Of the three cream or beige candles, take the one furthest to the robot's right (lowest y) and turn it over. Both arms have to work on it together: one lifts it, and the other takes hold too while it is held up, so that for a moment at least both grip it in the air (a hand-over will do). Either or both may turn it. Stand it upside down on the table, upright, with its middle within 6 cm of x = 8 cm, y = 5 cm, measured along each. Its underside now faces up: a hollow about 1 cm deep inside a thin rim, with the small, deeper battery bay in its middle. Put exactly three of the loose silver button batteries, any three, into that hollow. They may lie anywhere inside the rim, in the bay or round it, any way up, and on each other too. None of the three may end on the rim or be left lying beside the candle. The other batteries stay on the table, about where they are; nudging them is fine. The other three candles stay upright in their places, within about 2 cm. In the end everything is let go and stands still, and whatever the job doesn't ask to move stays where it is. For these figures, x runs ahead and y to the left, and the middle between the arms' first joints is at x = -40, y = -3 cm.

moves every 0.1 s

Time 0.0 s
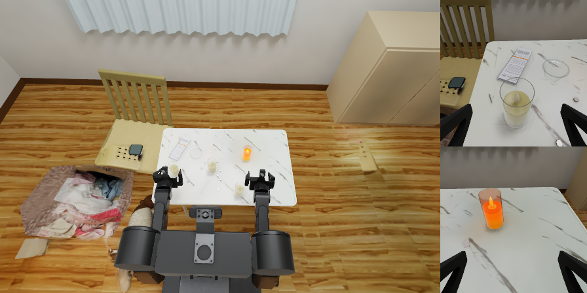C558 R549788388505536593600500494099e553787268 L434788393505536593600499495099e419786273

R494498496493498499491
R489494492486496498491 L499502499
R483484491487493497495 L499502499
R484478494488493496500
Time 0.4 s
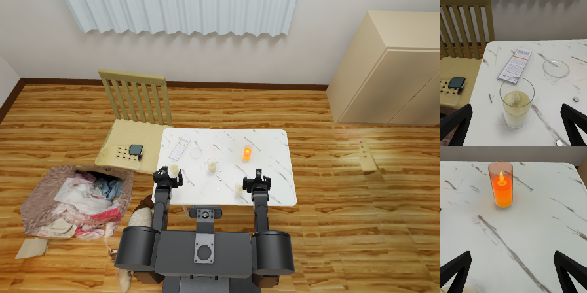C558 R543791383500558582600499501090e554787270 L434788393505536593600499495099e419786273

R487479494488494496500
R489480494488494496500
R489483493487493496500
R489484494486493496500
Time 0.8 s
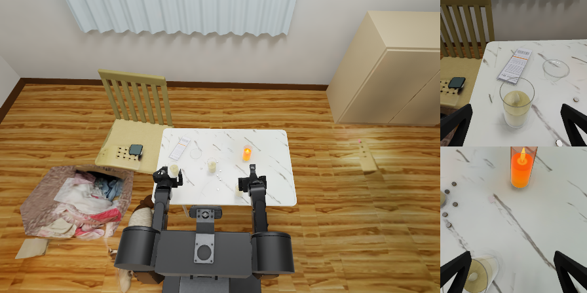C558 R536788379495576565599498510090e555786278 L434788393505536593600499495099e419786273

R489486494486493496500
R488488494487493496500
R487491493487494496500
R489493493487494496500
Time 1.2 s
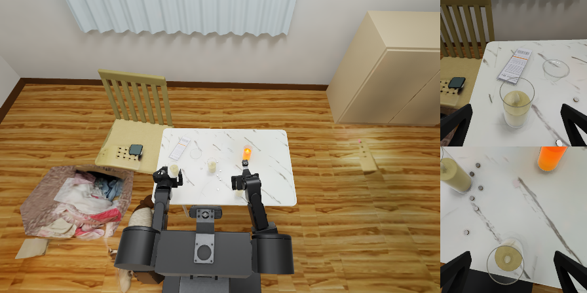C558 R526785376486587548598506517090e565781293 L434788393505536593600499495099e419786273

R509498492490492487500e620407589
R509503488488494488500e573417573
R502505486488494491500
R496499493492495495500
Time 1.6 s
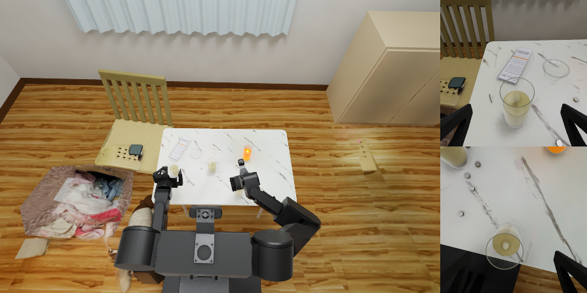C558 R526786373492594532597500525090e593755318 L434788393505536593600499495099e419786273

R497497496495497498500
R504501497497498497500
R507503499497500498500
R505505498497500498500e507481512
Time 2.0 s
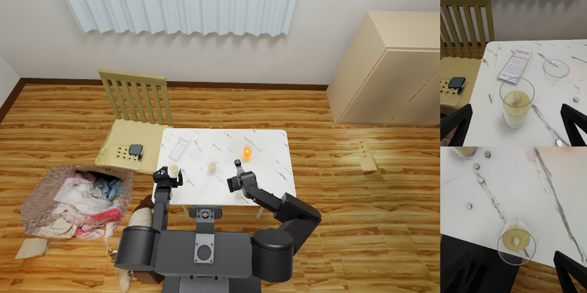C558 R523787370490596526596502528090e593751323 L434788393505536593600499495099e419786273

R505505500497500498500e507478515
R510500504500499496500
R511500504
R510501502e506492502
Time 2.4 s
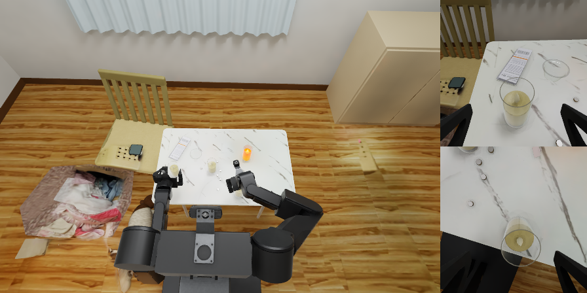C558 R522788370491597524595502530090e593747327 L434788393505536593600499495099e419786273

R510501502e506492501
R511499502
R510498503
R510498503
R510498503
R510498503
R510498503
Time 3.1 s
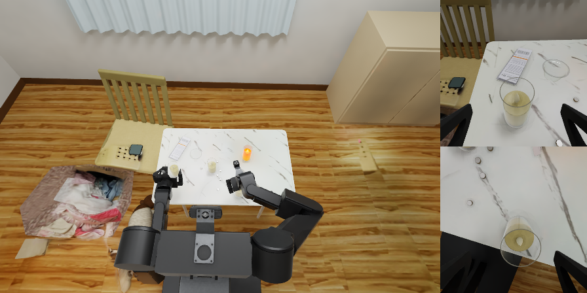C558 R523788370491597524595501530090e594746327 L434788393505536593600499495099e419786273

R509498503
R506498502
R502499500
R502500500
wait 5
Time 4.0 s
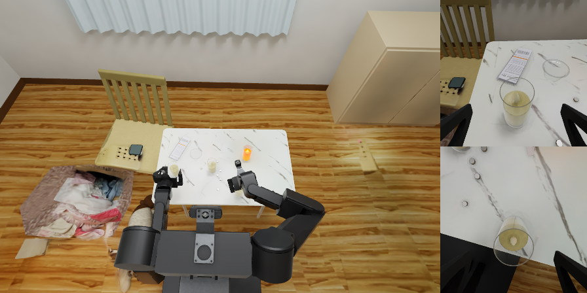C558 R524788371492597524596500529090e595745327 L434788393505536593600499495099e419786273

hold
hold
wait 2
R500510500
R500519500
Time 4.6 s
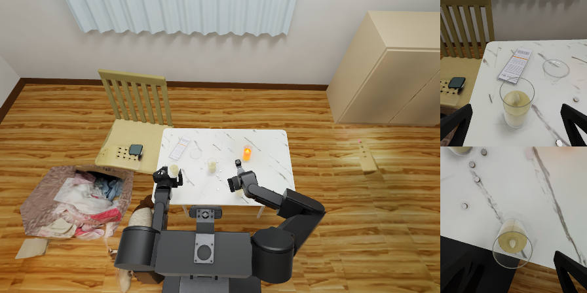C558 R524788372492596527596500529090e595745327 L434788393505536593600499495099e419786273

R502525499
R501521495497501499500e500495505
R499516497e499491509
R502510502
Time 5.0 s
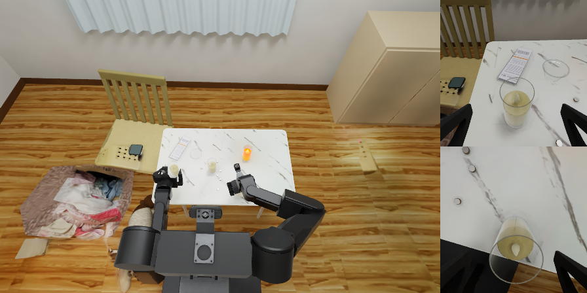C558 R524796371492597524596500529090e595745328 L434788393505536593600499495099e419786273

R503509504
R502511500
R501511499
R500513497e500498502
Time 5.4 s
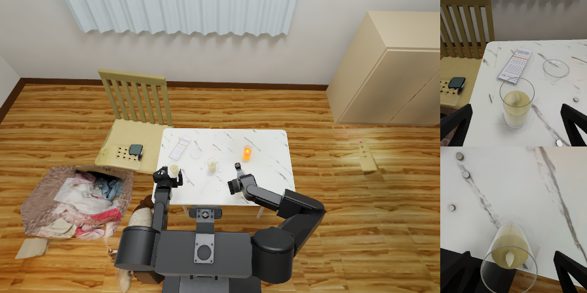C558 R525798372492596525596500528090e595745328 L434788393505536593600499495099e419786273

R500513497e499497504
R502510499
R503503503
R502502502
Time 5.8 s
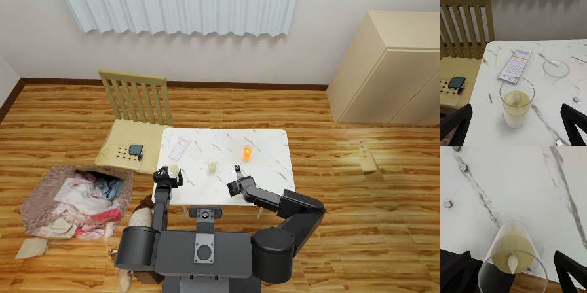C558 R524801371493597524596500529090e594744329 L434788393505536593600499495099e419786273

hold
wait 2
R501501501500500500494
R501501500500500500494
R501500500500500500488
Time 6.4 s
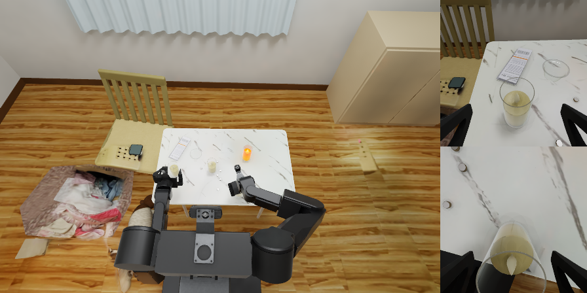C558 R525801371493597524596500529082e594744328 L434788393505536593600499495099e419786273

R500500500500501500488
R500500500500501500488
R499500500500500500488
R499500500500500500488
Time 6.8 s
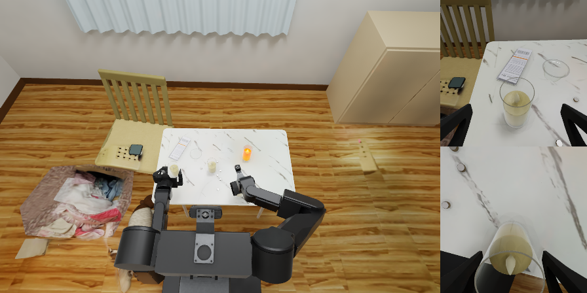C558 R525801371493597524596500528061e594744328 L434788393505536593600499495099e419786273

R499500500500500500488
R499500500500500500488
R499500500500500500488
R499500500500500500488
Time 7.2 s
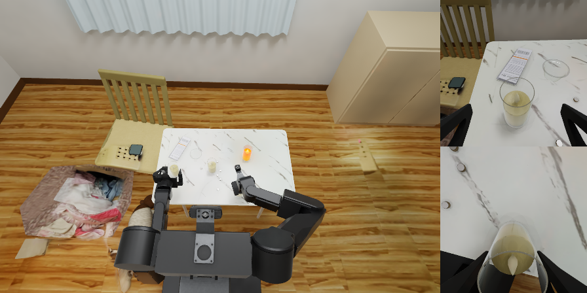C558 R525801371493597524596500528051e594744328 L434788393505536593600499495099e419786273

R499500500500500500494
R499500500500500500494
R498500500500499501494
R498500500500499501504
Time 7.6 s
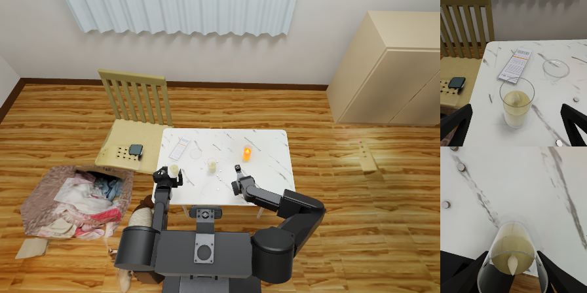C558 R525801371493597524596500528050e594744328 L434788393505536593600499495099e419786273

hold
hold
hold
R500485500500501501500 L509495498497503495491
R500470500499501503500 L517491496494505489491
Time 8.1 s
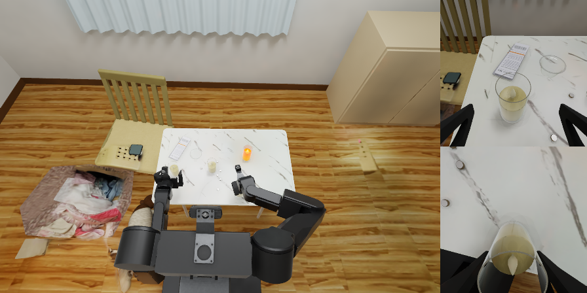C558 R525800370493597522596501528050e595744328 L436790391509541591600494493093e419786273

R498470502501500504500 L513486497498504492495
R499473506503501509500 L516481499499504491500
R499481501500502514500e517495486 L522481497495506486500
R503484500499503517500e521500476 L526476498496507484500
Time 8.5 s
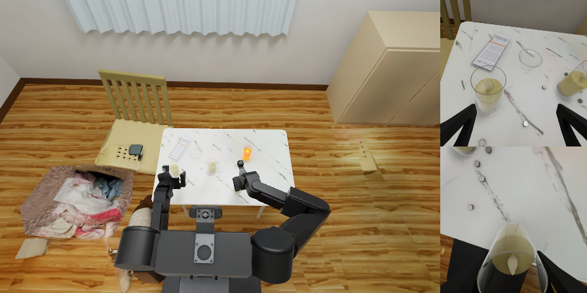C558 R524791372479595522595515526050e599741326 L444787388524547585596477486090e420787274

R505489499498503518500 L525474499497507485500
R503492499497505520500 L525477498495507485500
R505493501498505519500 L526478498495506484500
R506492503498505518500 L527480498496506484500
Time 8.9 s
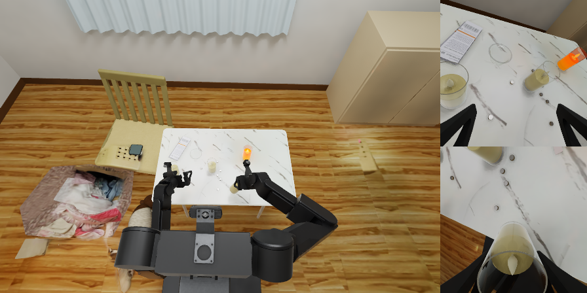C558 R522788370452586519587544522050e605744314 L454781386543549576587455479090e423787277

R509494504497506518500 L528485497495506484500
R508494504498506518500 L527490496494506484500
R509496503497506518500 L528491497494507484500e506501508
R508496502497505518500 L528494497494507484500e503500508
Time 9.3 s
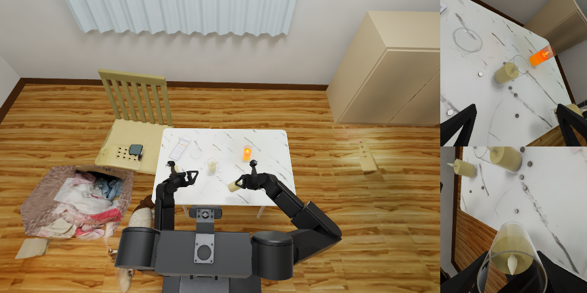C558 R522784370431569519572568516050e608747304 L465777383561544566572434478090e428788279

R509496504497506517500 L529497496493508486500
R509496504496506517500 L530501495492508486500
R508496503497505518500e497515478 L532500496492507484500
R507497503497505518500e494517478 L533499496492507483500e505500507
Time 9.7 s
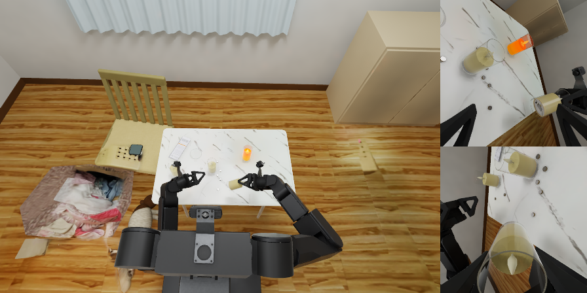C558 R525781371416550522553584510050e608751296 L476777379576536554553418480090e431788281

R501497502496505520500 L533499496492508483500e499500508
R495495502496504521500 L530502495492509487500
R491494502496504522500 L526503496492508486500
R490495501497504522500 L528501496492508485500e502500507
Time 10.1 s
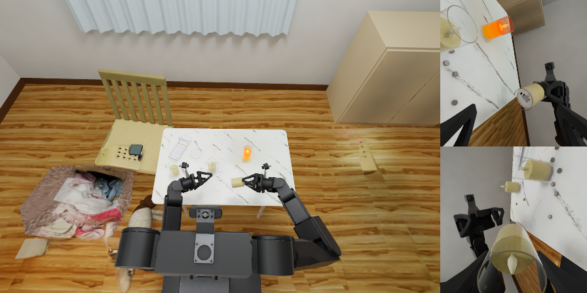C558 R527779371407528525530595504050e606755290 L487777376588523541532406485090e432788282

R491496501497503522500 L532500496491508484500e502500509
R491499501497502515500e475529488 L520502498495505493500
R491499502497503513500e472530487 L515503499496504493500
R489494502499503515500 L517501498495505491500e498499506
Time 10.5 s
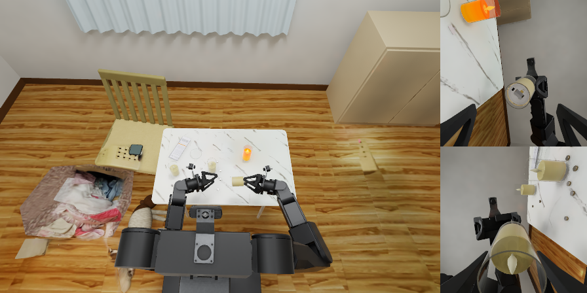C558 R528778371404511527511599500050e600762285 L494776374594513533517402491090e433788284

R490495500499502515500 L520501498494505491500e497499508
R492498501499502510500e475522491 L514501498497504496500
R492499500499501505500e475522491 L509500500498502496500
R489498501500501504500 L509501500497502495500
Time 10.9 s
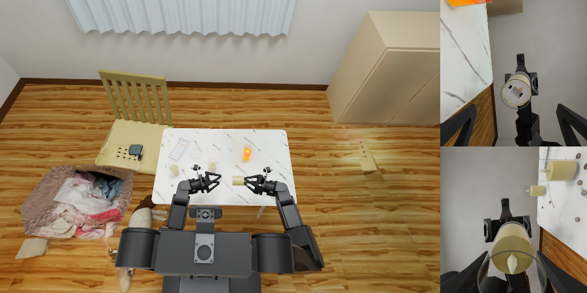C558 R528777372404503529503600499050e595767282 L499776373596507528508400495090e433788285

R489497500501500504500 L509502500497503495500e492499507
R491497500501500503500 L511499500498503495500e490499509
R490497500500500503500e480516495 L510501499499504498500
R490497500500500503500e477518494 L504503501498502498500
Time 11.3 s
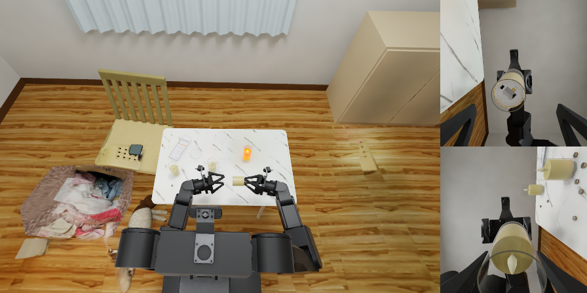C558 R528777372404504528504600498050e593769282 L504776371597500524501400498090e432788287

R488495501501502505500 L504503501498501498500
R489498498501500503500 L503501501e493499506
R491498498 L501500501e492499505
R490497499 L500503500
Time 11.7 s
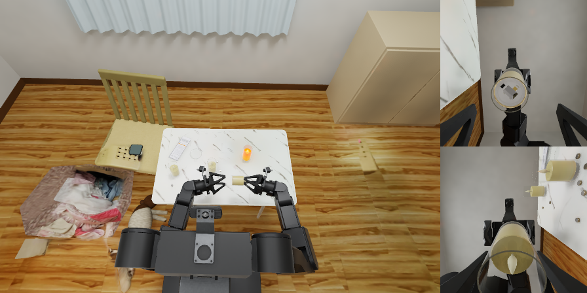C558 R528777372404503529502600498050e590771281 L505776371597498524498400500090e431788287

R490497499 L498502503
R490497499 L498501503
R490497499 L497501503
R490497499 L497501503
R492497499 L497501503
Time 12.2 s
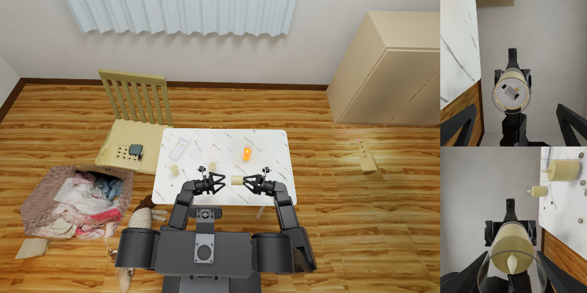C558 R526777372404501529501600499050e589772281 L505776371597498524498400500090e431788287

R495498499 L497501503
R498499499 L497501503
L498502502
L499502501
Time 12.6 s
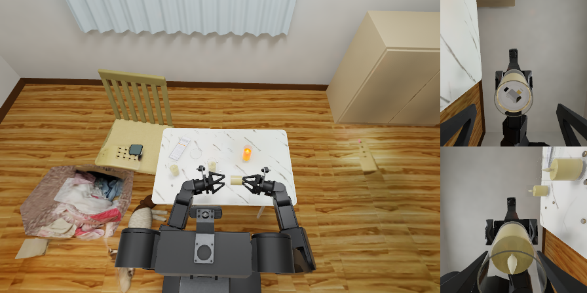C558 R526777372404501529501600499050e588772281 L505776372597499524499400500090e431788288

hold
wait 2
L511501501
L520501502
L526499500
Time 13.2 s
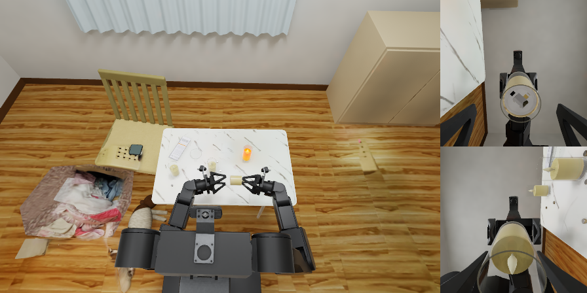C558 R525776372404501529500600499050e588772281 L507778372597501524501400500090e431788289

L520496499e502499509
L519494498e499499509
L516497498
L511502500
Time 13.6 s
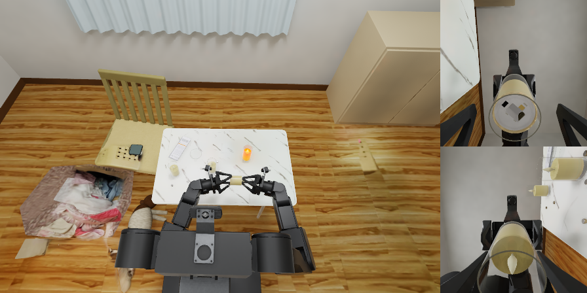C558 R525777372404501529500600499050e588772281 L513776372597499524499400500090e432787292

L511502500
L512499499e498499508
L512498499e495498510
L512498497
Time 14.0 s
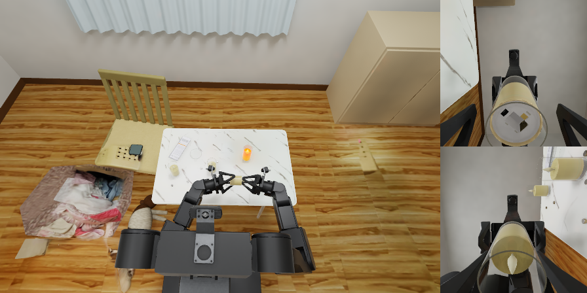C558 R525777372404501529500600499050e588772281 L517776372597499524499400500090e432787294

L507502500
L505502499
L504499499
L504498499
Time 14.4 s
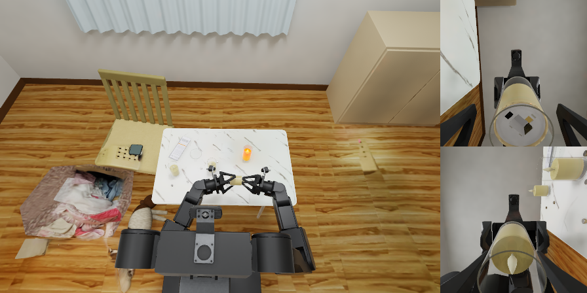C558 R525776372404501529500600499050e588772281 L518777372597500524500400500090e431787294

L504498499
L504498499e499499503
L504498499e499499503
L502498499
hold
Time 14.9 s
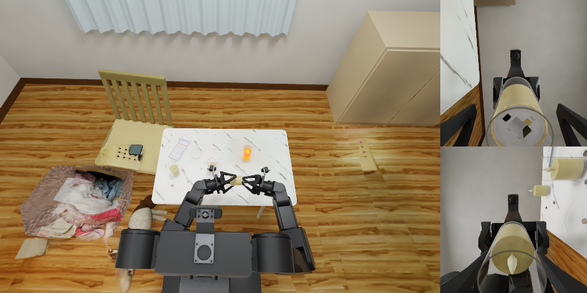C558 R525776372404501529500600499050e588772281 L518777372597499524499400500090e431787295

hold
L501499499500501500494
L501499499500501500494
L501499500500500499488
L501500499500500499488
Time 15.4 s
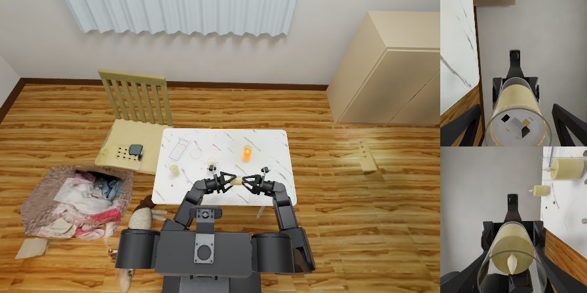C558 R525777372404501529500600499050e588772281 L518776372597499524499400499077e431787295

L501501499499500500488
L501500499499500500488
L501499499500500500488
L501499498500501500488
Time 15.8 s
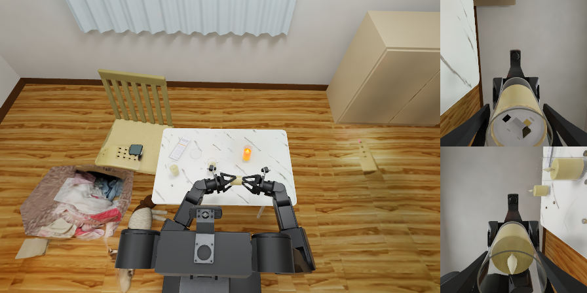C558 R525777372404501529500600499050e588772281 L518777372597499524499400500057e431787295

L501499498500501500488
L501499499500500500488
L501499499500500499488
L501499499500500499494
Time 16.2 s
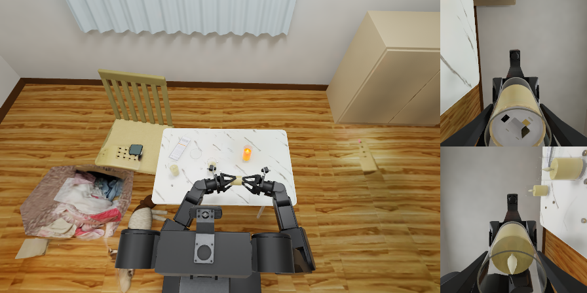C558 R525777372404501529500600499050e588772281 L518777372597499523499400500051e431787295

L501500499500500500494
L501500499500500500494
L501500499500500500504
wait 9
R500500500500500500526
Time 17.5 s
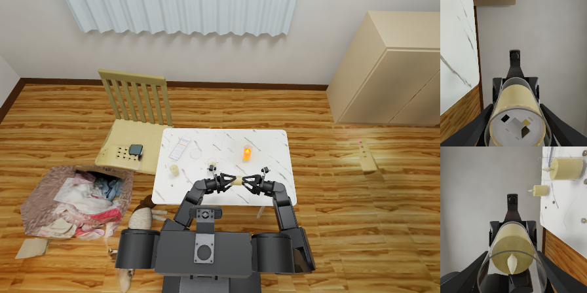C558 R525777372404501529500600499054e588772281 L518777372597499524499400500051e431787295

R500500500500500500526
R500500500500500500517
hold
hold
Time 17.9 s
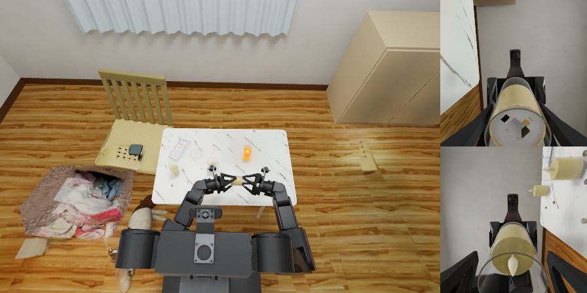C558 R525777372404501529500600499075e588772281 L519777372597499523499400500051e431787295

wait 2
R515501500
R530501500500500499500
R537503502
R534508502500499492500e514490499 L489495504503503506500e481495516
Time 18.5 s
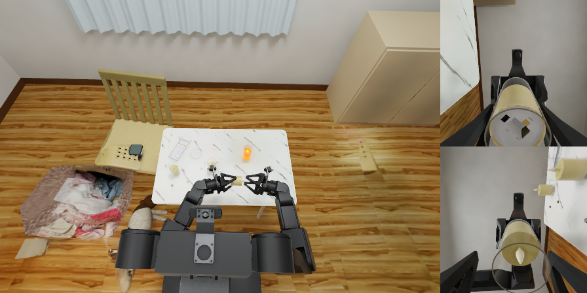C558 R530775371404498526498600501075e589772281 L519777372597500523500400500051e430786297

R531510502502497486500e519486503 L478490509505506512500e468490527
R519507505505497482500 L467482516510508516500
R509505505506495479500 L466474521513507516500
R500502503506492480500 L470476517512508516500
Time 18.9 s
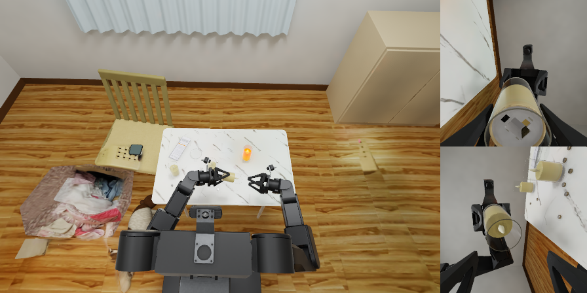C558 R533779372404516522518598507075e593769283 L508773377597519513520403490051e418781308

R496501501507491480500e525476521 L470479515511508516500
R498502501507492480500e526474521 L470482515510507516500
R502504500507492478500 L469481515510507516500
R501503501507492479500 L469481515510508516500
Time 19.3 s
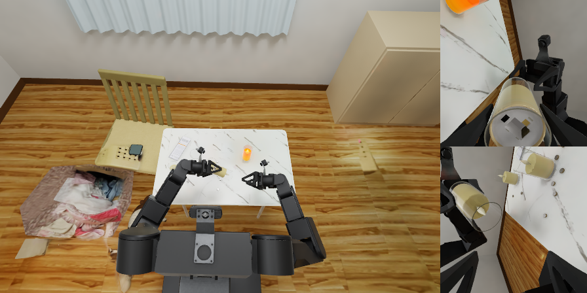C558 R528780372408537514539590519075e597764291 L497768382592538505538411476051e407772321

R498502500507492480500 L469481516511508517500
R500502500507492480500 L469482517510507517500
R501502500507492480500e517475522 L469482516510507516500
R502503501506493480500e517473523 L468484517510507516500
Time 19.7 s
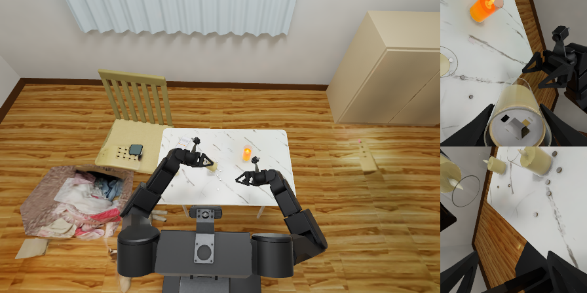C558 R522781373418556508556577531075e599760300 L486762387582557502552425459051e397760331

R504504501507493479500 L467487517509507517500e468454524
R503503501507493480500 L467492518508506517500e468451522
R501504499506492480500 L464498518508506518500
R499503501507492481500 L473511515508505517500
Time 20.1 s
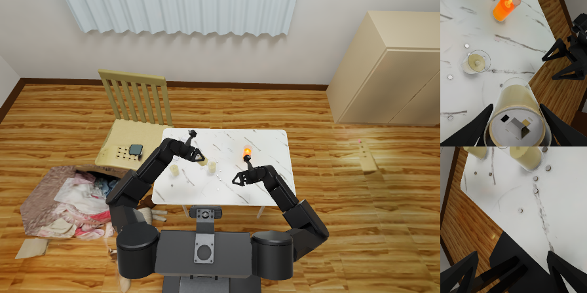C558 R520783374434575506570557543075e599755309 L475759393568573503562445444051e388745339

R497502501507493482500e504476528 L482521510507506517500e488471511
R495503500506493482500e502475530 L489530504506507517500e492473512
R496503500507491480500 L489532505507506518500
R499504502506493481500 L492535504507506517500
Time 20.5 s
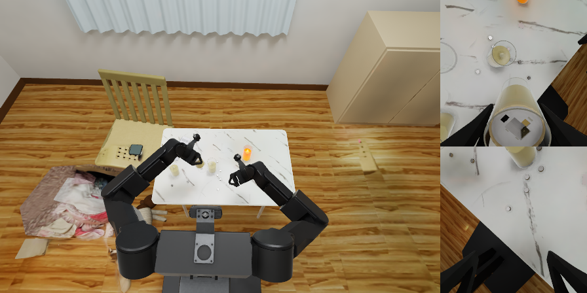C558 R518784375455589508577534554075e598748320 L472771395550587506566467433051e387738343

R494505500506493483500 L497536501506507516500
R486503499506491484500e488478533 L498534502507507516500e508489513
R483501499506490484500e486474537 L502531503507508515500e510488515
R489500502507491483500 L502529503507508515500
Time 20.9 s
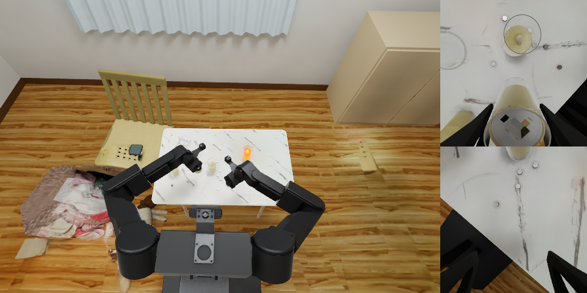C558 R514785376476596512576511564075e594741331 L469786395530595512564490424051e389735346

R488502501506493486500 L504528502505506511500
R490504497503494491500e488482522 L504518500502504506500
R496503497500497496500e497478517 L503515500501502503500
R505498502501499497500 L502516502
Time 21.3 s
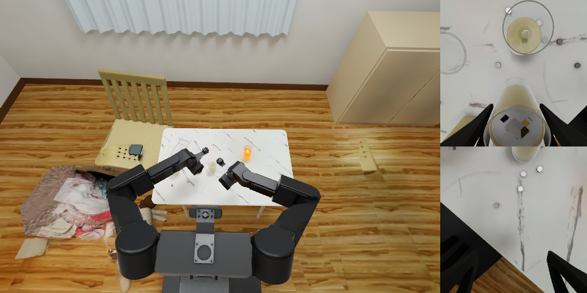C558 R510785376485598514572501569075e589736340 L469792396523596516561499421051e392736348

R507499502 L503517500500500502500e507500505
R508503499e504483506 L504513498e506498505
R508503499e504479508 L504511498
R512500502501500496500 L504506503
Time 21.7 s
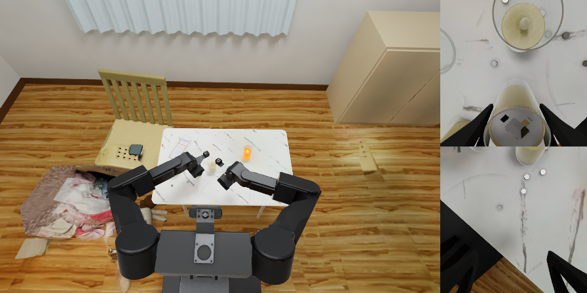C558 R508785375484598514571502570075e589732342 L469798395521597515561499421051e393736348

R512500503 L503506503
R512504501 L503507501
R512504500e506483503 L504508500
R512504501e506480505 L504508501
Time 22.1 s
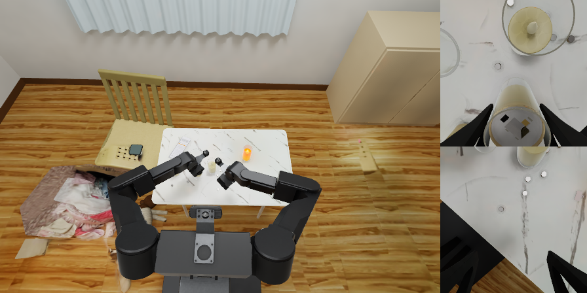C558 R507785375483598514571502570075e588730344 L469799396521596516562500421051e393736348

R515501503501501497500 L504508499
R515501503500503498500 L503507498
R516503501499503498500 L504505497
R515504501499503498500 L504505497
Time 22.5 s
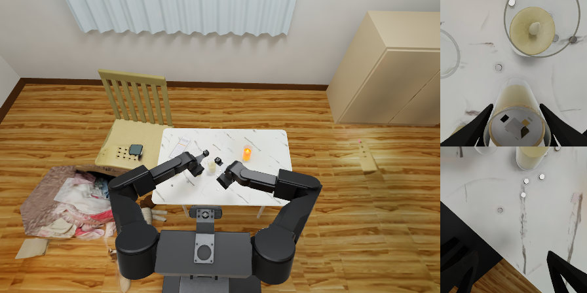C558 R507785375483598515571501571075e588727345 L469800397521596517562500421051e393736349

R516504501499503498500 L504504497
R516504501499502498500 L504504497
R516503501499502498500 L504504497
R516503502499503498500 L504504497
R517504502499503497500 L504504497
R516503502500503497500 L503504498
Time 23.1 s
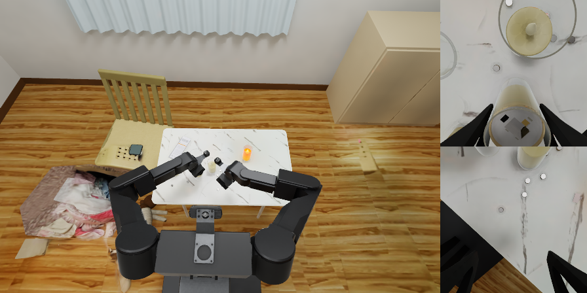C558 R507785375483598514571502571075e588727345 L470800396521596516561500421051e394737349

R516503503500503498500 L502502499
R516504502500503498500
R516503502500503498500
R516503502499503498500
R516503502500503498494 L500501500500501500540
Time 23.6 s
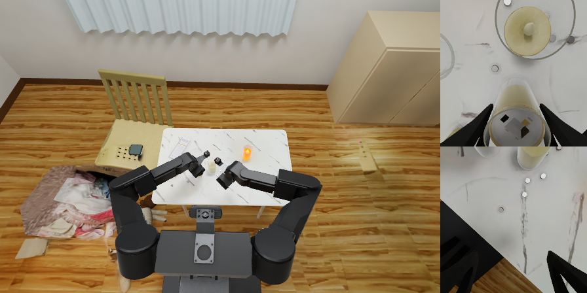C558 R507785375483598514571502571073e588727345 L470801396521596516561499421055e394737349

R516503502500503497494 L500501500500501500540
R516503502500503497488 L500501501500500500530
R516504502500502498488 L500500501500500500509
R515504502500502498488 L500500500
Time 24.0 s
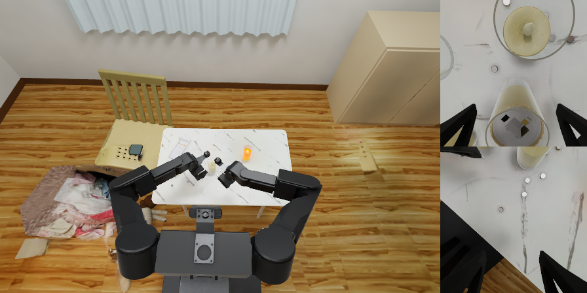C558 R507785375483598514571502570056e588727345 L470801396521596516561499421089e394737349

R516504502499503498488
R517504502499503497488
R517503503500503497488
R516504503500503498488
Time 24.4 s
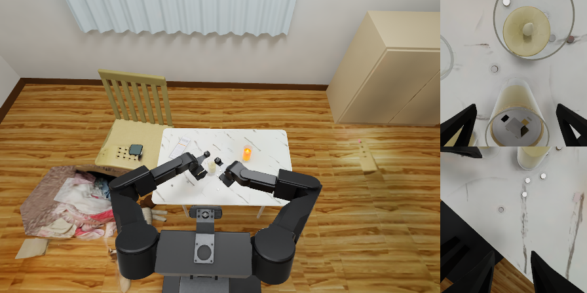C558 R507785375483598514571502571036e588727345 L470801396521596516561499420089e394737349

R516504502500503498488
R516504503500503497491
R516503503499503498500
R516504502499503498500
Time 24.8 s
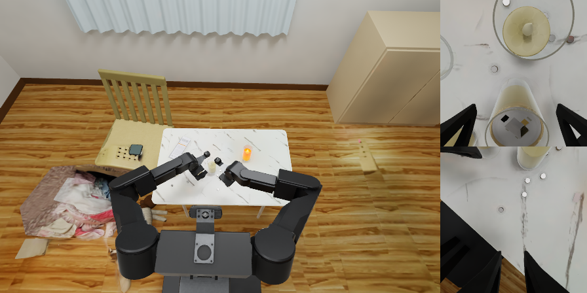C558 R507785375483598514571502570024e588727345 L470801396521596516561499420089e394737349

R516504503500503497500
R516503503500503498500
R516504502500503498500
R516504502499503497500 L497485500
R516503502499503497500 L496470500
R516503503500503498500 L497461501
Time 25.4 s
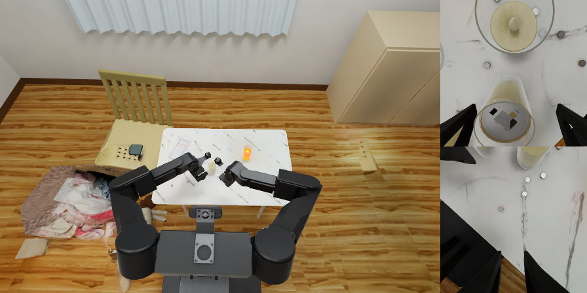C558 R507785375484598514571502570024e588727345 L471798393521597512559497419089e393736348

R507516503500502498500e499496503 L483462506504499499500
R498528503500502498500e489503506 L469470505503498499500
R496534502499502496500 L464480500
R485532503 L462485499
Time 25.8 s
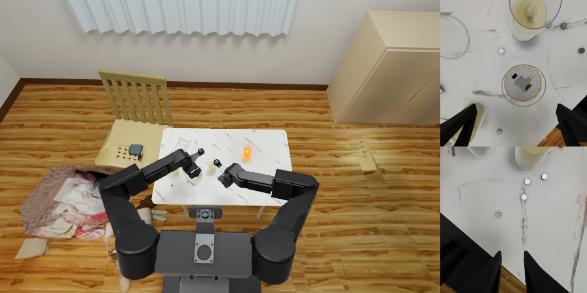C558 R505792376484597516572501569024e584728347 L462790393521597513560498420089e385731346

R482534499 L463487499
R486537499498501498500 L458489498e470480482
R494526501499502498500 L468492500e479483487
R498522502499502497500 L468490500
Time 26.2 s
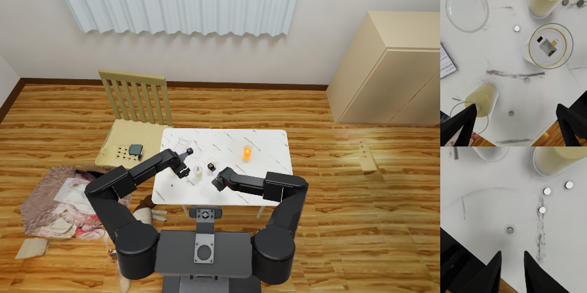C558 R498801376484598514572502569024e577735349 L449788392522597514561498421089e376726340

R498523503 L469491498
R496528502 L459491496
R499523498 L463493500501497502500
R503520499 L467494499
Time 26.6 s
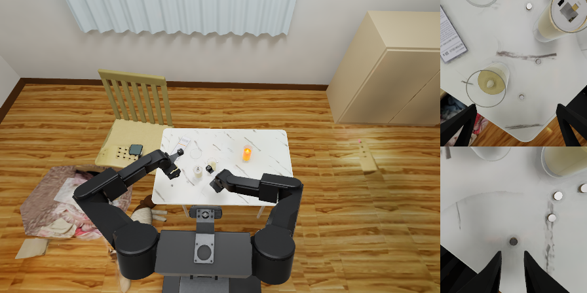C558 R496808376484598514572502569024e573738349 L438788391521597514560499420089e369722334

R505519502 L468493497
R505521501 L461493497
R505519498 L461494499501497501500
R504512499 L470495501
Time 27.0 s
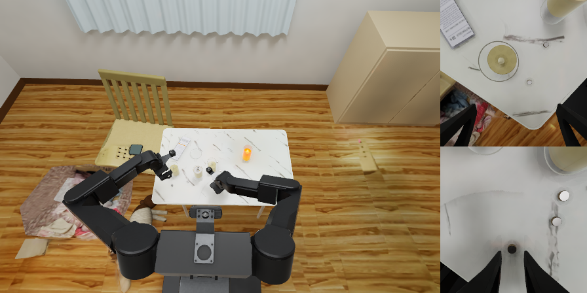C558 R496813376485598514573502569024e572740348 L428787389522597514559499419089e364718329

R504506500 L476495501
R503505501e501504497 L474495501501497501500
R503505501 L474495501501496501500
R503506499 L480495501
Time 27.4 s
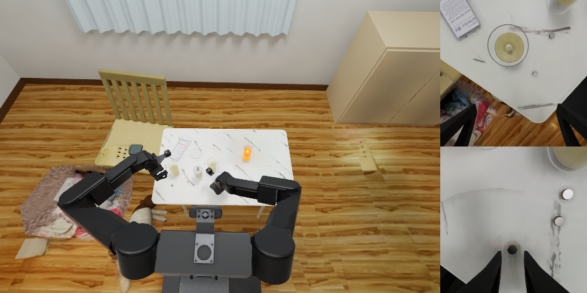C558 R496814376485598514572501569024e572741347 L422786389522597515559499419089e362717327

R503503501 L483495502
R503502502 L484496502
R503501503 L483496502
R503501503 L482496501
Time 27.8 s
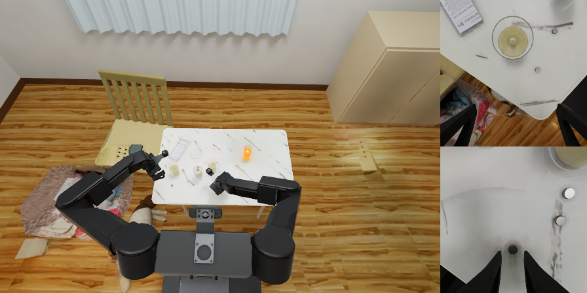C558 R496814376485598514572501569024e572741347 L420786389522596515559499419089e361716325

R503502502 L483495501
R503502503 L486496501e496500492
R503502503 L490496502e497501494
R503502503 L492498501
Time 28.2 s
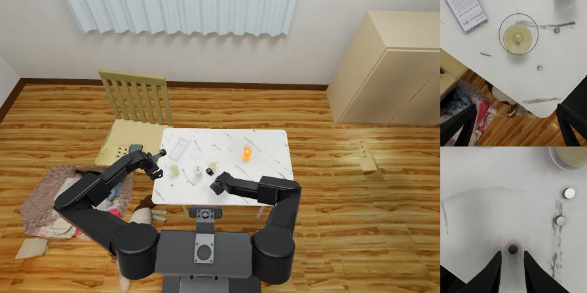C558 R496814376485598514572501569024e572741347 L418785389523596516559499420089e360716324

R503501503 L492500500
R503501503 L492500500
R502501502 L493500500
R502501502 L493500500
R502501502 L493500499
R502501502 L493500500
R502501502 L493500499
R502501502 L493500500
L493500500
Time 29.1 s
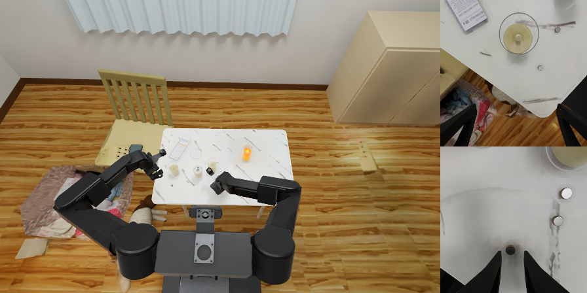C558 R497814376486598514573500569024e572741347 L418785389522596515559499420089e360716324

L493500500
L493500499
L493500499
R500503500500500500517 L493500499
R499506499500500500517 L493499500
R498507498500500500510 L493499500
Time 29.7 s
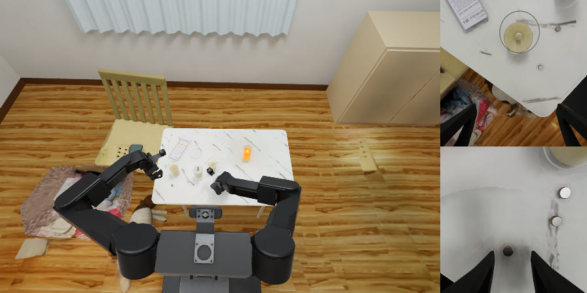C558 R497815377486598514573500568039e572742347 L417785389522596515560499420089e360716324

R496508497 L495499500
R497506498 L496499500
R499505498 L496499500
R500503498 L496499500
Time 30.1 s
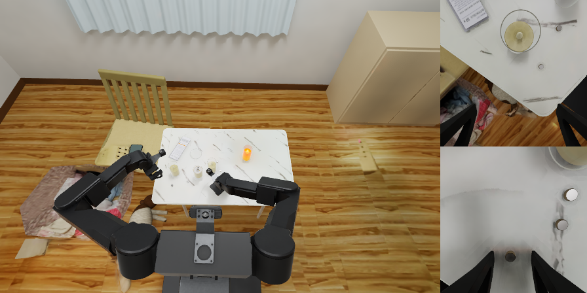C558 R496817377486598514573500568040e571743347 L417785389522596515560499420089e360716324

R499503498 L496499500
R499502498 L496499500
R499502498 L496499500
R499502497 L497500500
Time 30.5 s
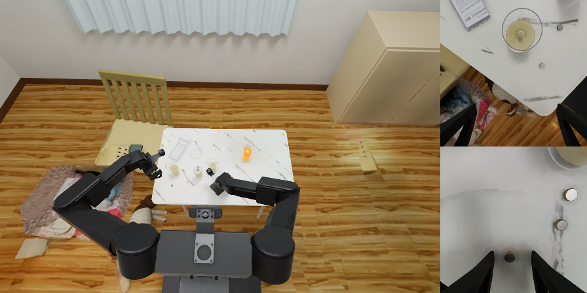C558 R496817377486598514573500568040e571743347 L416785389522596516560499420089e360715323

R499502497
R499502497
R499501498
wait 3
R499500499500500500495
R500500499500500500495
R500500499500499500490
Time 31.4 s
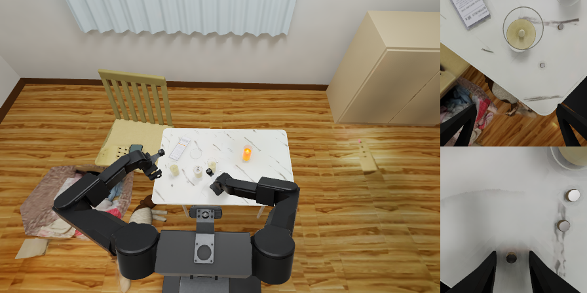C558 R496817377486598514573500568033e571743347 L416785389522596516560499420089e359715323

R500501499500499500490
R501501500500500500490
R501500500500500500490
R501500499500500500490
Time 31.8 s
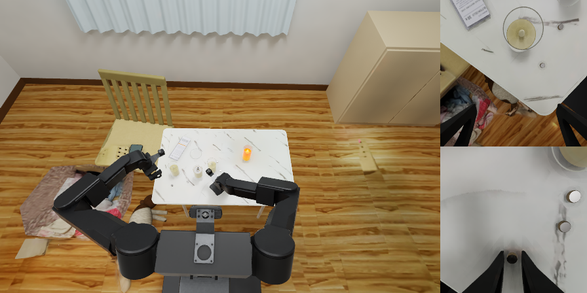C558 R496817377485598515573501569016e571743347 L416785389522596516560499420089e359715323

R501500499500500500491
R502501500500500499493
R502501500500500499495
R501501499500500500495
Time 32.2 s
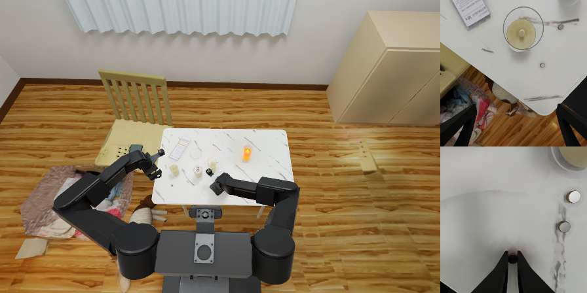C558 R496817377485598515573500569009e571743347 L416785389522596516560499420089e359715323

R501500499500500500495
R501501499500500500495
R499487501500500500505
R498474502499499499500
R488459508500496501500
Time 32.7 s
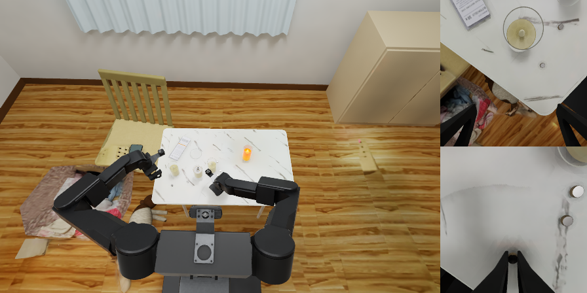C558 R495814375487598512572501570009e570741348 L416785389522596516560499420089e359715323

R481449517502494502500
R474444522502492502500
R468443521502491502500
R466450524502492502500
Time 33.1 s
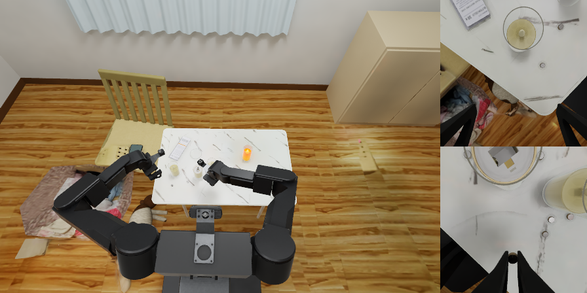C558 R486795382485598511563500578009e566731355 L416785389522596516561499420089e359715323

R466457526501492502500
R469475529501495501500
R473487529501497500500
R479495523500498500500
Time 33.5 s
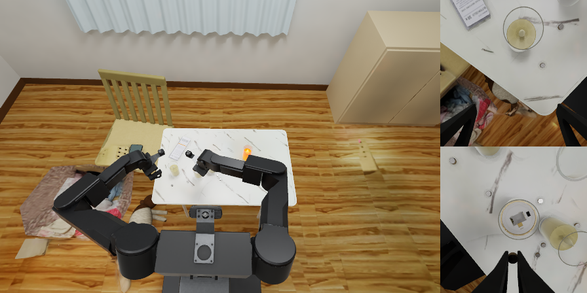C558 R473787390483598510554500584009e555724361 L416785389522596516561499420089e359715323

R488496518
R492498515500501500500e486487506
R492501514500500500500e486488505
R493502513
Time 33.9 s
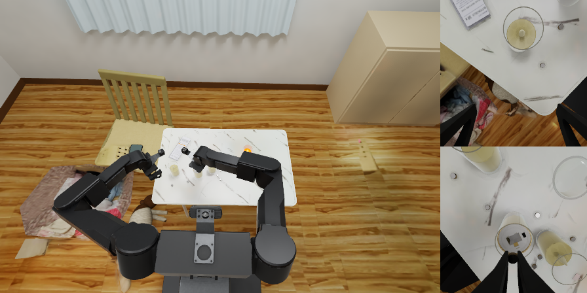C558 R469787395482598510552501585009e549722363 L416785389522596516561499420089e359715323

R494503509500500499500
R499505506
R502507505
R502507503
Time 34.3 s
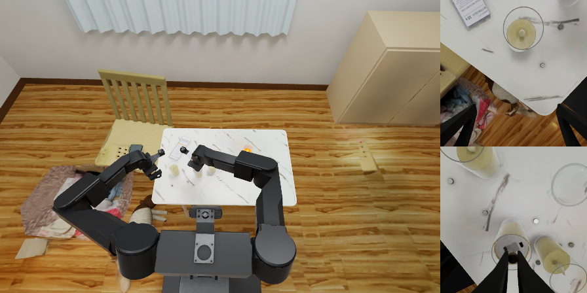C558 R467789397482598511552500585009e546722363 L416785389522596516561499420089e359715323

R502507502
R501509500
R501507499
R502505500
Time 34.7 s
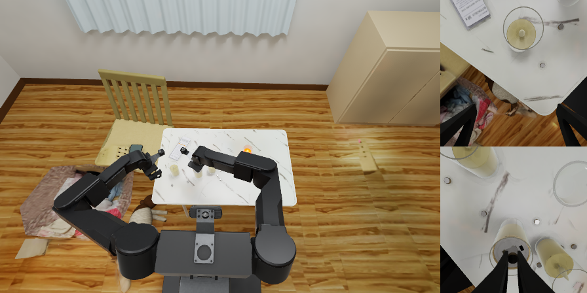C558 R467791396482598510552501585009e546723363 L416785389522596516561499420089e359715323

R502501501
hold
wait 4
R501500501500500500516
R501500501500500500516
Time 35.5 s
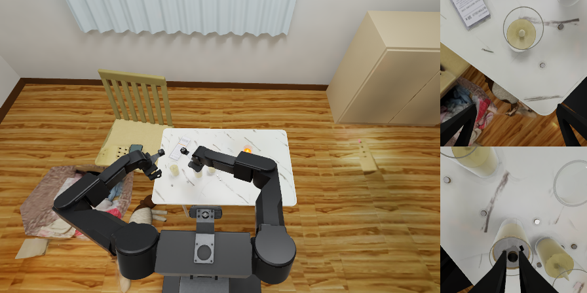C558 R467791396482598510552501585018e546723363 L416785389522596516561499420089e359715323

R501500501500500500511
hold
hold
hold
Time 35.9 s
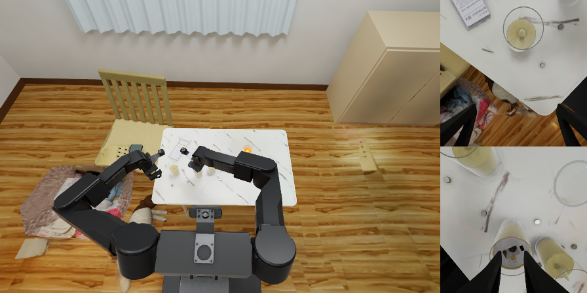C558 R467791396482598510552501585024e546723363 L416785389522596516561499420089e359715323

hold
R504489501501501501500
R507478500
R522478498504503505500
R537481501507507509500
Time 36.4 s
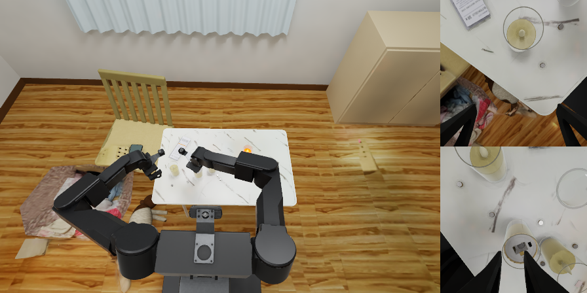C558 R467786394478597514552500585024e549722362 L416785389522596516561499420089e359715323

R544491505504507506500
R546501503504508506500
R539503498506508509500
R544504492504507508500
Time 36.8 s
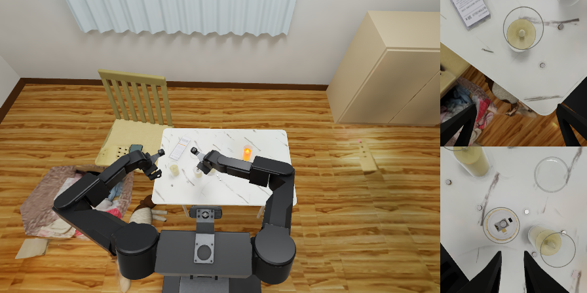C558 R479786394470592524559499580024e565725358 L416785389522596516561499420089e359715323

R547514498505510507500
R541518501508510509500
R534520496505508508500e536525473
R534527496503508506500e531527472
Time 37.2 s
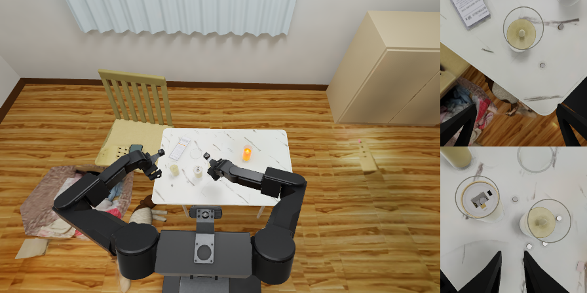C558 R488793392462585535567499575024e576734349 L416785389522596516561499420089e359715323

R530528502506509508500
R531530502505509507500
R533531502502509503500
R531526507502508501500
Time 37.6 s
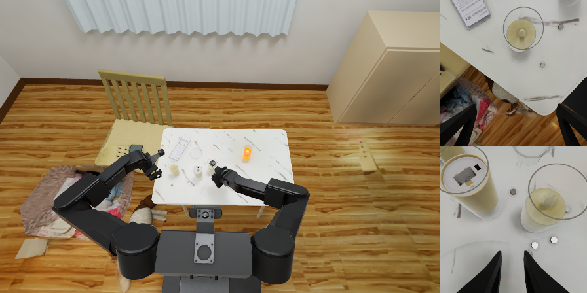C558 R491803390455578543571502570024e580743342 L416785389522596516561499420089e359715323

R528520509503507500500
R527517508502506500500
R525515506501505499500
R525513508500505498500
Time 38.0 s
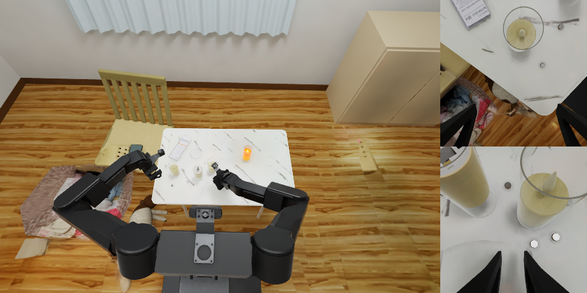C558 R492809390455576546573502568024e580746339 L416785389522596516561499420089e359715323

R523511508500504498500
R522510507500503498500
R520510505500503498500
R519511505500503498500
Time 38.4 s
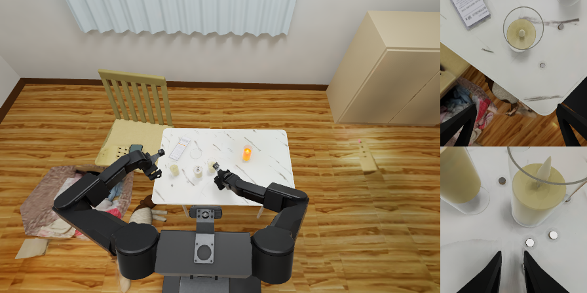C558 R494811391455576547574502568024e580747339 L416785389522596516561499420089e359715323

R518510504500503498500
R517507504500503498500
R514503503
R513502504
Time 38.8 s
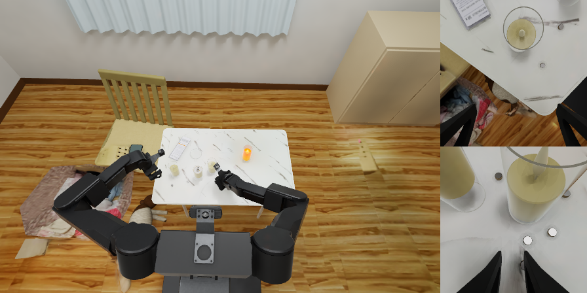C558 R495813391456576547574502567024e580747338 L416785389522596516561499420089e359715323

R513502503
R513502503
R513502503
R513501503
R513501503
R513502502
R513502503
R513502502
R513502503
R512501503
R514503504500502499512
R515504505500502499512
R516505505500502498508
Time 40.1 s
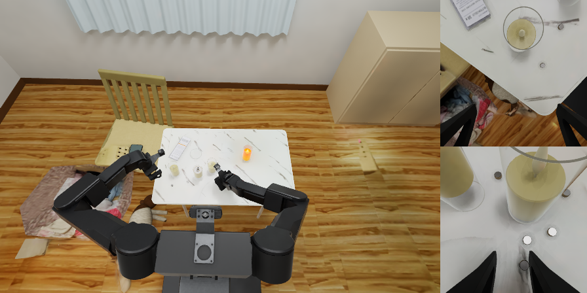C558 R495814391456576547574501567035e580747338 L416785389522596516561499420089e359715323

R516504505
R514502504
R513502503
R513502503
R513502503
R513502503
R513502503
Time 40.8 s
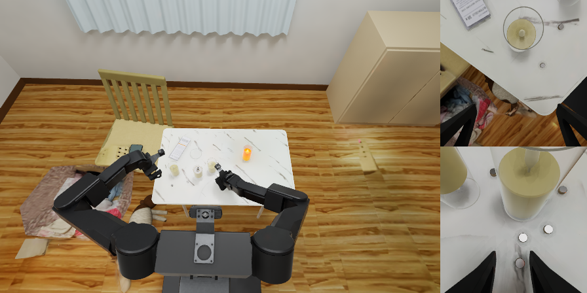C558 R497814392457577547575501567036e581747338 L416785389522596516561499420089e359715323

R510501503
R504500502
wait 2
R501502501
R501505501
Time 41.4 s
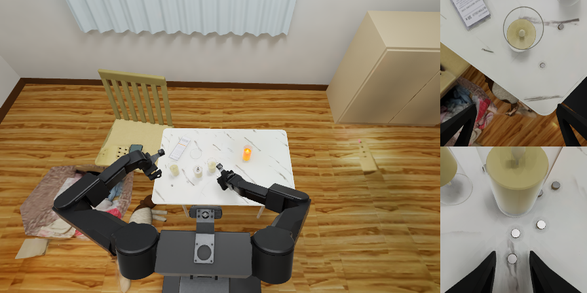C558 R499815392458577548575500566036e582747338 L416785389522596516561499420089e359715323

R500507501
R499506500
R497504499
R495501499
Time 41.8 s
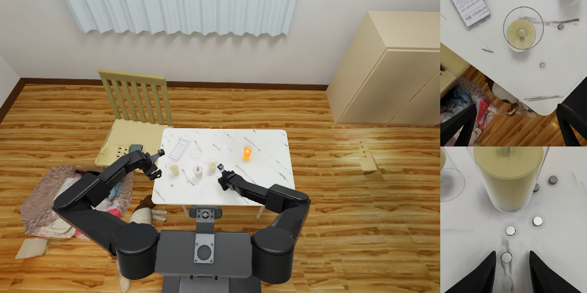C558 R500817393459577548576500565036e582747337 L416785389522596516561499420089e359715323

R495501498
R495501498
R495501498
R495501498
R495501498
R495501498
R498501499
R498501499
R498501499
R498501499
R498501499
R498501499
R498501499
R498501499
R498501499
R498501499
R496500499500500500495
R495500499500500500495
R494500499499500501492
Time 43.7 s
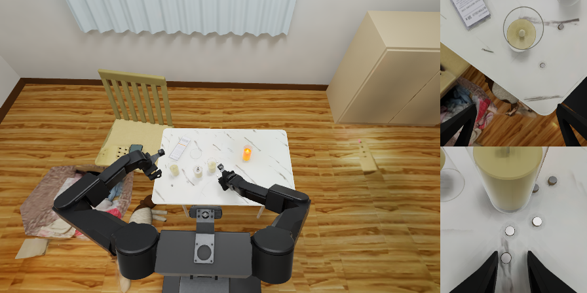C558 R500817393459577549576499565030e582747337 L416785389522596516561499420089e359715323

R494499499500500501495
R494499499
R493500497
R493499498
R493499498
R493499498
R493499498
R493499498
R493499498
R493499498
R493499498
R493499498
R494497498
R494495498
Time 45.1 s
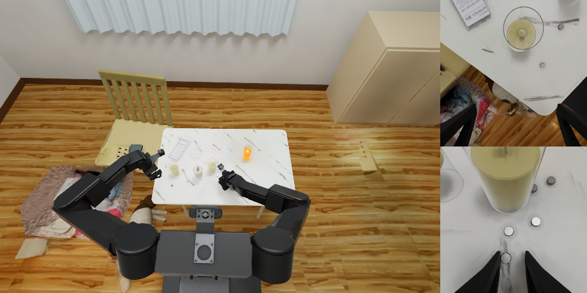C558 R500817393459577549576499565026e582748337 L416785389522596516561499420089e359715323

R494496498
R494496498
R494497498
R494498498
R494499498
R494500498
R495500499
R495500499
R495500499
R495500499
R495500498
R495500499
R495500499
R495499499
R495500499
R495500499
R495500499
R495500499
R495500499
R495500499499499501495
R495500499499499501495
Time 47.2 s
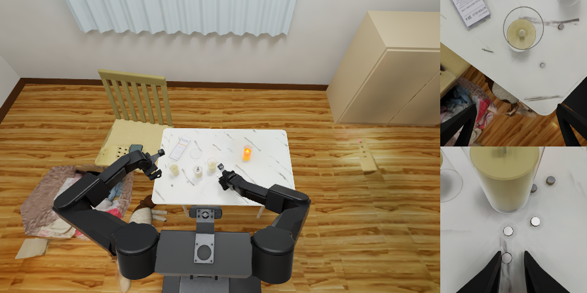C558 R500817393459577549576499565023e582748337 L416785389522596516561499420089e359715323

R495499499500499500490
R494499498500499500490
R493499497499499501491
R492499496499498501494
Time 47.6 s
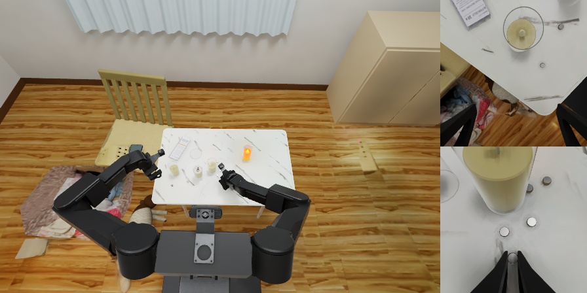C558 R501817394459577550577499564010e582748337 L416785389522596516561499420089e359715323

R492499496499498501495
R492499496500498501495
R492499496499498501495
R493500496499498501505
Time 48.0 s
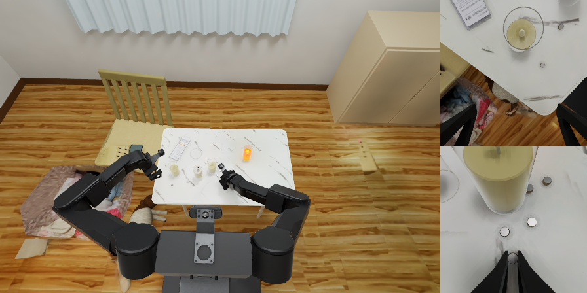C558 R501817394459577550577499564010e582748337 L416785389522596516561499420089e359715323

R493499496
R493499496
R493499496
R493499496
R493499496
R493499496
R494499497
R493499497
R494499497
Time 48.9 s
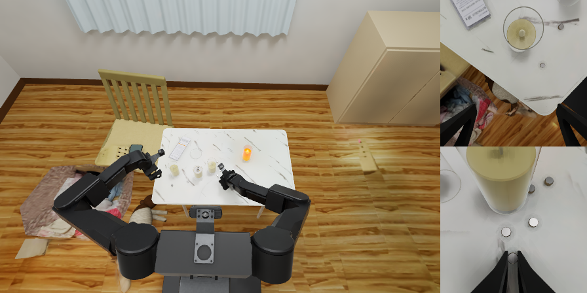C558 R501817394459577549576499565010e582747337 L416785389522596516561499420089e359715323

R494499497
R494499497
R494499497
R494499497
R495500498
R495500498
R495500498
R495500498
R495500498
R495500498
R495500498
R496500498
R495500498
R495500498
R494486498499499499500
R493473498498498498500
R487454500497494496500
R486440510497493494500
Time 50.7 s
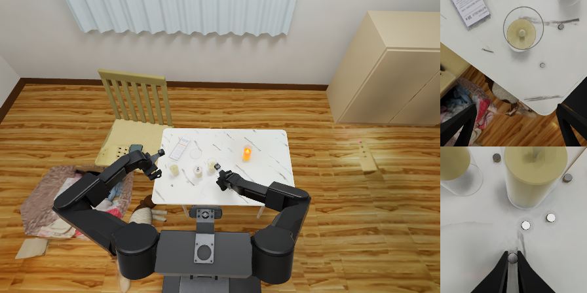C558 R498810389462584539572501569010e581743341 L416785389522596516561499420089e359715323

R482431516497492492500
R476434510495490491500e484467528
R464447507495489491500e470474528
R458457508494491492500
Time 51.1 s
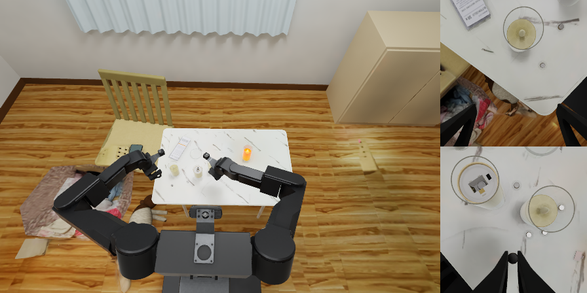C558 R488791390471593522561500579010e574732351 L416785389522596516561499420089e359715323

R458475510495493492500
R466485516498495493500
R476497512497497493500
R486499511498500495500
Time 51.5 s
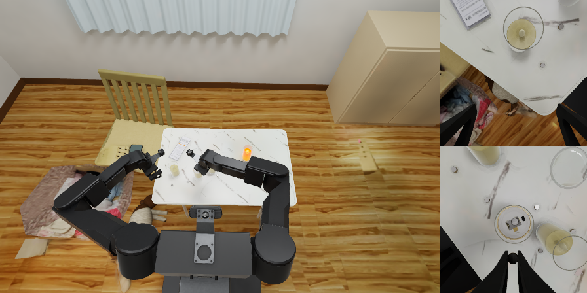C558 R473787391478597513553501585010e558727359 L416785389522596516561499420089e359715323

R489500510498500496500
R491499511499500497500
R491499512500501498500
R493499509500500498500
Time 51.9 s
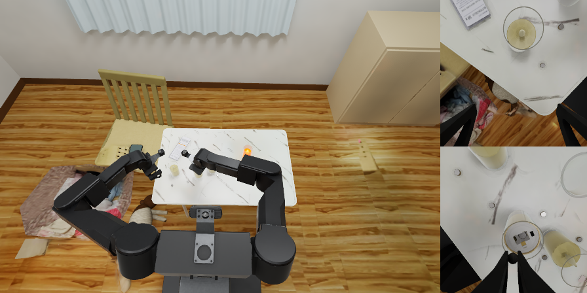C558 R469789391481598509551501586010e551727361 L416785389522596516561499420089e359715323

R499500509e493489504
R502501510e497489504
R504501511502502499500
R503501509
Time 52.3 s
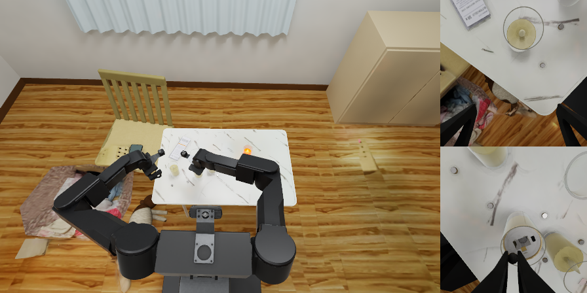C558 R468791392483598509551501586010e548725362 L416785389522596516561499420089e359715323

R501503507
R501500506
R501498506
R501498505
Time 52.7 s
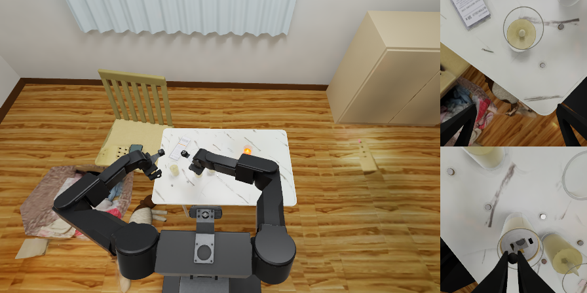C558 R469792393483598509551501586010e548725362 L416785389522596516561499420089e359715323

R501498505
R501497505
R501498505
R501497505
R501497505
R501497505
R501497505
R501497505
R501497505
R501497504
R501498503
R501498503
R501498503
R501498503
R501498502
R501499502
R500499501
R501499502
R501499501
R501499501
R501499501
R500498501
R500498501
hold
R500499501500500500515 L500500500500500500494
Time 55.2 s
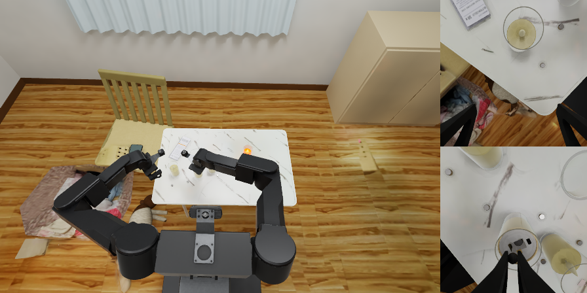C558 R469792393483598510552501586011e548725362 L416785389522596516561499420088e359715323

R500499501500500500515 L500500500500500500494
R500499501500500501511 L500500500500500500488
L500500500500500500488
L500500500500500500488
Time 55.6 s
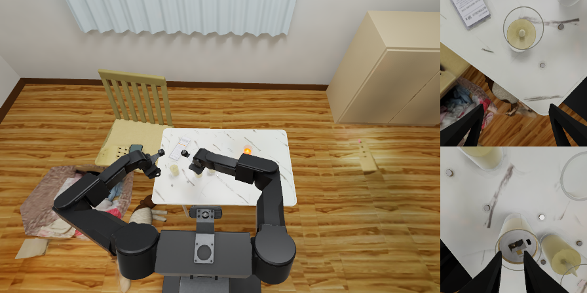C558 R469792393482598510551501586023e548725362 L416785389522596516561499420071e359715323

L500500500500500500488
L500500500500500500488
L500500500500500500488
L500500500500500500488
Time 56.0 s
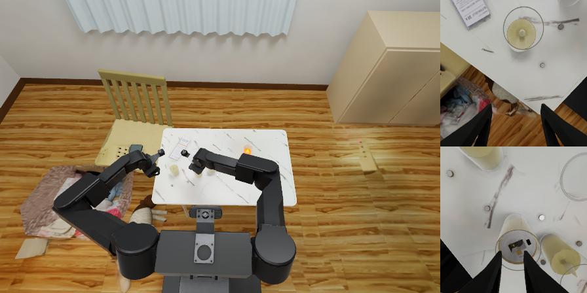C558 R468792394482598510551501586023e548725362 L416785389522596516561499420051e359715323

L500500500500500500488
L500500500500500500488
R502501500 L500500500500500500488
R502501501 L500500500500500500488
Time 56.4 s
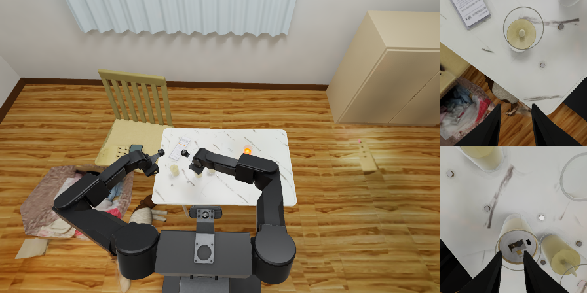C558 R468792394482598510551501586023e548725362 L416785389522596516561499420031e359715323

L500500500500500500491
R502500501 L500500500500500500495
R502500501
R502500501
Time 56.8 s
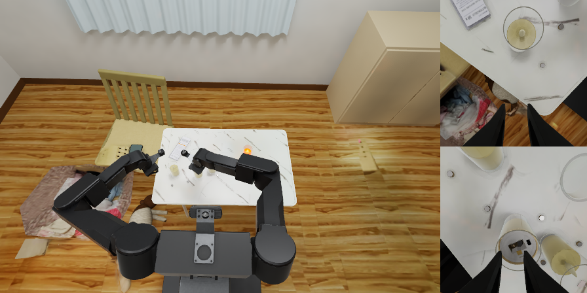C558 R468792394482598510551501586023e548725362 L416785389522596516561499420024e359716323

R502501500
R502501500
R506488500 L507507498504494498500
R510476499 L513514496508488495500
R522477497 L520519486507489494500
R540484500 L520518486506490495500
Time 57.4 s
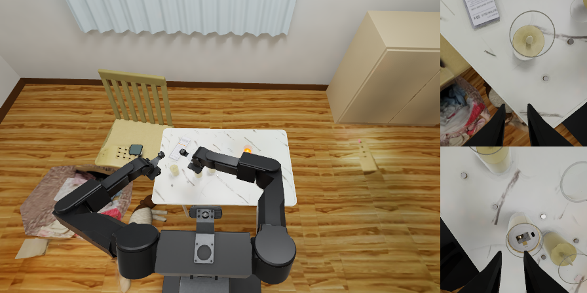C558 R469785391481598510549501587023e551723362 L419791389523593529574503433024e359720320

R546496502500503498500 L517509491505493495500
R545500500500503498500 L517507493505494495500
R538499494e536490493 L517508495507492495500
R545500493e541489490 L520512492506492495500
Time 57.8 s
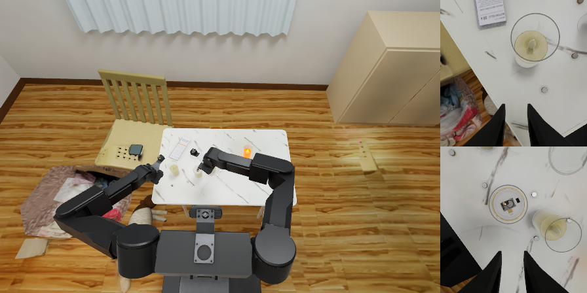C558 R482784390480598510551501586023e564721360 L420795387522589540584504445024e359724317

R538501499 L518508491502497497500
R537503498 L522507495503497496500
R538503493 L523506499507494494500
R550503493 L526514492506493493500
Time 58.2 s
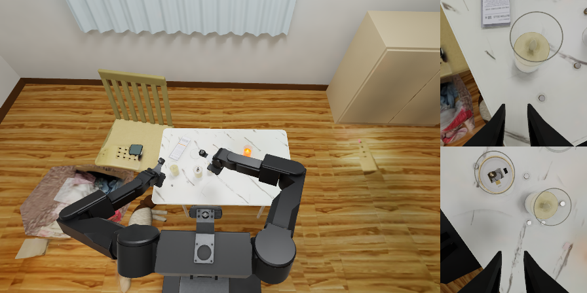C558 R494783389481598511551501586023e574719356 L423799386520585549589505455024e360729316

R555505494 L526515489505493494500
R551504492 L527512493506493494500
R547504490 L527510494506493493500
R534504493 L522507495503496495500
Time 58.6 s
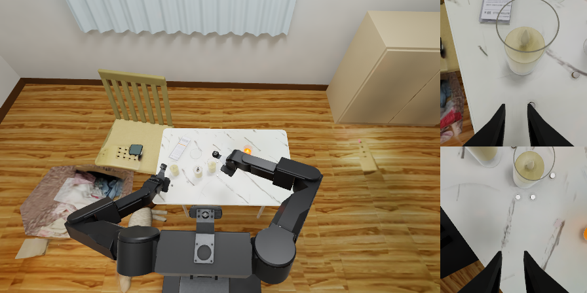C558 R509783387481598511552500586023e587716350 L428804384518580557594502467024e363737314

R533504494 L518508495502498496500e509519496
R531503493 L514506500503498497500
R538504493 L515511497501498496500
R537504495499502498500 L513510499502498497500
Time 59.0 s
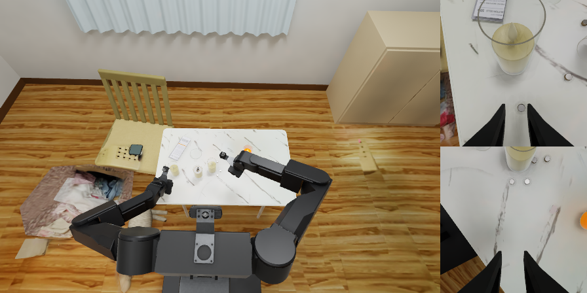C558 R517783386481598511551500586023e593715345 L431806383519577561596500470024e365742313

R528504494 L509510499501498498500
R518503494 L507511499
R513504495 L507510500
R511504496 L506511500
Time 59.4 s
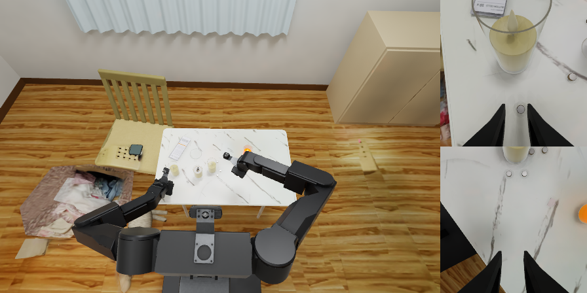C558 R520783385481598511551500586023e596714343 L431810383518577562596500472024e366744312

R511504496 L506511499
R511504496 L507511499
R511503496 L508511499
R509502498 L508510499
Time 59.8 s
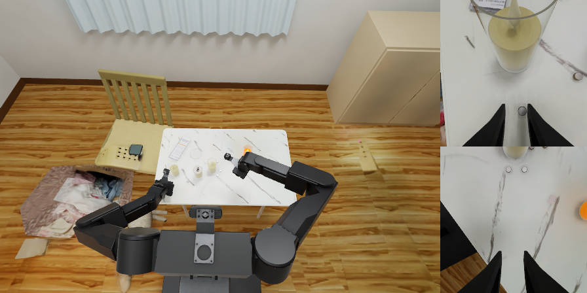C558 R522784384482598511551500586023e596714343 L431812383517576562596500473024e367745312

R505501499 L507507499
R503502498 L507504499
R503501499 L508503499
R503501499 L508503499
R503501499 L508503500
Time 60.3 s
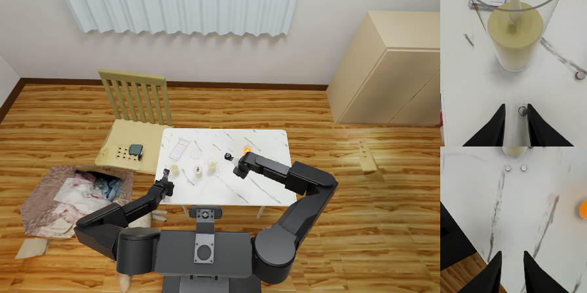C558 R522784384482598511552500586023e597713343 L431813384517577562596500473024e367746312

R503501499 L508503500
R503501499 L506502499
R503501499 L504501499
R503501499 L504501499
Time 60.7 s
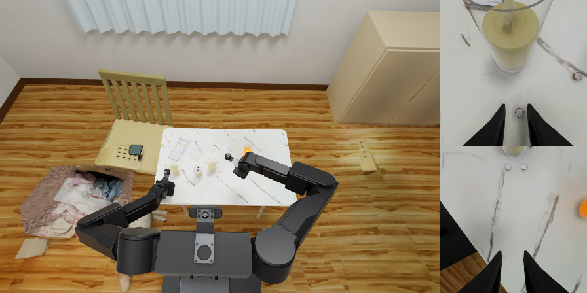C558 R523784384482598511552500586023e597713343 L432813384518577562596500473024e368746312

R502501499 L504501499
L504501499
L504501499
L504501500
L503501500
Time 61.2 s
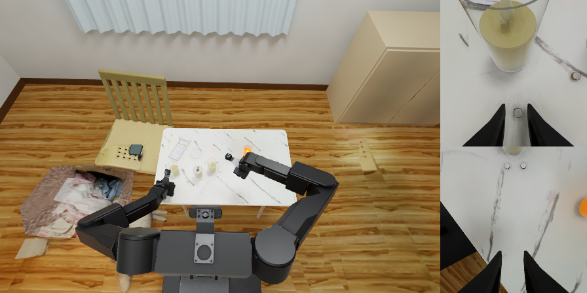C558 R523784384482598510552500586023e597713342 L432814383518577562596499472024e368746312

hold
hold
hold
L500503500500499500516
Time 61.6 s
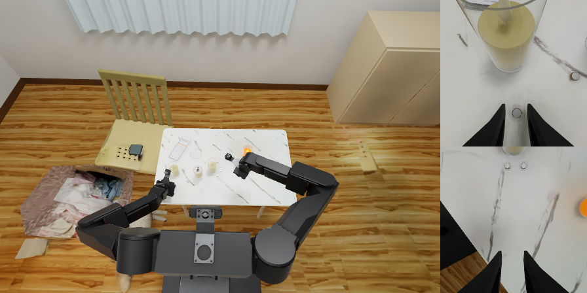C558 R523784384482598510552500586023e597713342 L432814383518576562596499472027e368747312

L500506500500499500516
L501509499500500500510
L500509499
L499505500
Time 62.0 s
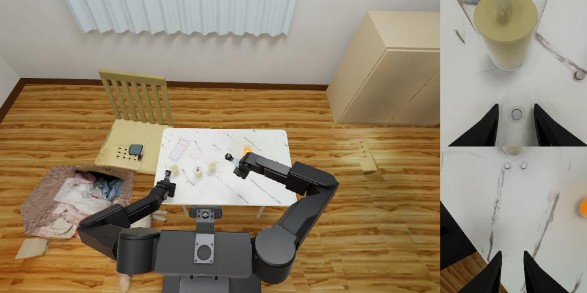C558 R523784384482598510552500586023e597713342 L432816383518576562596499473039e369748312

L500503500
L501502500
L501502500
hold
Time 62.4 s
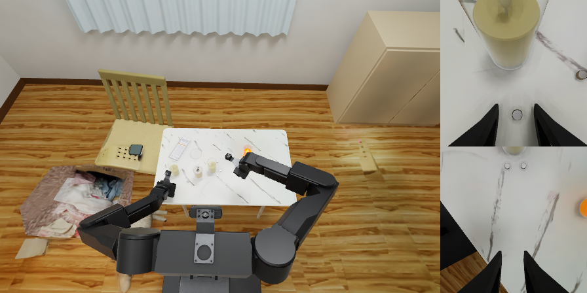C558 R523784384482598510552500586023e597713342 L432817383518576562596499473039e369748312

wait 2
L500501499500500500495
L500501499500500500495
L500501499500500500490
L501501499500500500490
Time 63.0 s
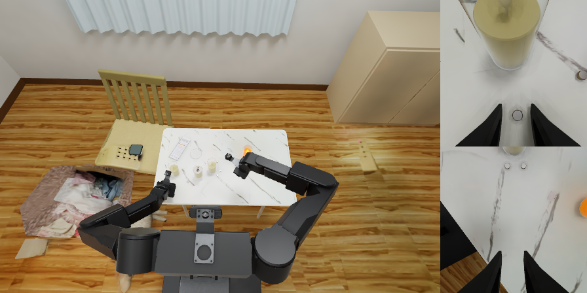C558 R523784384482598510552500586023e597713342 L432817384518576563596499473029e369748312

L501501499500500500490
L501501499499500500490
L501501499499501500490
L502500499500501500491
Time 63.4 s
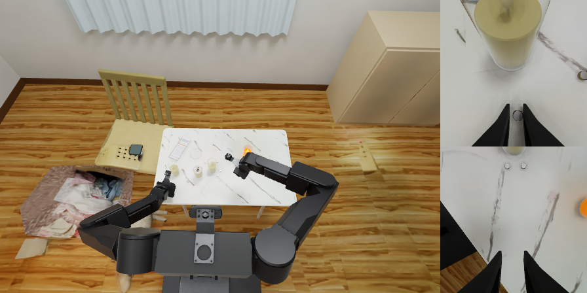C558 R523784384482598510552500586023e597713342 L432817384518576563596500473013e369748312

L502500499500500500493
L502500499499500500495
L502500499499501499495
L502500499499501499495
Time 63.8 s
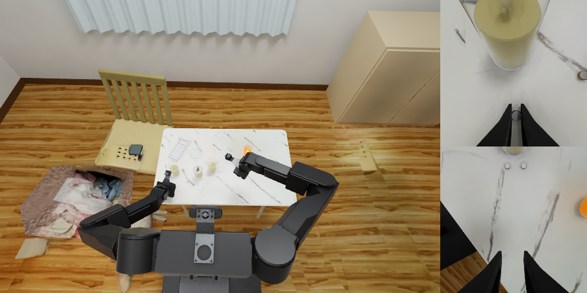C558 R523784384482598510552500586023e597713342 L432817384518576563596500473009e369748312

L501500499500500500495
L504487501498500500505
L507474502
L520460509495501501500
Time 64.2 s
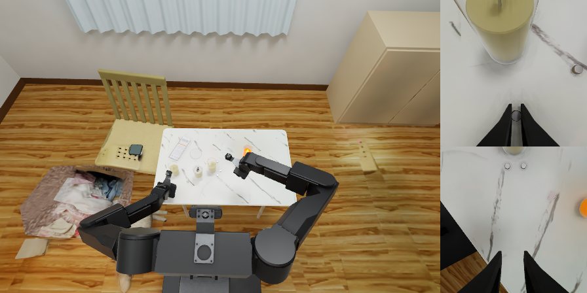C558 R523784384482598510552500586023e597713342 L433816381515581556597499474010e370748314

L530450518493502502500
L542441529493503501500
L552443526491503500500
L551448524490503501500
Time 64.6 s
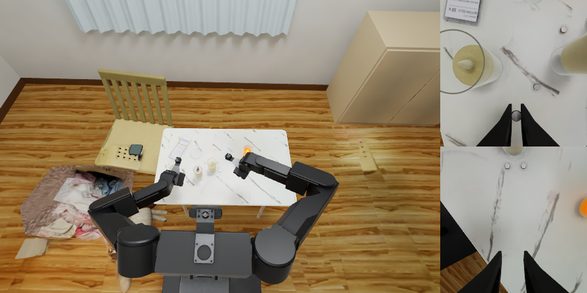C558 R523784384482598510552500586023e597713342 L447799386511591540596500473010e378743330

L548451523490503502500e537483553
L541463524492502502500e536483547
L533478523493500502500
L523489516493499503500
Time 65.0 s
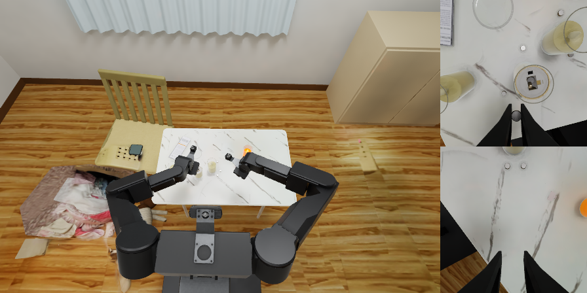C558 R523784384482598510552500586023e597713342 L463788392509596526595499470010e392738346

L514491513496499502500
L511495512497499501500e514481519
L509500511497499501500e512480518
L507498514500500503500
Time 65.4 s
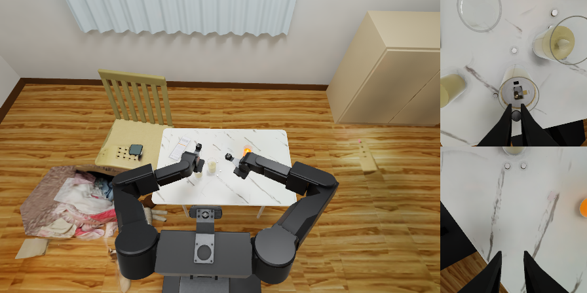C558 R523784384482598510552500586023e597713342 L468789394507598520596499471010e398734352

L508497510499500501500
L504500506
L500501506e503489507
L499502505e501488506
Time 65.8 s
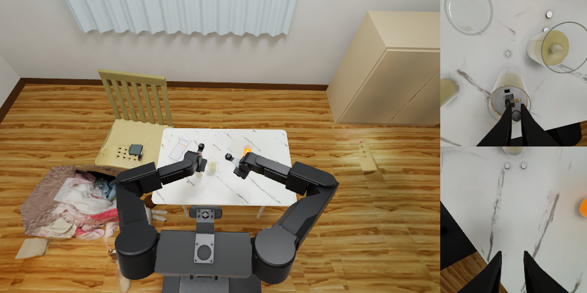C558 R523784384482598510552500586023e597713342 L471792394508598518595498470010e401733354

L496500506
L496500507
L497498506
L498498504
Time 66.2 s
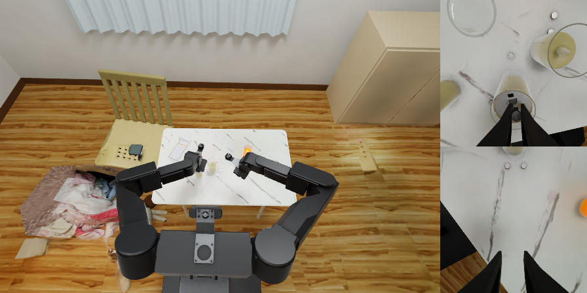C558 R523784384482598510552500586023e597713342 L470793395507598519596499471010e401733355

L499496503
L499496503
L500495503
L499495503e500493503
L499495503
L499495503
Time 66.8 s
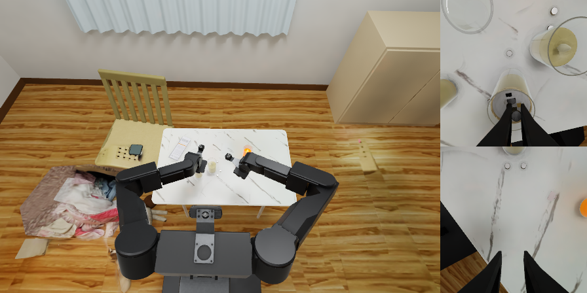C558 R523784384482598510552500586023e597713342 L470794394507598518596499470010e401732355

L499492506
L499492506
L499492506
L499492506
L499493505
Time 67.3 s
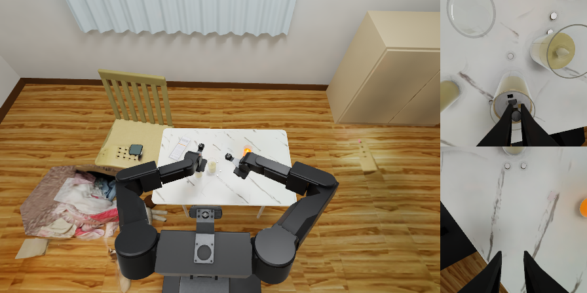C558 R523784384482598510552500586023e597713342 L470792396507598519596499471010e401732355

L499497502
hold
hold
hold
L499499500500499500515
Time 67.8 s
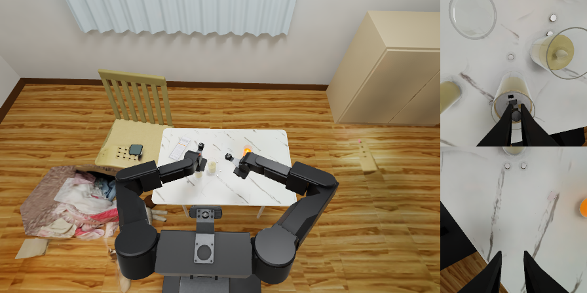C558 R523784384482598510552500586023e597713342 L470792396507598519596499471011e401731355

L499500500500499500515
L500500500500500500511
hold
hold
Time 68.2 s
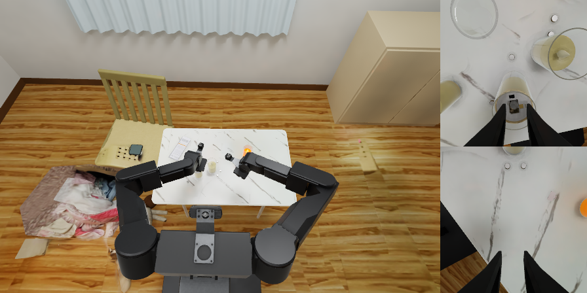C558 R523784384482598510552500586023e597713342 L470792396507598519596499472023e401731356

hold
hold
L497489500
L495478499
L485474499
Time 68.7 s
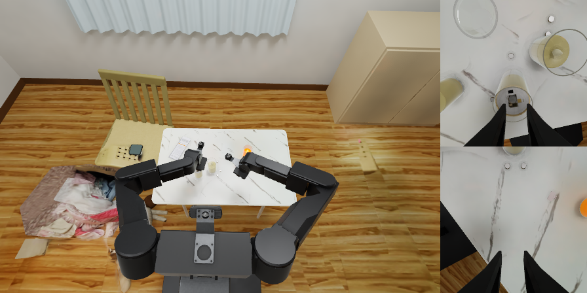C558 R523784384482598510552500586023e597713342 L470787396507598519596499471023e400729356

L472478497
L458489494
L458492494e464482483
L468493494e472483486
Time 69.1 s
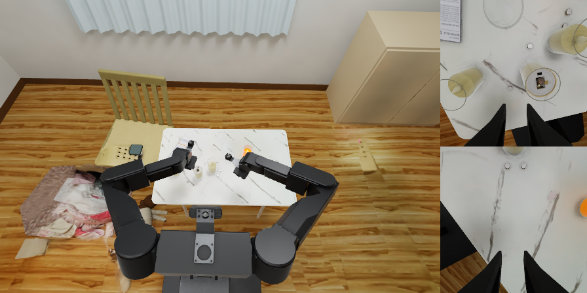C558 R523784384482598510552500586023e597713342 L457783395507598518596498472023e389723352

L466491496
L468494494
L467496493
L477498495
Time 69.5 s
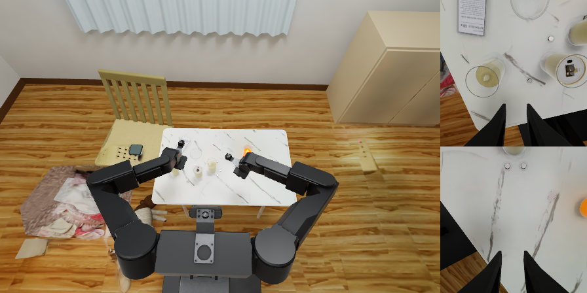C558 R523784384482598510552500586023e597713342 L445781394506598519596500472023e380719347

L484498495
L487498495
L484498495
L483499496
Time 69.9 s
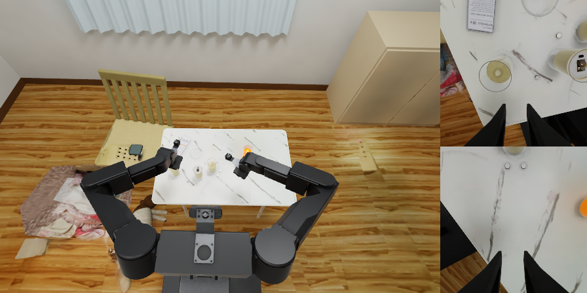C558 R523784384482598510552500586023e597713342 L441780393506598519596500471023e376717344

L488500495
L490500495e492493494
L490500496e493492495
L488498497
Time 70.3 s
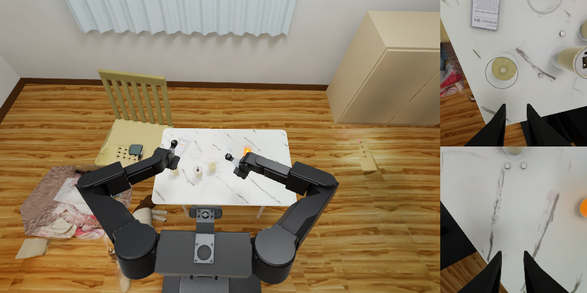C558 R523784384482598510552500586023e597713342 L438780393507598520596499471023e374716342

L488498497
L492499496
L495499497
L498499498
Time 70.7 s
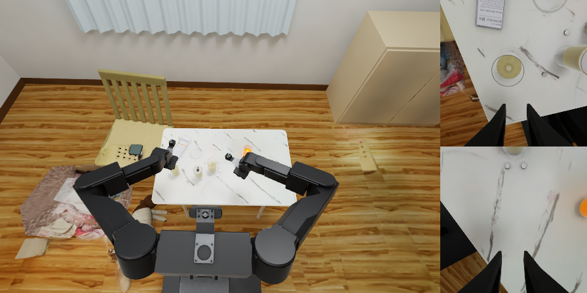C558 R523784384482598510552500586023e597713342 L436779393507598520596499472023e373715341

L498500498
L498500498
L498500498
L498500498
L498500498
L498500498
L498500498
L498500499
hold
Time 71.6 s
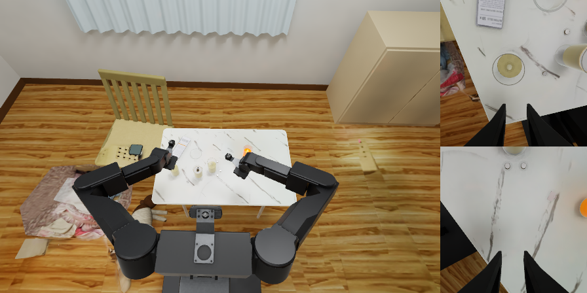C558 R523784384482598510552500586023e597713342 L436779393507598520596499471023e372715341

hold
hold
hold
hold
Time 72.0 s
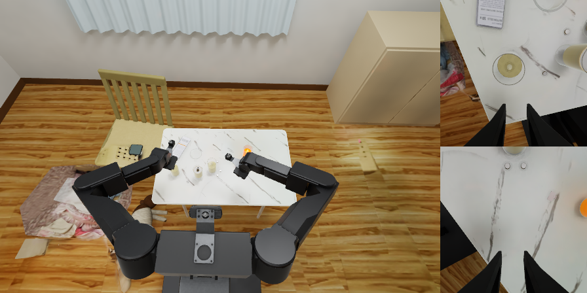C558 R523784384482598510552500586023e597713342 L435779393507598520596499471023e372715341

hold
hold
hold
hold
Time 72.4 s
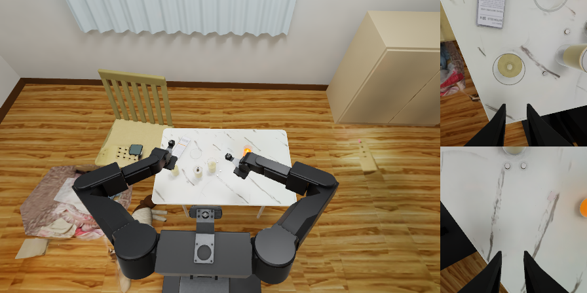C558 R523784384482598510552500586023e597713342 L435779393507598520596499471023e372715340

hold
hold
hold
hold
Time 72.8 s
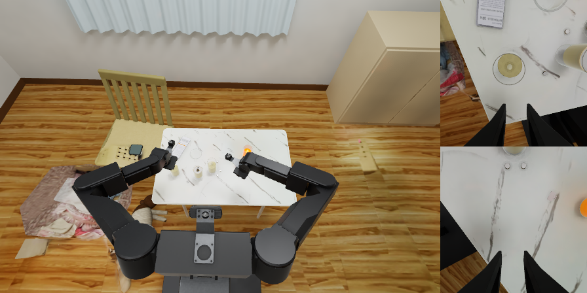C558 R523784384482598510552500586023e597713342 L435779393507598520596499472023e372715340

done
